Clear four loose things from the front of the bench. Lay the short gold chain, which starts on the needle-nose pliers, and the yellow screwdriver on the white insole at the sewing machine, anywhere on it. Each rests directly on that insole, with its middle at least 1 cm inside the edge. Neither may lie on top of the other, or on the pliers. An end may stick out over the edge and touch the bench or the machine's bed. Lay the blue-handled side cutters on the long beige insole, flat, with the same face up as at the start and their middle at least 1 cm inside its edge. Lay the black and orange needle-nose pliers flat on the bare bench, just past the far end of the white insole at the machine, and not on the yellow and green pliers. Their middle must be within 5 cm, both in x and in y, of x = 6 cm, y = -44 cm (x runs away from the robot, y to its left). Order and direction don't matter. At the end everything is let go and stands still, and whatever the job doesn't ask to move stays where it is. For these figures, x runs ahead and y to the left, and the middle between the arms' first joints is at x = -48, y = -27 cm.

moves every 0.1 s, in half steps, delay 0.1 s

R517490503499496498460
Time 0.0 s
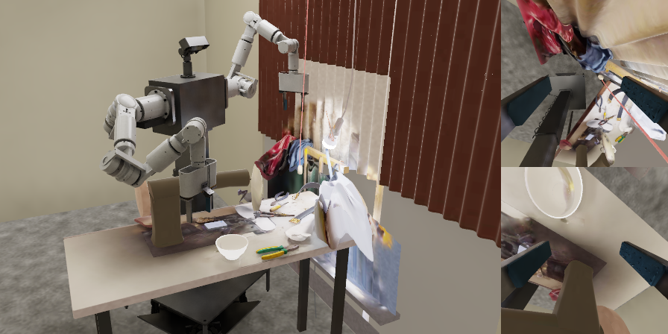C520 R456675601498600501445500416094e405633593 L557628811504600501581498441094e502517840

R532482508499490498460 L496498498
R543472510501486497460e528460495 L496498498
R551468511499486496460e530450494
R556466511497484495466
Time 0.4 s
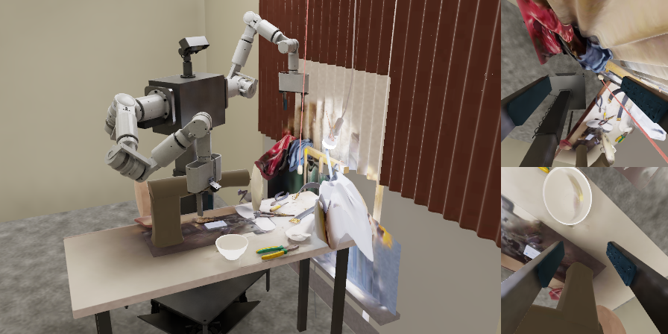C520 R465669602501600500453501412044e410628593 L557628811504600501581498441094e502517840

R557464512498484497479
R530480509499492498492
R507498503e499488496
R498504501e494492494
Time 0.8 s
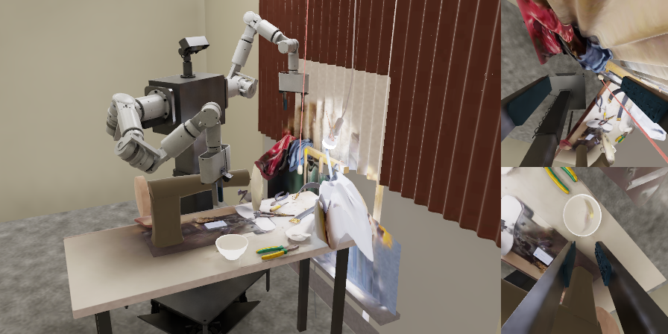C520 R472665604503600499461501408025e416622594 L557628811504600501581498441094e502517840

hold
hold
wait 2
R509502503502500499500e504500502
R534504515505498497500e519500511
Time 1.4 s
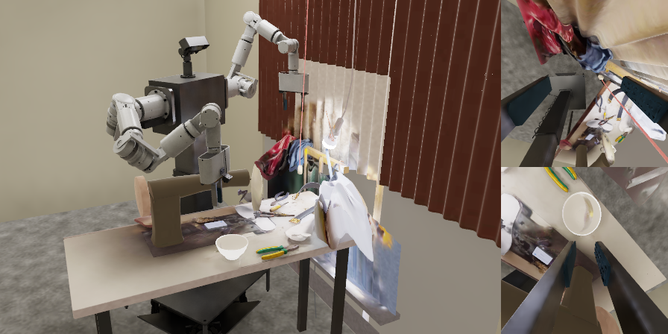C520 R473665604504600500460502408024e417622594 L557628811504600501581498441094e502517840

R565510531507494496500e540500524
R592514547507490493500e556498537
R611516560509490492500e568496548
R620520571508488490500e576492560
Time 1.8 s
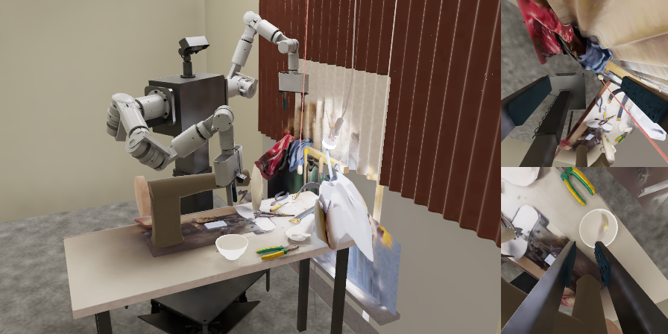C520 R491668613508599507466509406024e427621602 L557628811504600501581498441094e502517840

R624524580505484489500e577488568
R620530588503482493500e581480581
R611532594498482494500e576476588
R597534594494482494500e569476591
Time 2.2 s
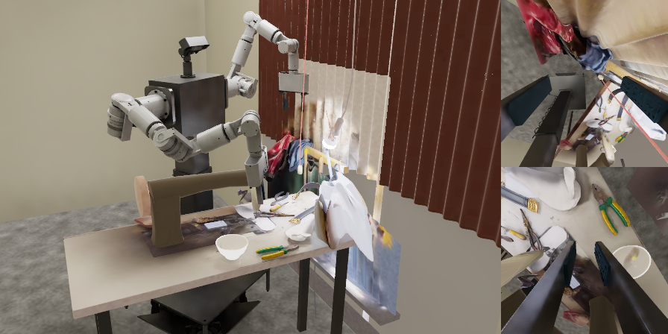C520 R517674631513599510479513403024e443618618 L557628811504600501581498441094e502517840

R582534589491480497500e561474594
R566532581489480498500e549472590
R553528571488482496500e536476579
R535524556489484498500e526480564
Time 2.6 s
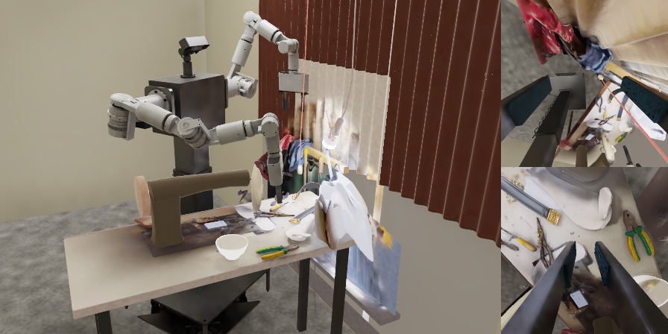C520 R532682649515599504493505400024e454613635 L557628811504600501581498441094e502517840

R524518539490488499500e517484551
R513510523494494499500e511490531
R504502509e503498508
hold
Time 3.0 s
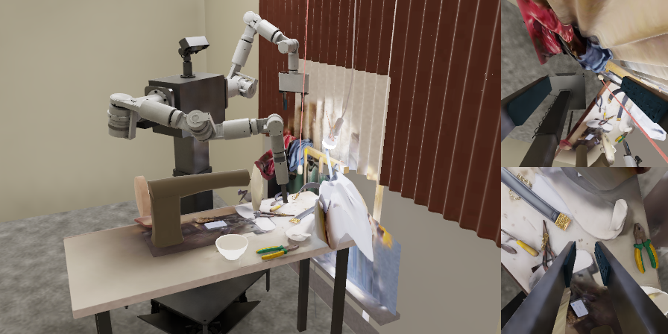C520 R535684654515599500499500400024e457611644 L557628811504600501581498441094e502517840

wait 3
R501520512e500512507
R505564547497504495500e498546526
R507602592496510491500e491578544
R503612626501508487500e485590556
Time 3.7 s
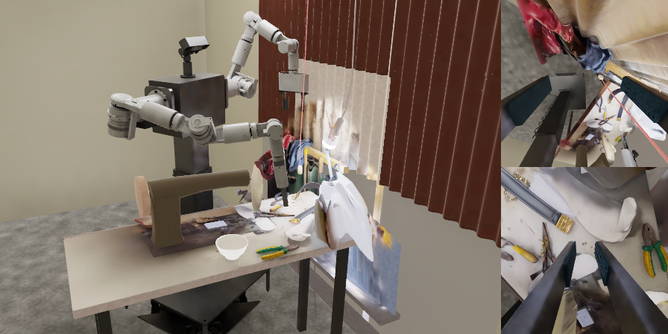C520 R537696664519598498494499400024e456618648 L557628811504600501581498441094e502517840

R498594629504506485500e480582552
R495556593505504489500e483554536
R497522538e493520514
R500504507
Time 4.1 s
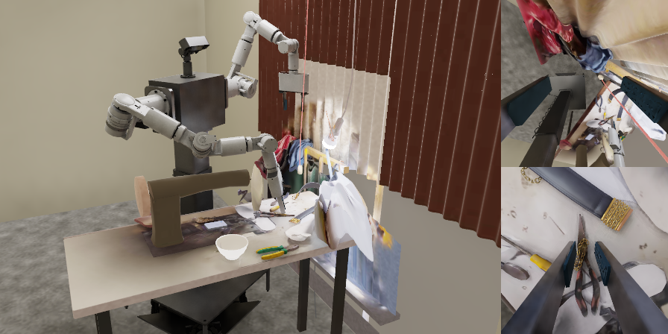C520 R536710683526597500491502400024e453631656 L557628811504600501581498441094e502517840

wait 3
R500502500
R498502501500498500500
R498504504
R499504503500498500500
R499504503
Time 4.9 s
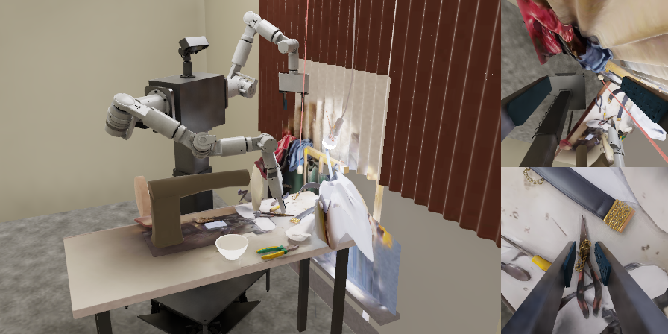C520 R537709683527596500492502400024e453631656 L557628811504600501581498441094e502517840

R498504504500496500500
R497504502
R500504500
R500506500
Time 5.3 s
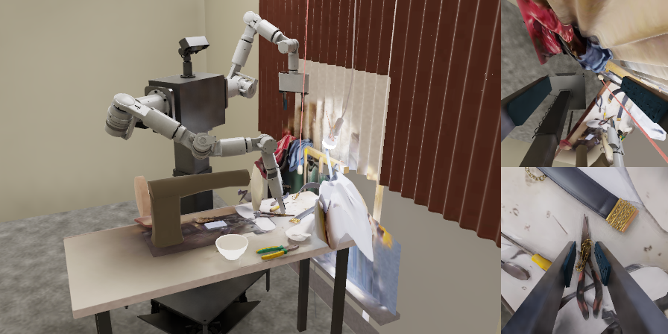C520 R536710684527596500494502400024e453632656 L557628811504600501581498441094e502517840

R500506500
R500506500
hold
hold
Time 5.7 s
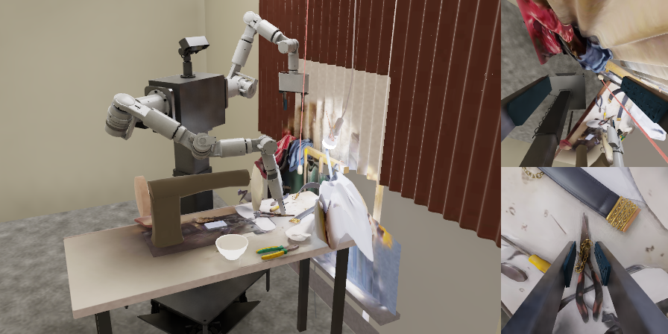C520 R536711684527596500494502400024e453632656 L557628811504600501581498441094e502517840

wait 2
R500502500
R499504503
R499504503
R500504500
R500504500
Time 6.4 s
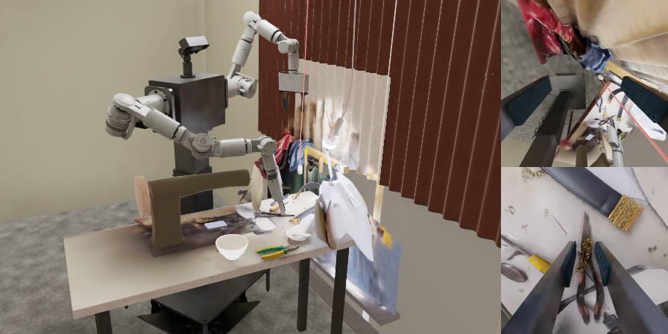C520 R536712684527596500494502400024e453632657 L557628811504600501581498441094e502517840

R500504500
R500504500
R500504500
R500504500
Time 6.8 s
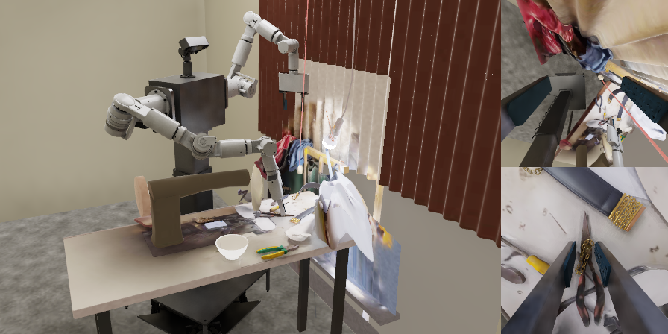C520 R536713684527596500494502400024e453632657 L557628811504600501581498441094e502517840

hold
R500502500500500500495
R500502500500500500495
R500500500500500500493
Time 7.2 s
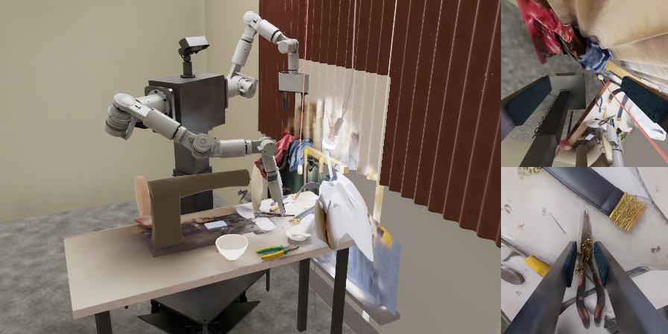C520 R536713684527596500494502400021e453632657 L557628811504600501581498441094e502517840

R500500500500500500493
R500500500501500502493
R500500500500500500494
R500500500500500500494
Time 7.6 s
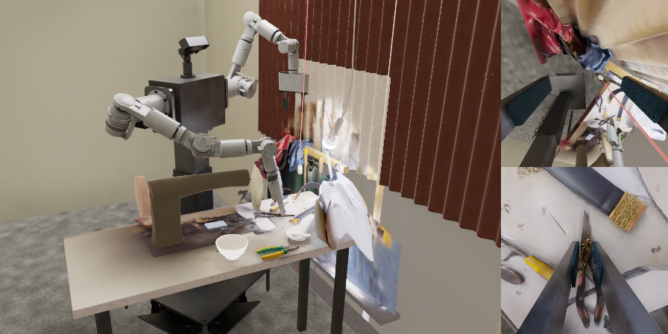C520 R537713684527596500494502400014e453632657 L557628811504600501581498441094e502517840

R500502500500500500495
R500500500500500500495
R500500500500500500495
R500500500500500500495
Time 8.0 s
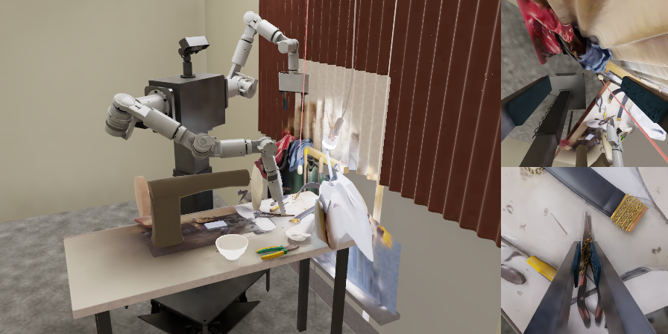C520 R537713685527596500494502400012e453632657 L557628811504600501581498441094e502517840

R500500500500500500507
hold
hold
R500500500500500500514
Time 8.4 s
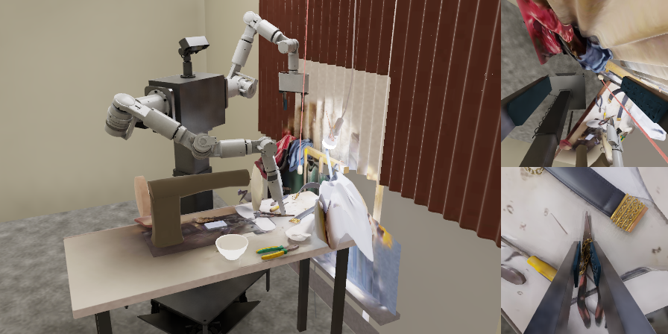C520 R537713685527596500494502400012e453632657 L557628811504600501581498441094e502517840

R500500500501500502508
R500502500
R500502500
R500502500500500500493
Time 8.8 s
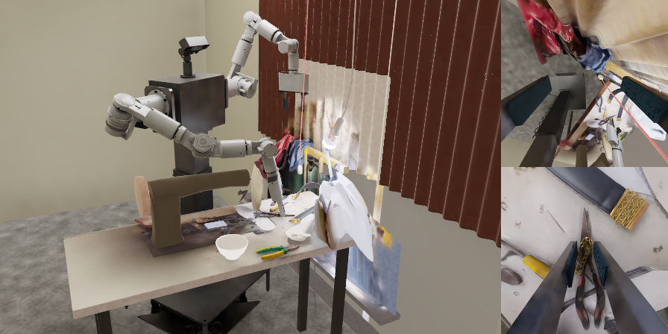C520 R536714684526597500494502400021e453632657 L557628811504600501581498441094e502517840

R500502500500500500495
R500502500500500500493
R500500500500500500495
R500500500500500500494
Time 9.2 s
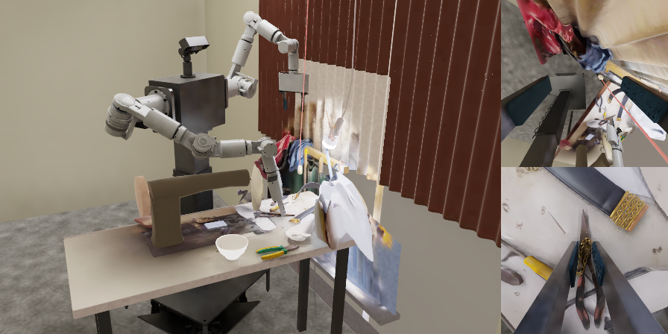C520 R536714684526596500494502400017e453632657 L557628811504600501581498441094e502517840

R500500500500500500495
R500500500500500500494
R501500502500500500507
hold
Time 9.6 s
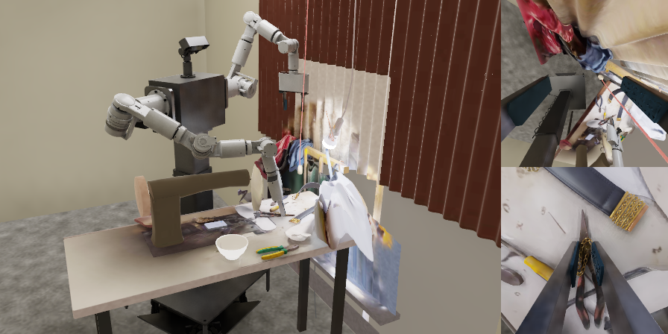C520 R537714684526596500494502400016e453632657 L557628811504600501581498441094e502517840

hold
hold
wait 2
R500500500500500500514
R500500500500500500505
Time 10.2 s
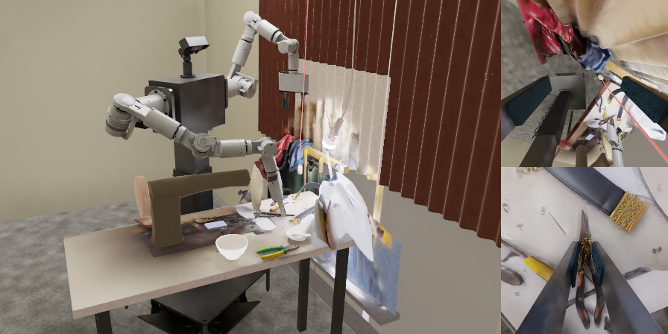C520 R537714684526596500494502400023e453632658 L557628811504600501581498441094e502517840

hold
hold
hold
hold
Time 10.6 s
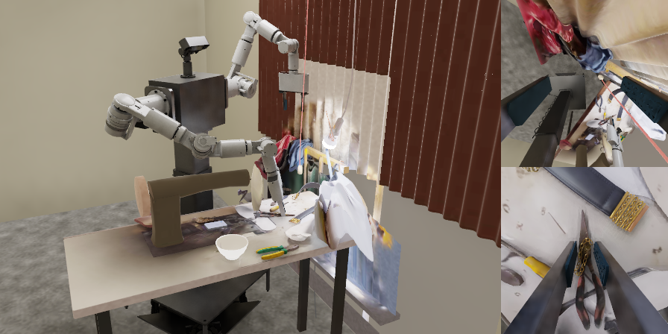C520 R537714684526596500494502400022e453632657 L557628811504600501581498441094e502517840

hold
R499496498
R499492498
R500494500500500500495
R500498500500500500495
R500500500500500500493
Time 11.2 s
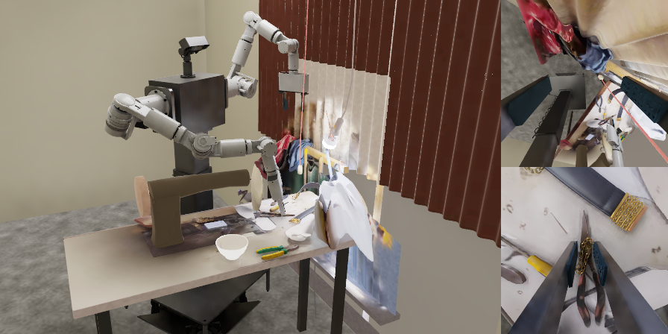C520 R536713685526596501494502400019e453632657 L557628811504600501581498441094e502517840

R500500500500500500493
R500500500500500500494
R500500500500500500495
R500500500500500500495
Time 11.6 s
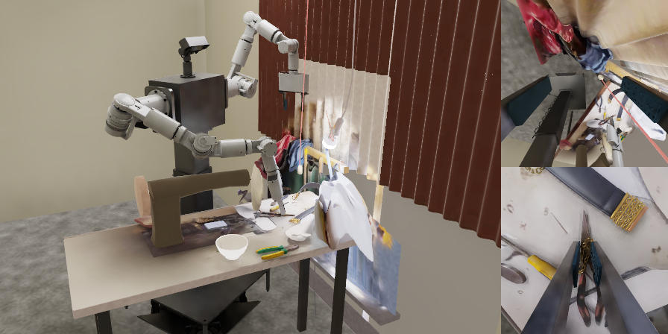C520 R536713685526596501494502400013e453632657 L557628811504600501581498441094e502517840

R500500500500500500495
R500500500500500500495
R500500500500500500507
hold
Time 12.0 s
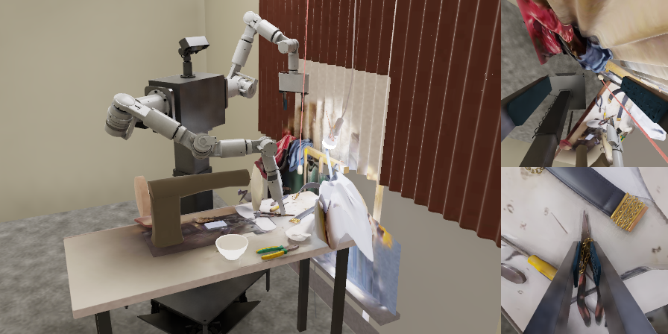C520 R536713685526596501494502400012e453632657 L557628811504600501581498441094e502517840

hold
hold
R500496500
R500490500
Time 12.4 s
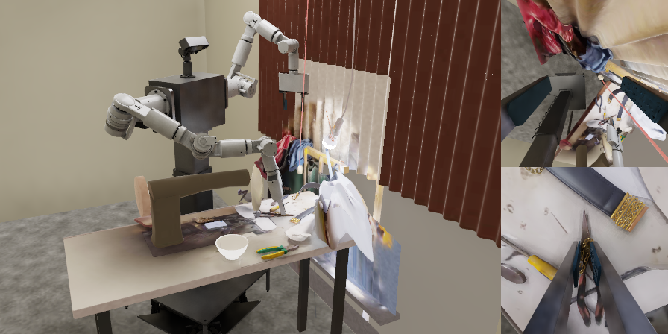C520 R536713685526596501494502400012e453632657 L557628811504600501581498441094e502517840

R500484500
R500478500
R503464464498514501500
R502452428494526502500
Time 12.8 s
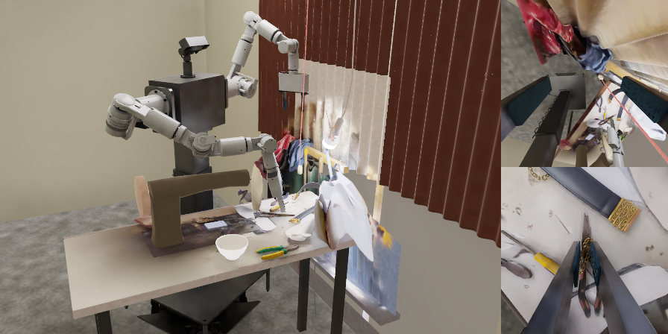C520 R536708682526597499490502401012e453630655 L557628811504600501581498441094e502517840

R503448418493530500500
R504450420493530500500
R502472453496516501500
R501492490
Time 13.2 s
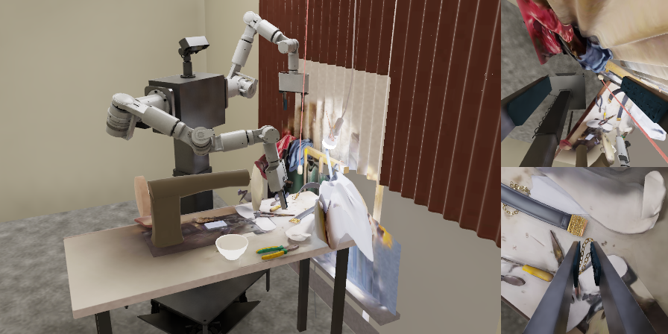C520 R537698667525596490471497404012e454626650 L557628811504600501581498441094e502517840

hold
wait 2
R472522473510516508500e492510474
R416558429528546524500e475526430
R407560423531550528500e470526426
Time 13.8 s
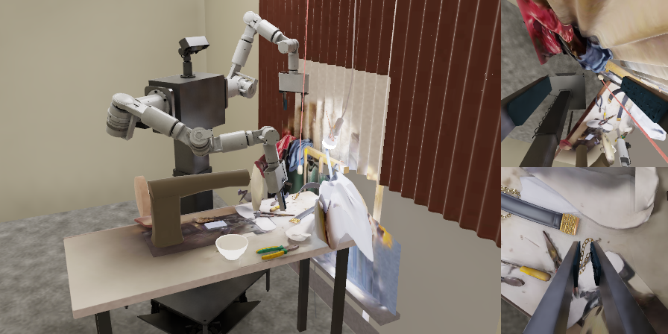C520 R529703660515599497456504410012e453627645 L557628811504600501581498441094e502517840

R455526463514522514500e485512467
R493504493
hold
hold
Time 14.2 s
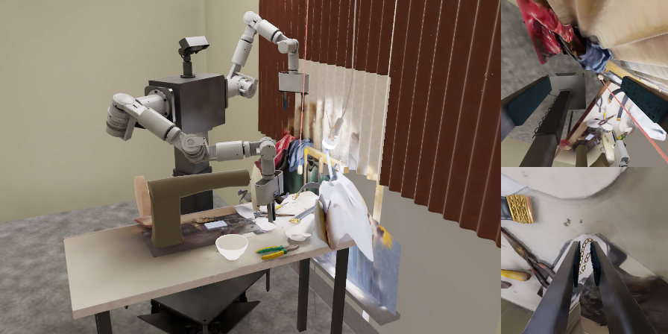C520 R523707655508600502446506416012e450629638 L557628811504600501581498441094e502517840

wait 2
R499504503
R499508503
R500516500
R500524500
R500518500
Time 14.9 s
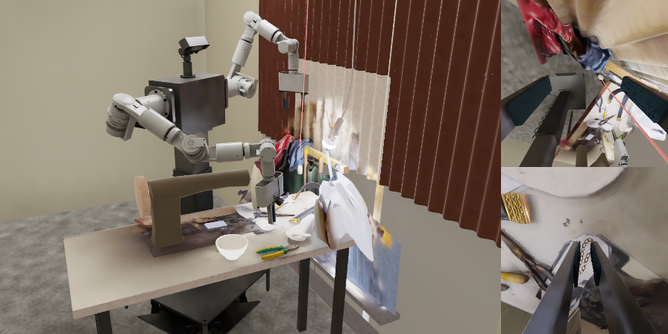C520 R523710655509600502446506416012e450630639 L557628811504600501581498441094e502517840

R500510500
R500506500
R498504501
R500502500500500500514
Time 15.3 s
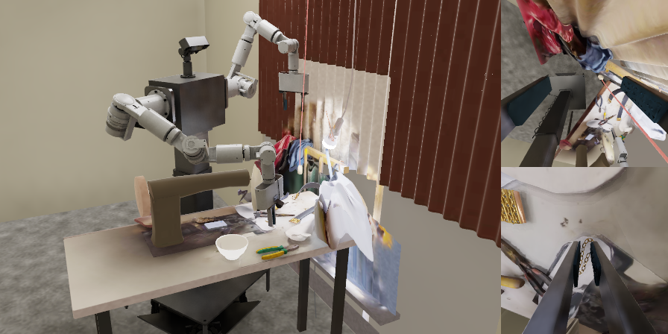C520 R523712655509600502446507416012e450631640 L557628811504600501581498441094e502517840

R500500500500500500512
R500500500500500500505
hold
hold
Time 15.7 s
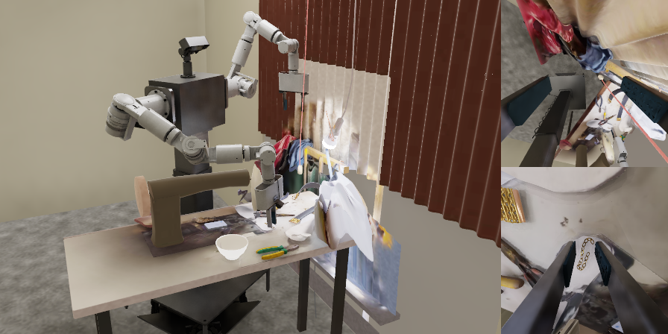C520 R523712655509600502446506416025e450631640 L557628811504600501581498441094e502517840

hold
R500496500
R500492500
R500480500
R500468500
R521458527498492494508
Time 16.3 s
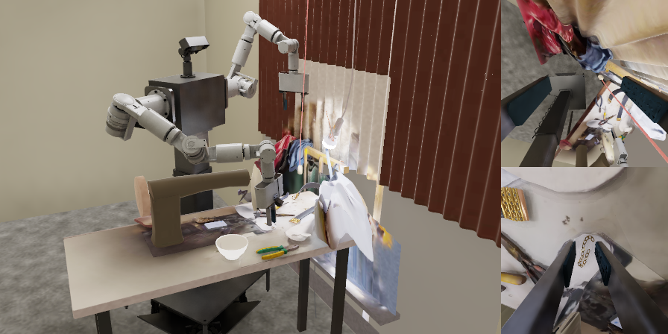C520 R522708656508600502447506415025e451629641 L557628811504600501581498441094e502517840

R541450554498484489508
R548444564497482488500
R548444564497482488500
R526468535499490491500
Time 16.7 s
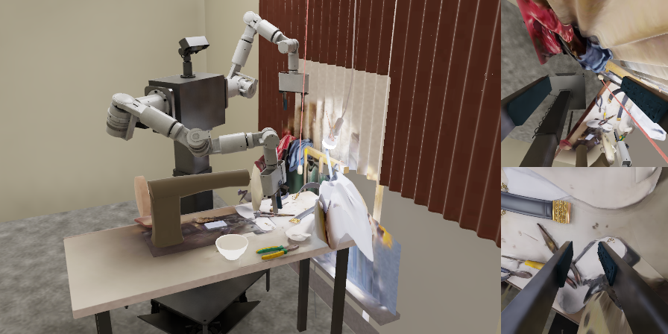C520 R532697668516599502458508409033e453625645 L557628811504600501581498441094e502517840

R506492508
hold
hold
R502510506498492501500e501500509
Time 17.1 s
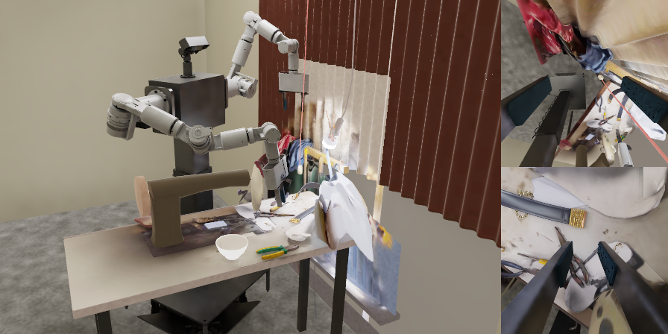C520 R533695669519598502460509409033e454624647 L557628811504600501581498441094e502517840

R505532525493474497500e500510522
R507552550490454492500e496526529
R505560562488446493500e496530537
R504552560488452493500e496524537
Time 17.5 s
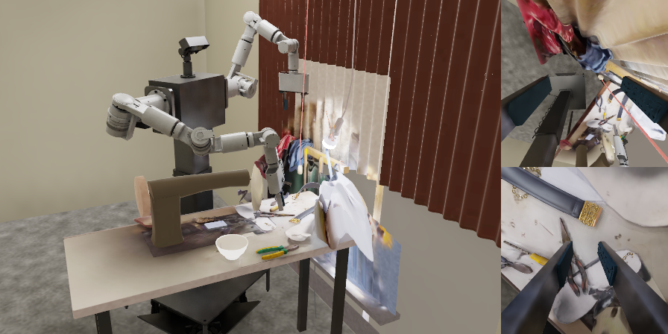C520 R534705678522598501489503401033e454627651 L557628811504600501581498441094e502517840

R504532541494468494500e496516522
R501512516499488498500e498506508
R499504503
hold
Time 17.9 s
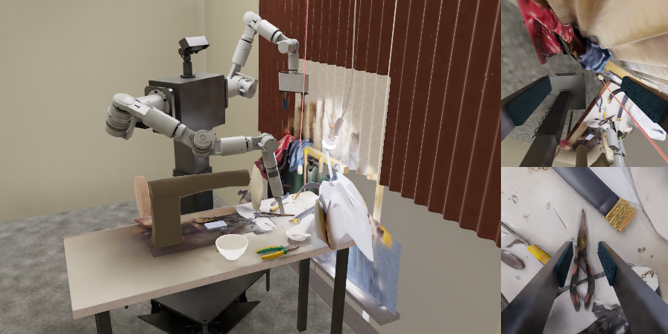C520 R535709683524597501504500400033e453630655 L557628811504600501581498441094e502517840

hold
hold
R496506505
R492514510502498503500
R494514506
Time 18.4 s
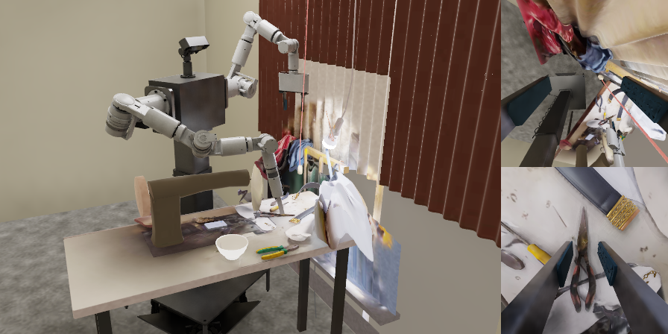C520 R534711683523597501504500400033e453630655 L557628811504600501581498441094e502517840

R498510501
R500508500
R500508500
R500508500
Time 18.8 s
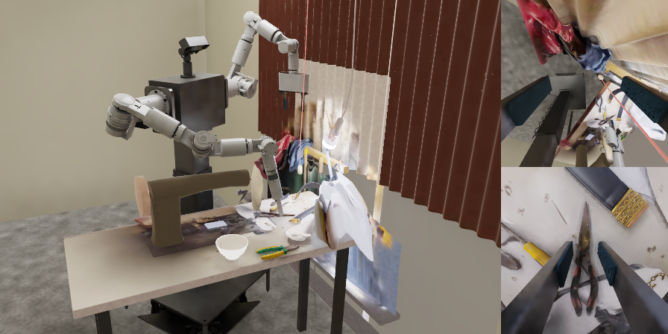C520 R534713684522597502504501400033e453630656 L557628811504600501581498441094e502517840

R500508500
R500508500
R500508500
R501506502
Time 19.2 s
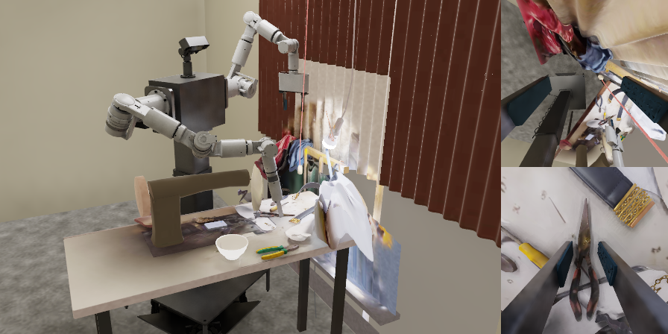C520 R534714684522597502504501400033e453631657 L557628811504600501581498441094e502517840

R499504503
R498502501500500500467
R499502498500500500467
R500500500500500500479
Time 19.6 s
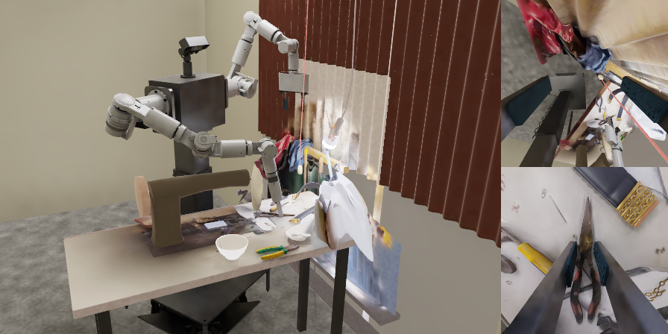C520 R534715684522597502505501400016e453631657 L557628811504600501581498441094e502517840

R500500500500500500485
R500500500500500500485
R500500500500500500485
R500498500
R500494500
R512492504
R523490509
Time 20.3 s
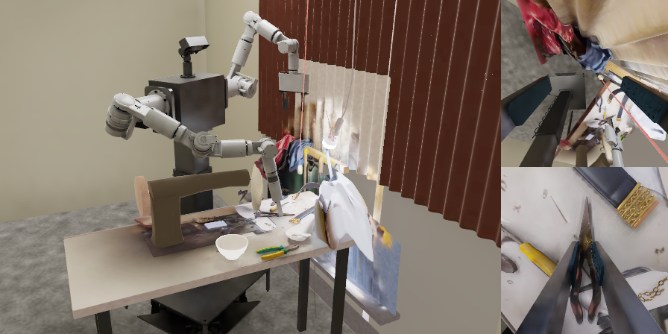C520 R534715684522598502504501400016e454630658 L557628811504600501581498441094e502517840

R514492507
R513486508
R520480508
R527468482508508497490
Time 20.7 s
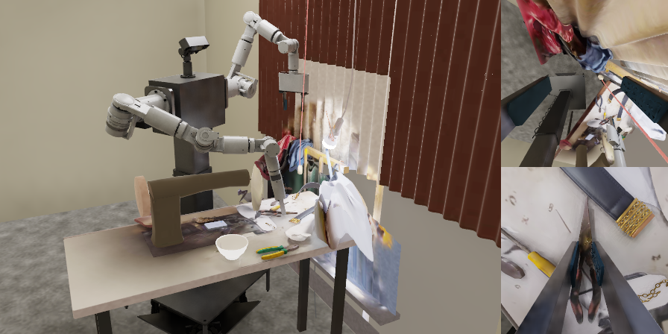C520 R539711686524597503504502400016e455626660 L557628811504600501581498441094e502517840

R530460455514516495490
R532454444517516493490
R529456442517516493490
R530456441517518493490
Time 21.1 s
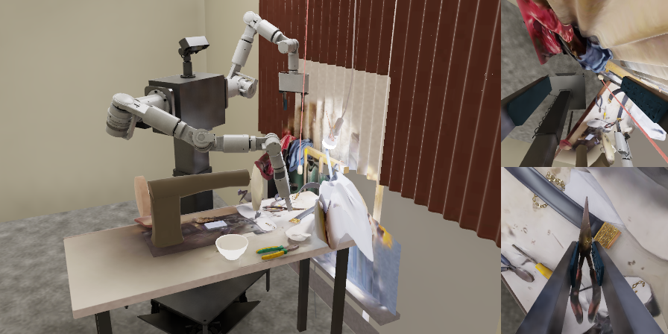C520 R545702676528595511494514401016e455624653 L557628811504600501581498441094e502517840

R531458443517518493490
R518474469509510496490
R504494492
hold
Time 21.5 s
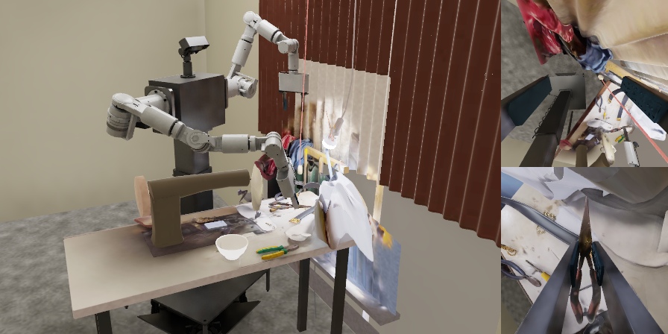C520 R549697668532593516486521403016e455623647 L557628811504600501581498441094e502517840

hold
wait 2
R498500497500498500490e501500497
R495502489498492501490e497502492
R491506480496486501490e495504486
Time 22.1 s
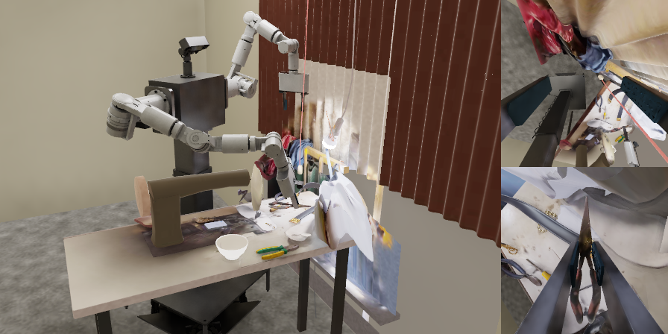C520 R548697668532593517489521403016e455623646 L557628811504600501581498441094e502517840

R485508471494480499490e490510475
R480512463493474497490e488514467
R474514457492470498490e484516465
R469516454490466499490e485514467
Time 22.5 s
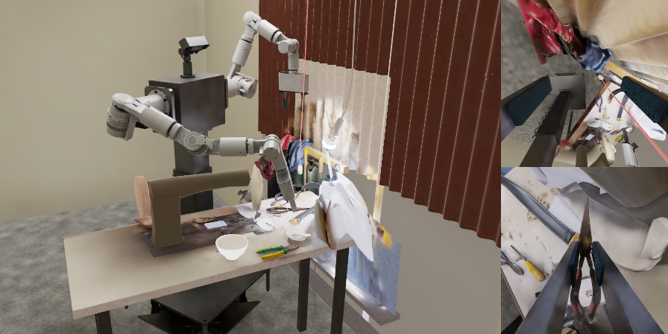C520 R544699660530594517509515402016e452625641 L557628811504600501581498441094e502517840

R466516450490464499490e483512463
R464518450492462498490e481514462
R461516449493462500490e479514461
R458516451493462500490e478512464
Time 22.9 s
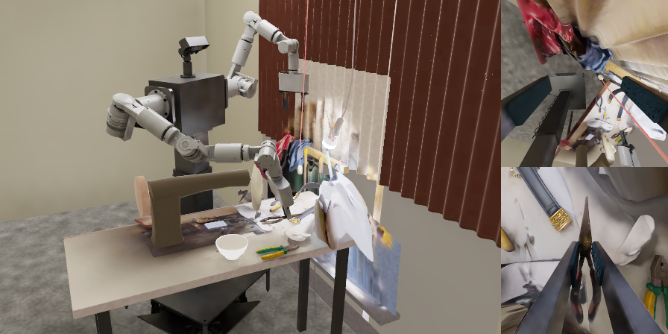C520 R536702649525595518539508408016e448628633 L557628811504600501581498441094e502517840

R458516456492462498490e475514464
R458516459493464500490e477512465
R461514464494468499490e480510470
R467510469496472498490e479510473
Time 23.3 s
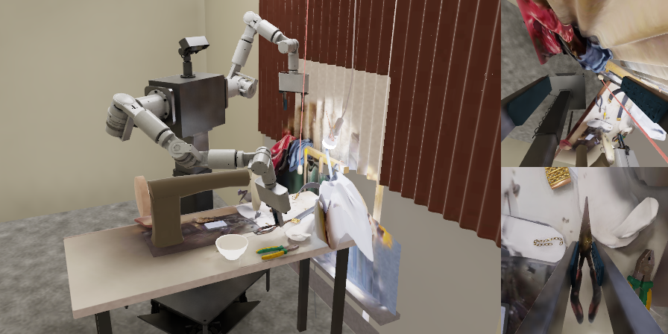C520 R528705641521596520563502423016e444630626 L557628811504600501581498441094e502517840

R472508476497476499490e485506481
R479506483498482501490e491502487
R488504489498490501490e494500492
R495500496e497502495
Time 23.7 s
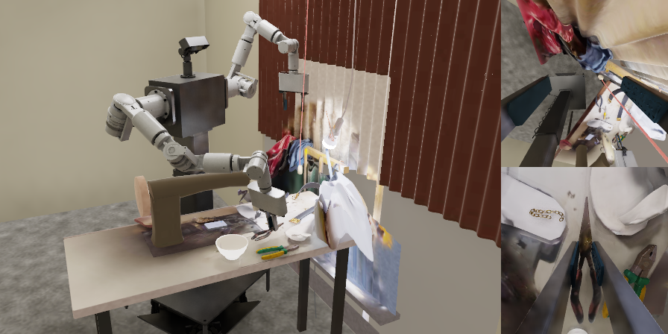C520 R523707637518596521574501432016e441632622 L557628811504600501581498441094e502517840

hold
hold
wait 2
R500512500
R500524500
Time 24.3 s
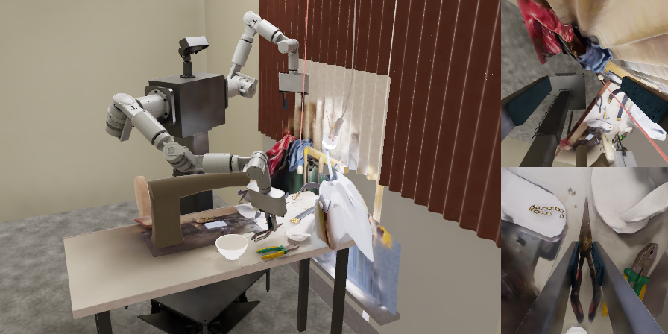C520 R523708637518596521574501433016e441632622 L557628811504600501581498441094e502517840

R500524500
R500524500
R500524500
R501518502
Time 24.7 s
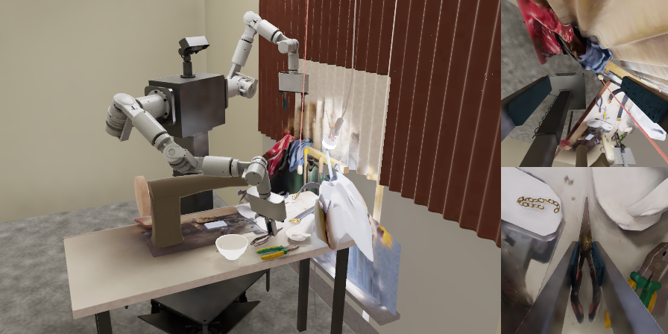C520 R523713636517596520574501432016e441633623 L557628811504600501581498441094e502517840

R501512502
R500506500
hold
R500500500500500500514
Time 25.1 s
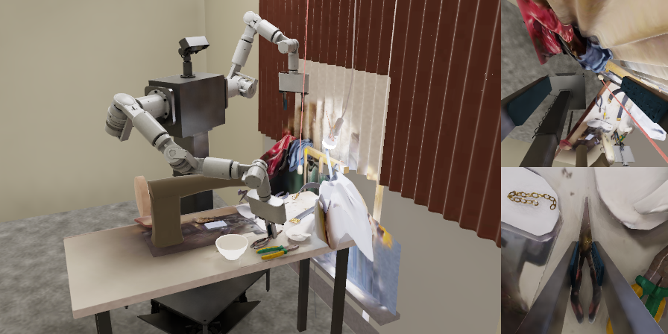C520 R523715637517596520574501432016e441634624 L557628811504600501581498441094e502517840

R500500500500500500511
R500500500500500500506
hold
hold
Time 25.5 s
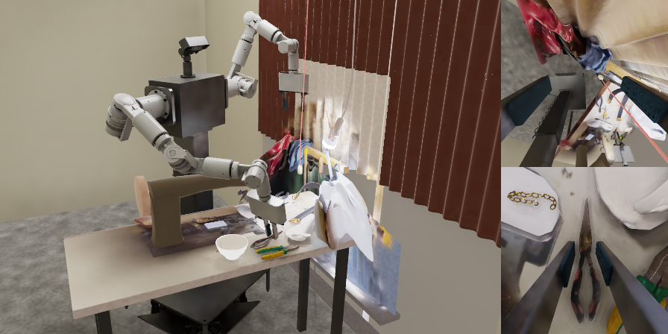C520 R523715637517596521574501433027e441634624 L557628811504600501581498441094e502517840

hold
R500496500
R500492500
R500480500
R500470500
R517460525501512502506
R534454550502524503506
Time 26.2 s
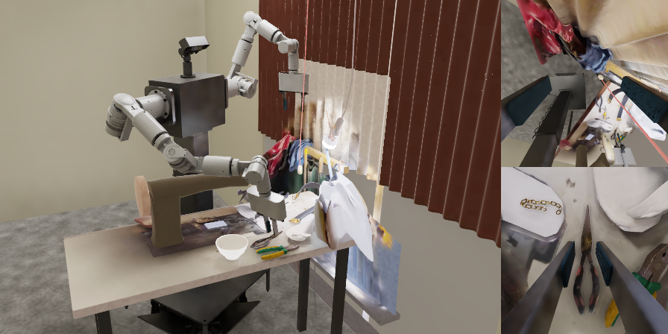C520 R524709638517596520570502429030e443632625 L557628811504600501581498441094e502517840

R537452559503524505500
R537454559503524505500
R539452558503526505500
R537452559503526505500
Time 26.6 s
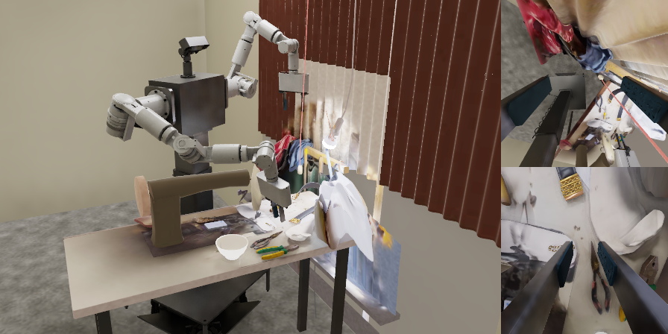C520 R532699651517597520554507416033e450624633 L557628811504600501581498441094e502517840

R537452559502524503500
R537452559502524503500
R522472533502514503500
R506492508
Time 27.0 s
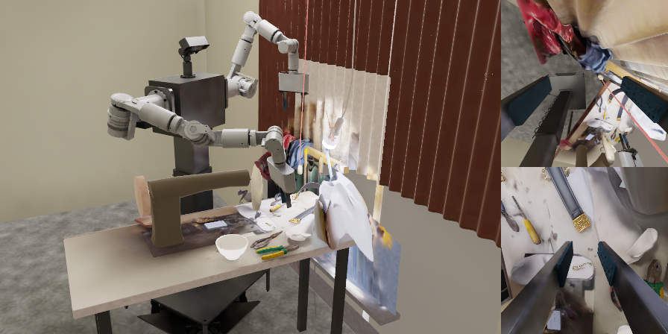C520 R539690662518597519540511409033e456615643 L557628811504600501581498441094e502517840

hold
hold
R491530537496486498500e495530511
R468590628487452495500e486584543
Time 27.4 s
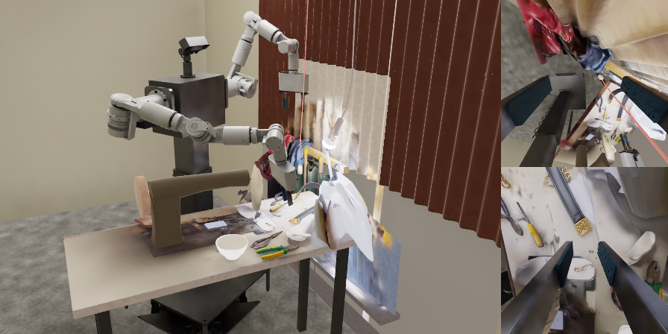C520 R539692664518597518543508410033e456618647 L557628811504600501581498441094e502517840

R439618710486430490500e477612573
R439582688495444489500e474588558
R468532584499474496500e487538523
R493506514
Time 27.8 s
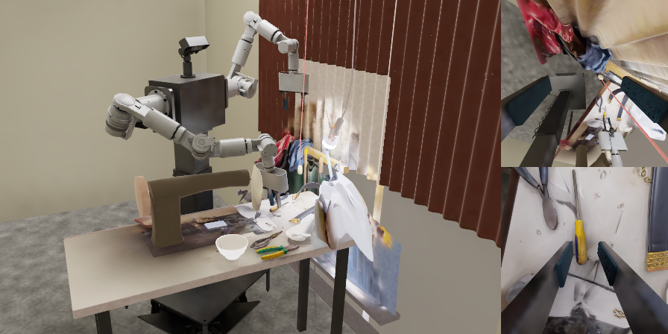C520 R528710698517597518574500433033e453632655 L557628811504600501581498441094e502517840

hold
hold
hold
R501508502502496499500
R505514504501490497500
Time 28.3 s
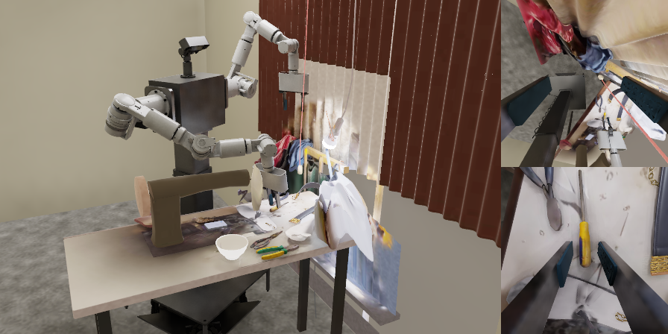C520 R529710698517597519575499434033e452633656 L557628811504600501581498441094e502517840

R503512505499494498500
R501508502
R500508500
R500508500
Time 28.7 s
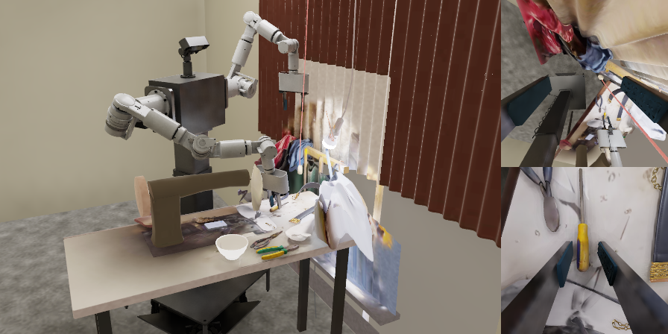C520 R529712698517597519577499436033e452633657 L557628811504600501581498441094e502517840

R500508500
R500508500
R498510501
R498510501
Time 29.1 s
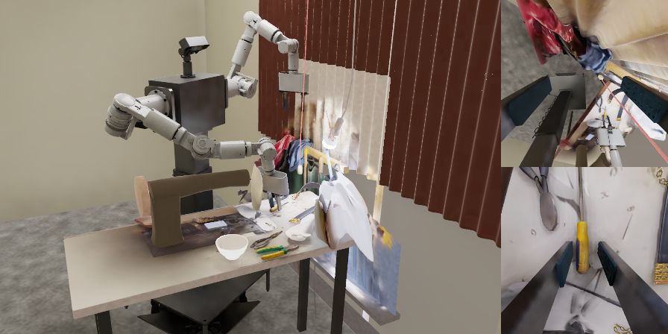C520 R529714698517597519577499436033e452633657 L557628811504600501581498441094e502517840

R500506500
hold
R500500500500500500468
R500500500500500500468
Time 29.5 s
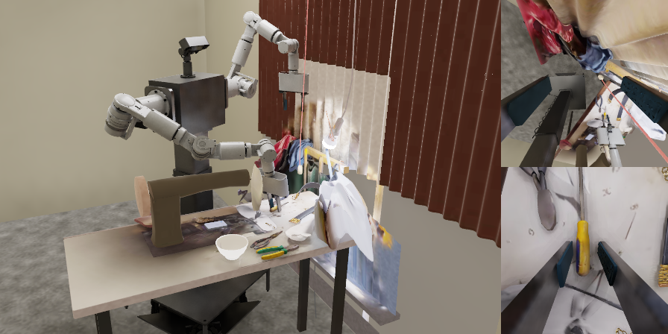C520 R529715698517597519577499436022e452633657 L557628811504600501581498441094e502517840

R500500500500500500479
R500502500500500500484
R500500500500500500484
R500500500500500500484
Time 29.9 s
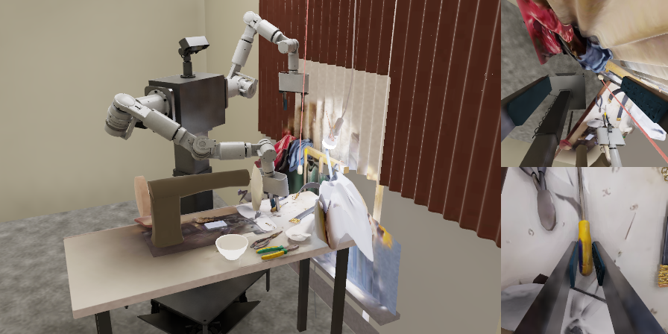C520 R529715698517597519577499436017e452633657 L557628811504600501581498441094e502517840

R500496500
R500492500
R500484500
R500478500
R477464520501512502490
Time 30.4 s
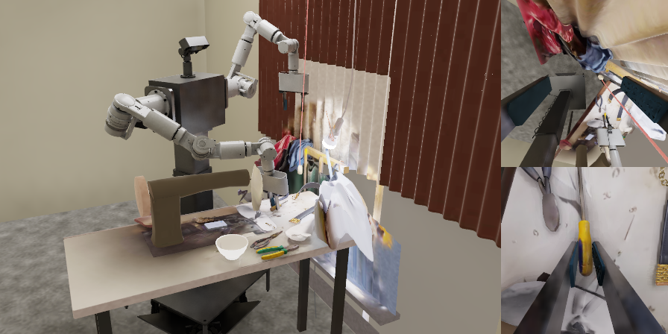C520 R529712698517597519577499436017e452634657 L557628811504600501581498441094e502517840

R453454541504524502490
R446454546504526502490
R445456544502526503490
R445454544502526503490e498500497
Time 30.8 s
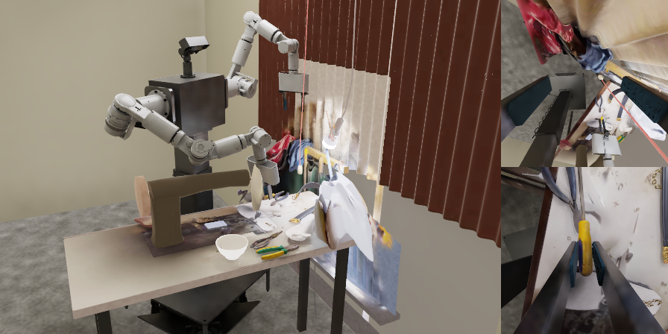C520 R518701708519597518562502421017e450637655 L557628811504600501581498441094e502517840

R446454546502526503490e503496501
R448452547502526503490
R448452547504526502490
R470472527503512501490
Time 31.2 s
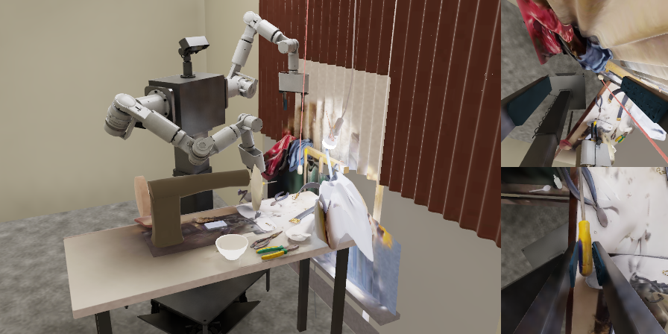C520 R506691718520597516543506410017e450637656 L557628811504600501581498441094e502517840

R494494506
hold
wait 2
R500500500500502500490e500498500
R498504497497506499490e501498497
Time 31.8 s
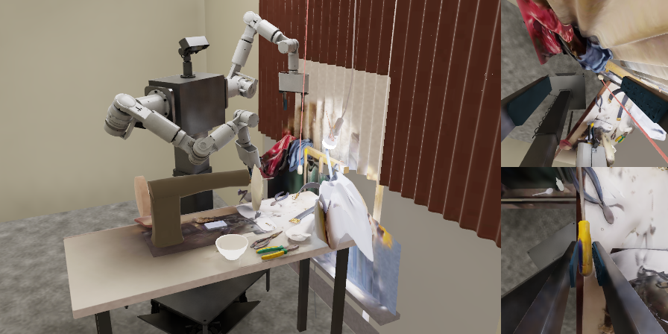C520 R505690719520597516543506410017e450638657 L557628811504600501581498441094e502517840

R497506492497510499490e502496492
R495510489497516499490e501494487
R492512484496522498490e502492484
R491516480495524496490e502490482
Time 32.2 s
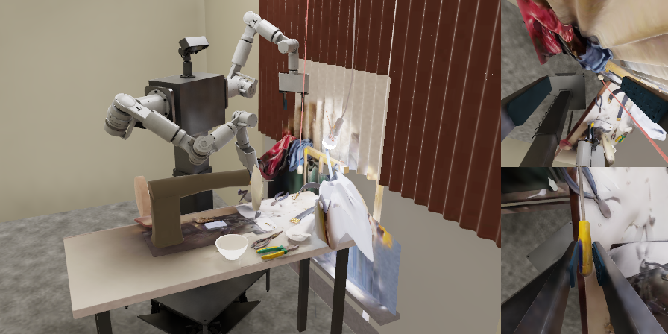C520 R504692717522597511531504405017e450637655 L557628811504600501581498441094e502517840

R490518478495526496490e503488479
R487520473495528496490e503486479
R486524468495528496490e503484476
R484524465495530496490e503484476
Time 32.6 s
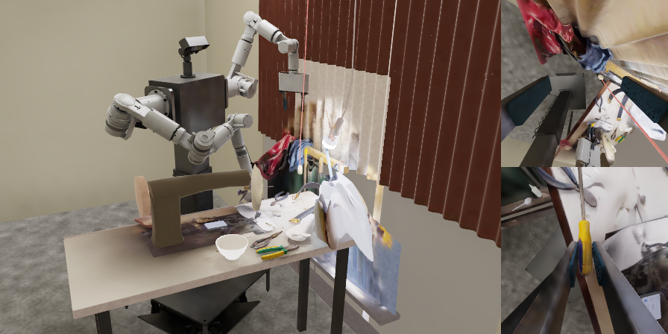C520 R501697711527596502509500400017e450634650 L557628811504600501581498441094e502517840

R481524462495530496490e503484476
R481526462497530495490e503482476
R480526460497530495490e502482477
R479524459497526495490e503484479
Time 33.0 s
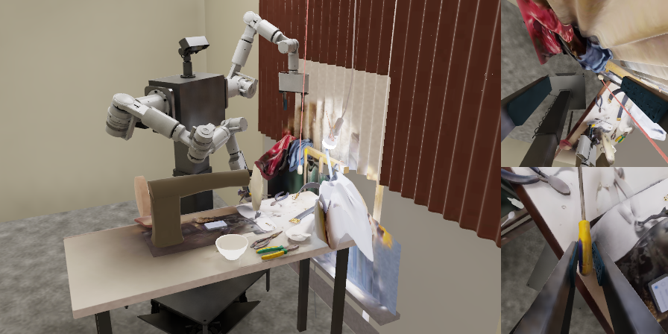C520 R497702703529595493485497401017e451631645 L557628811504600501581498441094e502517840

R480520463497524495490e501484480
R484518465498522497490e502486484
R487514470498516497490e500488486
R489510476499512498490e501492490
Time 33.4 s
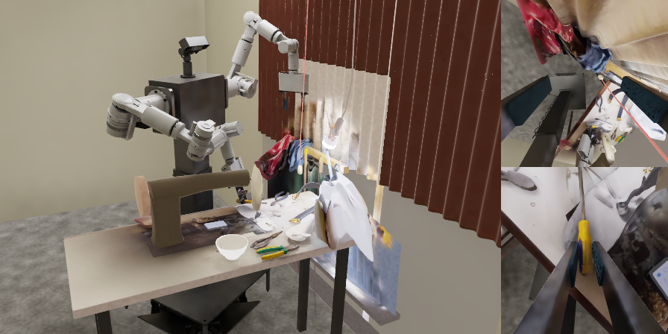C520 R493706695531594486469496405017e451628641 L557628811504600501581498441094e502517840

R494506487499508498490e501494494
R498502494e500498500
hold
hold
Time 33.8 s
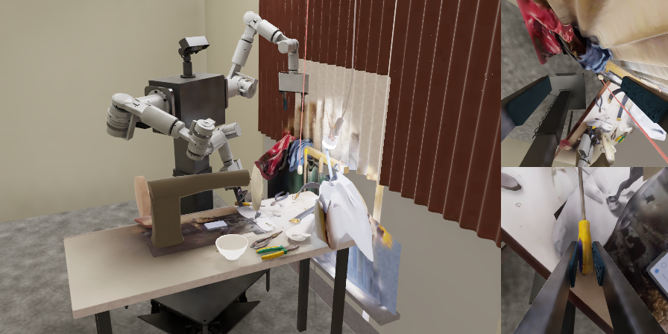C520 R492707694530594485466496406017e451627640 L557628811504600501581498441094e502517840

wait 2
R500504500
R500508500
R501516502
R500524500
R500520500e491526504
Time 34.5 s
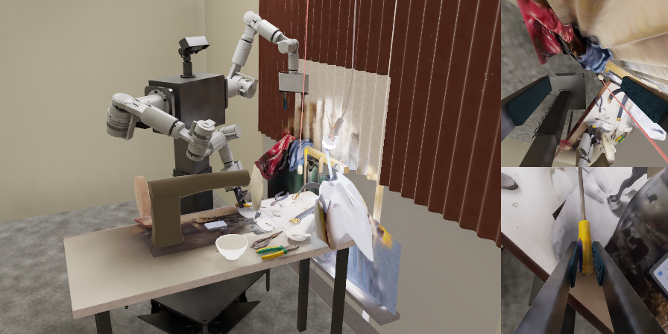C520 R492710693531594485466496406017e450629641 L557628811504600501581498441094e502517840

R500512500e491526504
R498506501
R498504501
R500502500498500501514
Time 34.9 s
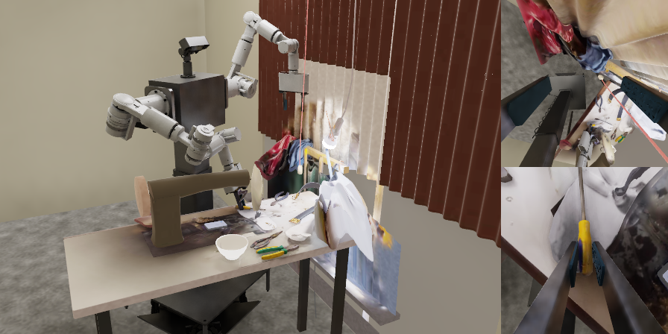C520 R492712694531594485466496406017e449632641 L557628811504600501581498441094e502517840

R500500500498500501514
R500500500500500500509
hold
hold
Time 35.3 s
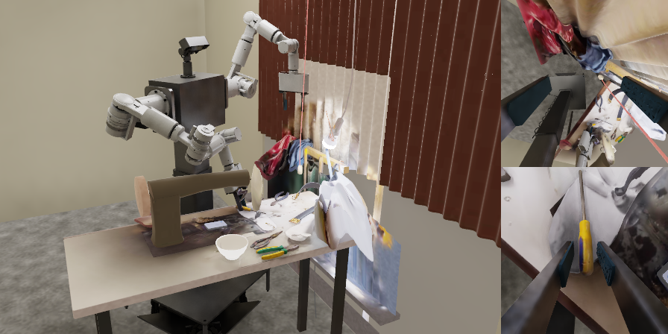C520 R493712694531594484466496406030e449632641 L557628811504600501581498441094e502517840

hold
R500494500
R500490500
R500480500e496506498
R500470500e498502497
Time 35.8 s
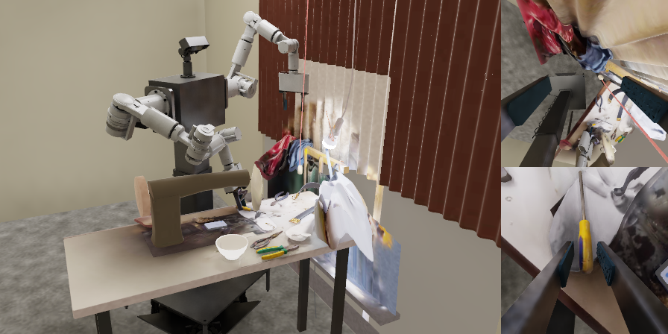C520 R493709694531594484466496406030e450631642 L557628811504600501581498441094e502517840

R520462523505498504500
R540456545509494506500
R547450552509494503500
R546450554511494505500
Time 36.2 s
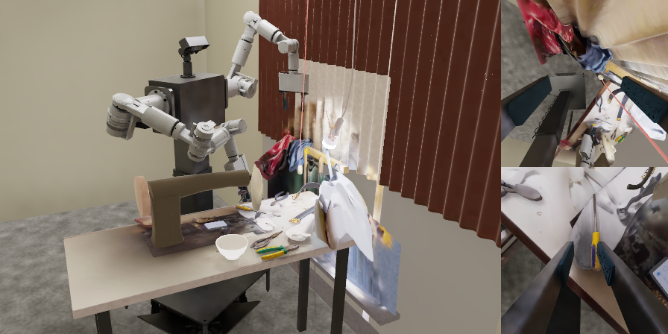C520 R499701701528595490469499405030e452628645 L557628811504600501581498441094e502517840

R526472531507498503500
R504492507
hold
hold
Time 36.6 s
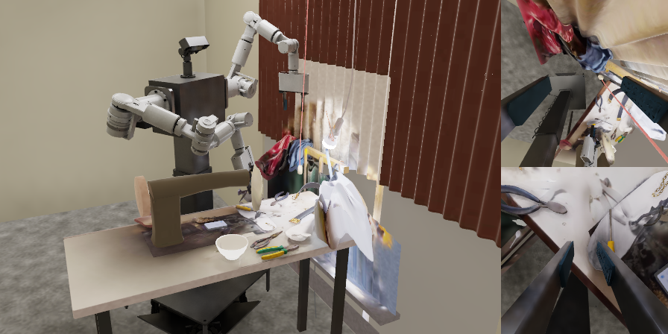C520 R503696705527596493470502405030e454625649 L557628811504600501581498441094e502517840

hold
R501500502e499500503
R504502502500496500500e499500503
R506502506501490502500e499502503
R509502510501488502500e499504506
R513502513501486502500e500506507
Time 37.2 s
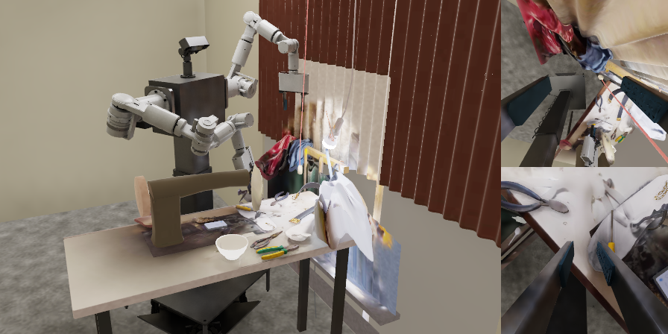C520 R504697706527596495476501403030e454625649 L557628811504600501581498441094e502517840

R516502513502482503500e499508506
R517502515504480502500e499508506
R520504515504478502500e498508504
R521504517503474501500e498510508
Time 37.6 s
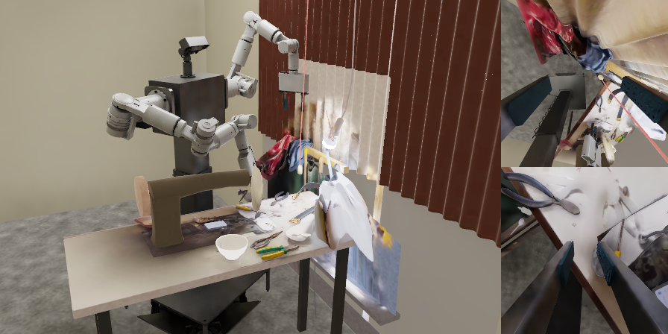C520 R508697709525597501492503400030e453627650 L557628811504600501581498441094e502517840

R523504516503472501500e497510507
R524506515504472499500e497510507
R526506517504472499500e497512507
R527506515504470499500e497512509
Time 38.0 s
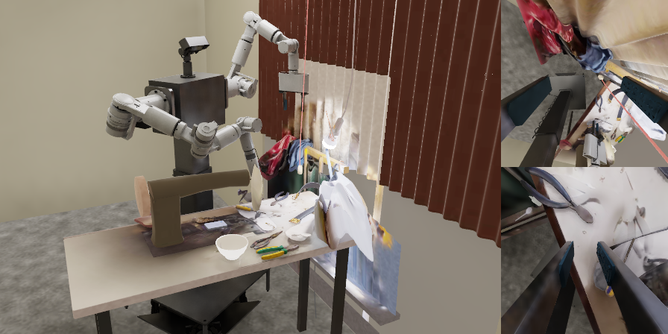C520 R513698712524597509515505401030e453629652 L557628811504600501581498441094e502517840

R528508513503470498500e496512508
R525510512504468495500e496512508
R524510510504468495500e496512505
R524510508504470495500e497512509
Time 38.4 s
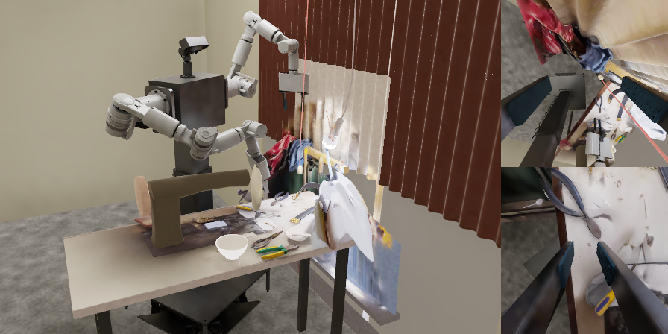C520 R519700715524595517540507409030e452632654 L557628811504600501581498441094e502517840

R524512508504472495500e497512509
R523514506503472493500e497510509
R521514503503472493500e497510507
R518514502503474493500e496510508
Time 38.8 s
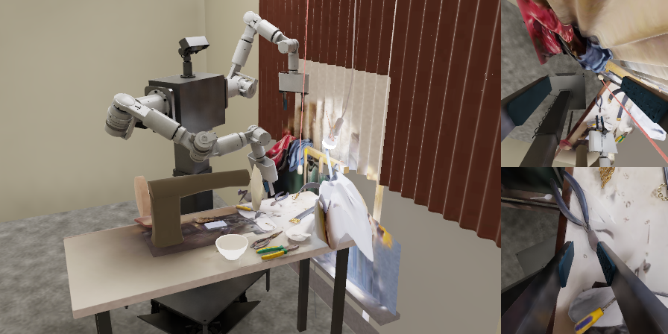C520 R524703716524594525561506421030e451634655 L557628811504600501581498441094e502517840

R518514502502476492500e497510507
R516514502500478493500e497508507
R512514499501480494500e497506507
R512514499501482494500e496508505
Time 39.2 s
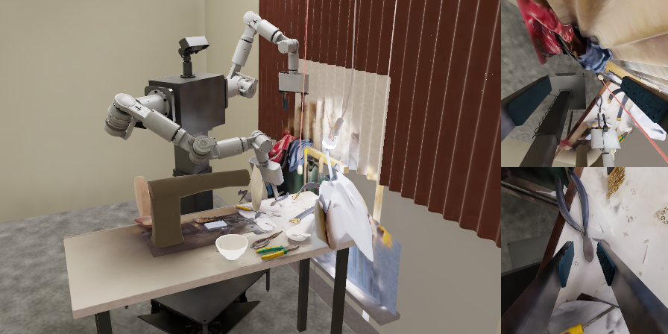C520 R528706716524592530574502433030e451636656 L557628811504600501581498441094e502517840

R510512501501484494500e497506507
R507512500501486494500e498506504
R504510499501490497500e499504503
R504506499501492497500e499502503
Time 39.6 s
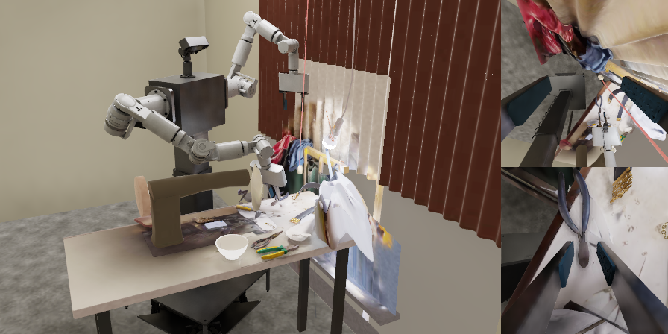C520 R530708716524591533581500441030e450637657 L557628811504600501581498441094e502517840

R503504498e500502500
Re500500500
hold
hold
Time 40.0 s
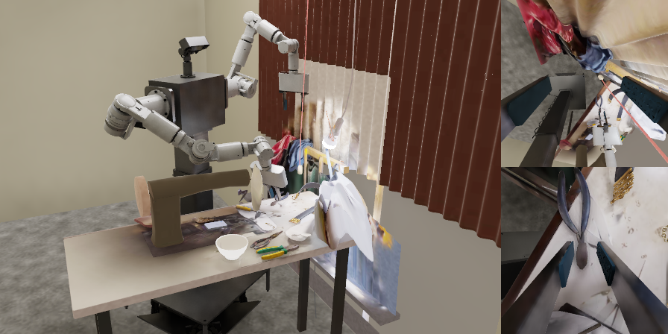C520 R530708716525591534582499443030e450638657 L557628811504600501581498441094e502517840

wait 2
R498508504
R493518507
R493516504
R498510501
R500508500
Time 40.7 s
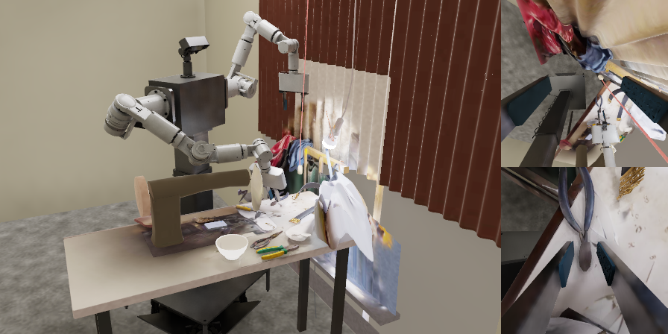C520 R529711717524591534582499443030e449639658 L557628811504600501581498441094e502517840

R500508500
R500508500
R500510500
R501510502
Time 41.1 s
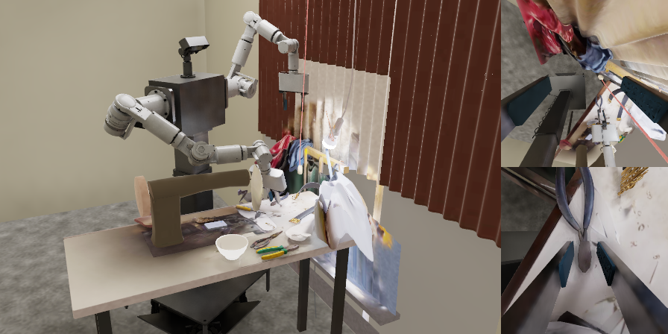C520 R529713717524591534582499443030e449639658 L557628811504600501581498441094e502517840

R500508500
R500504500
R500504500
R500502500500498500470
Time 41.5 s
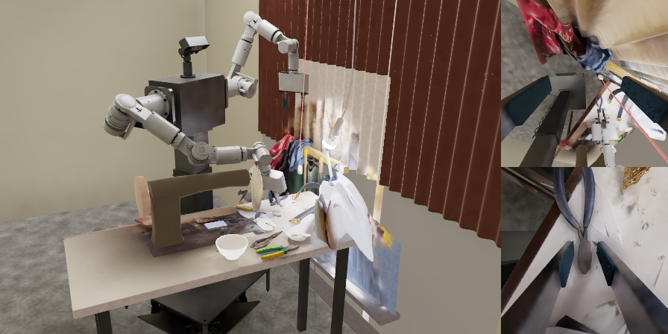C520 R529715717524591534582499443030e449640658 L557628811504600501581498441094e502517840

R500500500500498500470
R500500500500500500481
R500500500500500500482
R500500500500500500482
R500500500500500500482
R500496500
R500490500
R501484502
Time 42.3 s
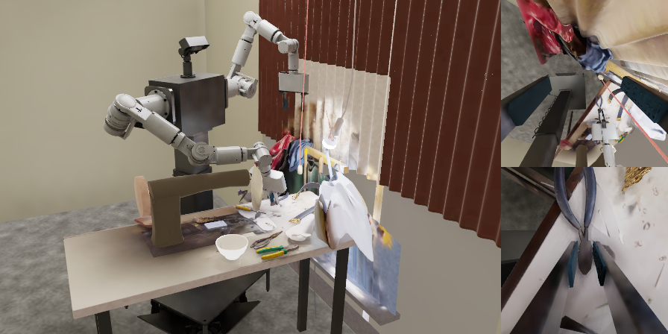C520 R529715717524591534583499444019e449639658 L557628811504600501581498441094e502517840

R501478502
R517466479501492494490
R533458456501484490490
R539456447499484488490
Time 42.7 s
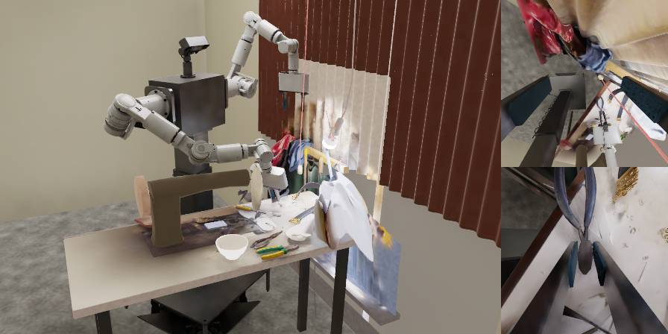C520 R532708712525590536586496449019e450637655 L557628811504600501581498441094e502517840

R539456447501484487490
R539456447501484487490
R540456449499486488490
R540454449499486488490
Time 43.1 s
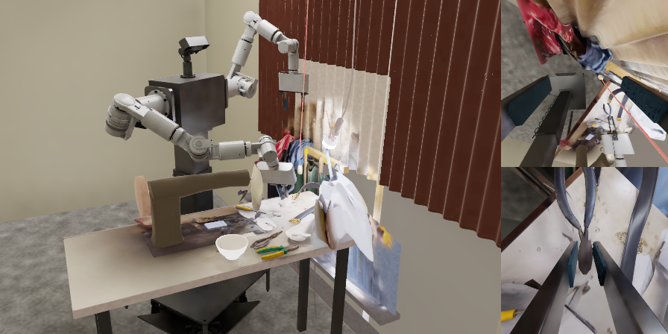C520 R541698701529588539591487461019e453630650 L557628811504600501581498441094e502517840

R539454450501484487490
R539454450501484487490
R539454450501484487490
R523474473501492494490
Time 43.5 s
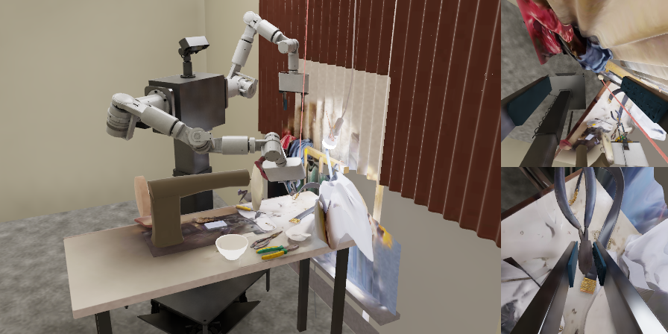C520 R549689689532585543594478473019e455622648 L557628811504600501581498441094e502517840

R507492496e506482501
R502496503
hold
hold
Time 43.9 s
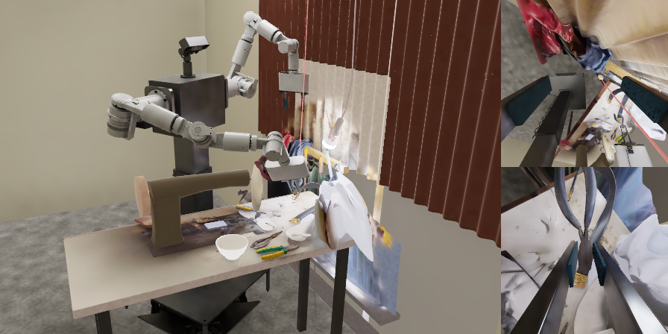C520 R550688688532584543594478473019e456619647 L557628811504600501581498441094e502517840

hold
R500508478500506500490e494512484
R497528420499524506490e481530455
R489554355499544513490e466546429
R472570319500556514490e451556413
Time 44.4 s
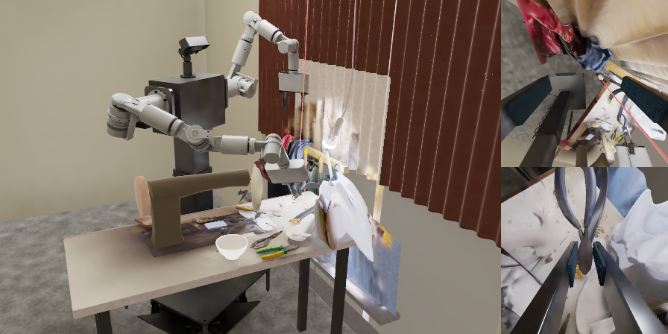C520 R550693673536586537588482457019e452623639 L557628811504600501581498441094e502517840

R457572314500556514490e439558409
R451564342496546512490e444544427
R463540399497530507490e461528454
R483516461499510503490e483512482
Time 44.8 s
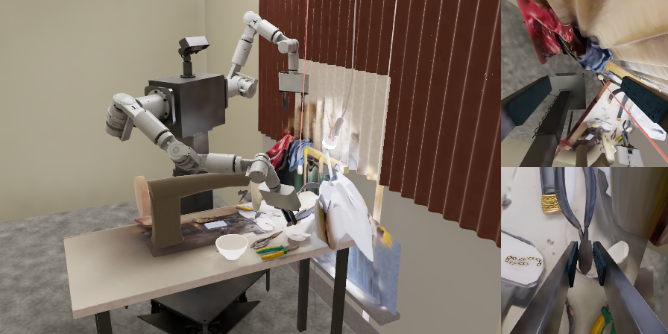C520 R541705640539589523570488429019e443632626 L557628811504600501581498441094e502517840

R496504493
hold
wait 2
R500504500505514504490
R500510500512528507490
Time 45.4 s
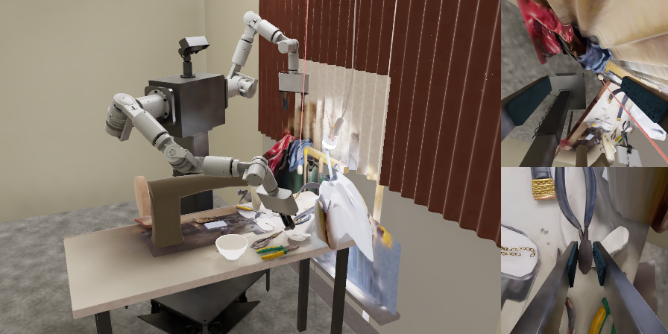C520 R540706639539589522565491425019e441634624 L557628811504600501581498441094e502517840

R501512502512530507490
R499512503513530508490
R500512500508514504490
R500514500
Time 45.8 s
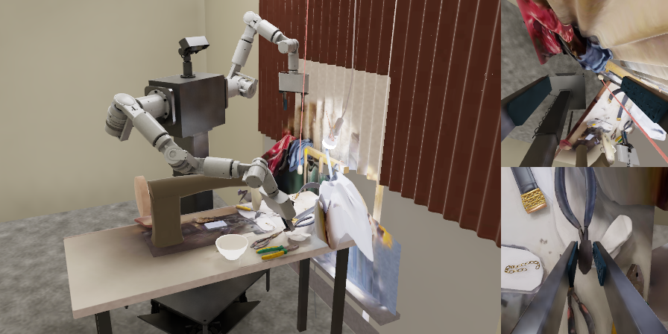C520 R541709639539589523551500414019e441635625 L557628811504600501581498441094e502517840

R500512500
R500510500
R500506500
hold
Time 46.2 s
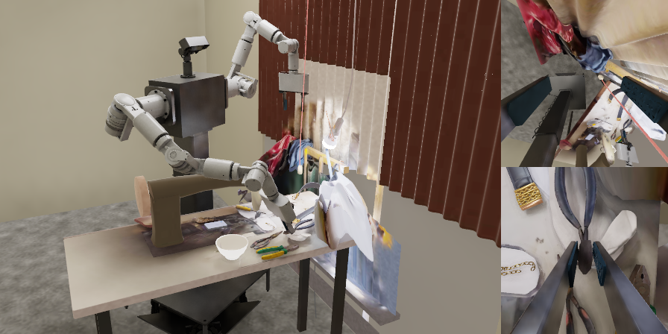C520 R540711639539589523551500414019e441635626 L557628811504600501581498441094e502517840

R500500500500500500514
R500500500500500500509
R500500500500500500505
hold
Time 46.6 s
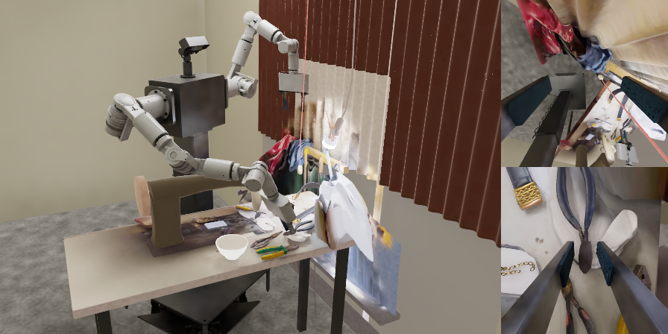C520 R541711639539589523551500414029e442635626 L557628811504600501581498441094e502517840

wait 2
R500496500
R500492500
R500480500
R500470500
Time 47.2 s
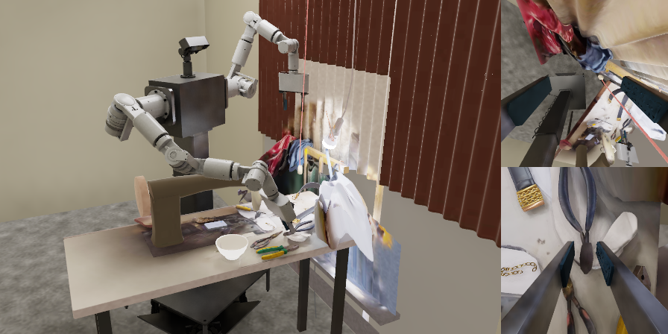C520 R540709640539589523551501414029e441635624 L557628811504600501581498441094e502517840

R483446490500500500509
R468424478500500500509
R462422472
R463420474
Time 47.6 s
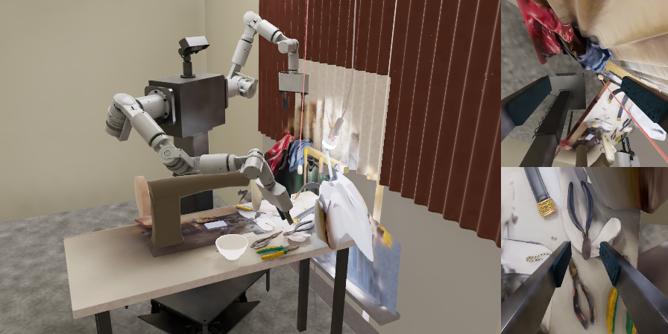C520 R535694637539589524551501414037e438633618 L557628811504600501581498441094e502517840

R480456485
R496492493
hold
hold
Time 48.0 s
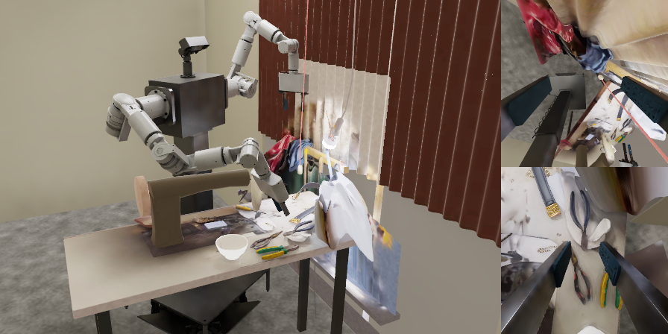C520 R533688635539589523551500414037e435631614 L557628811504600501581498441094e502517840

hold
hold
hold
hold
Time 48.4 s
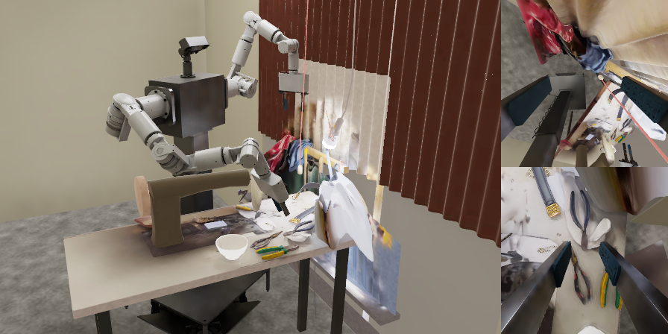C520 R533688635539589523551500414037e435631614 L557628811504600501581498441094e502517840

hold
hold
hold
hold
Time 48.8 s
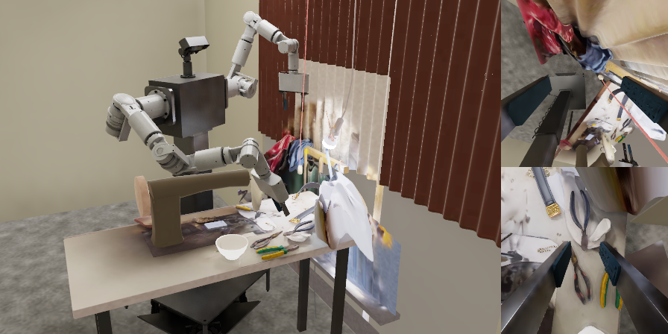C520 R533688635539589523551500414037e435631614 L557628811504600501581498441094e502517840

hold
hold
hold
hold
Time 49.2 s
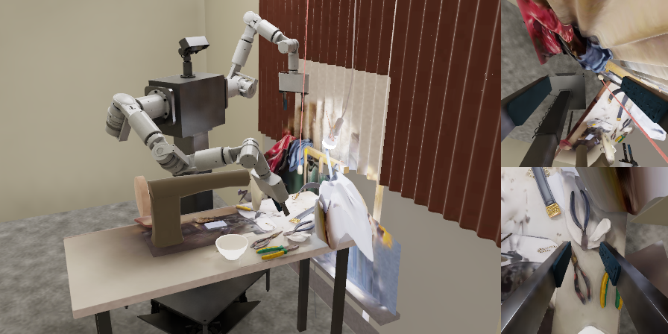C520 R533688635539589523551500414037e435631614 L557628811504600501581498441094e502517840

done
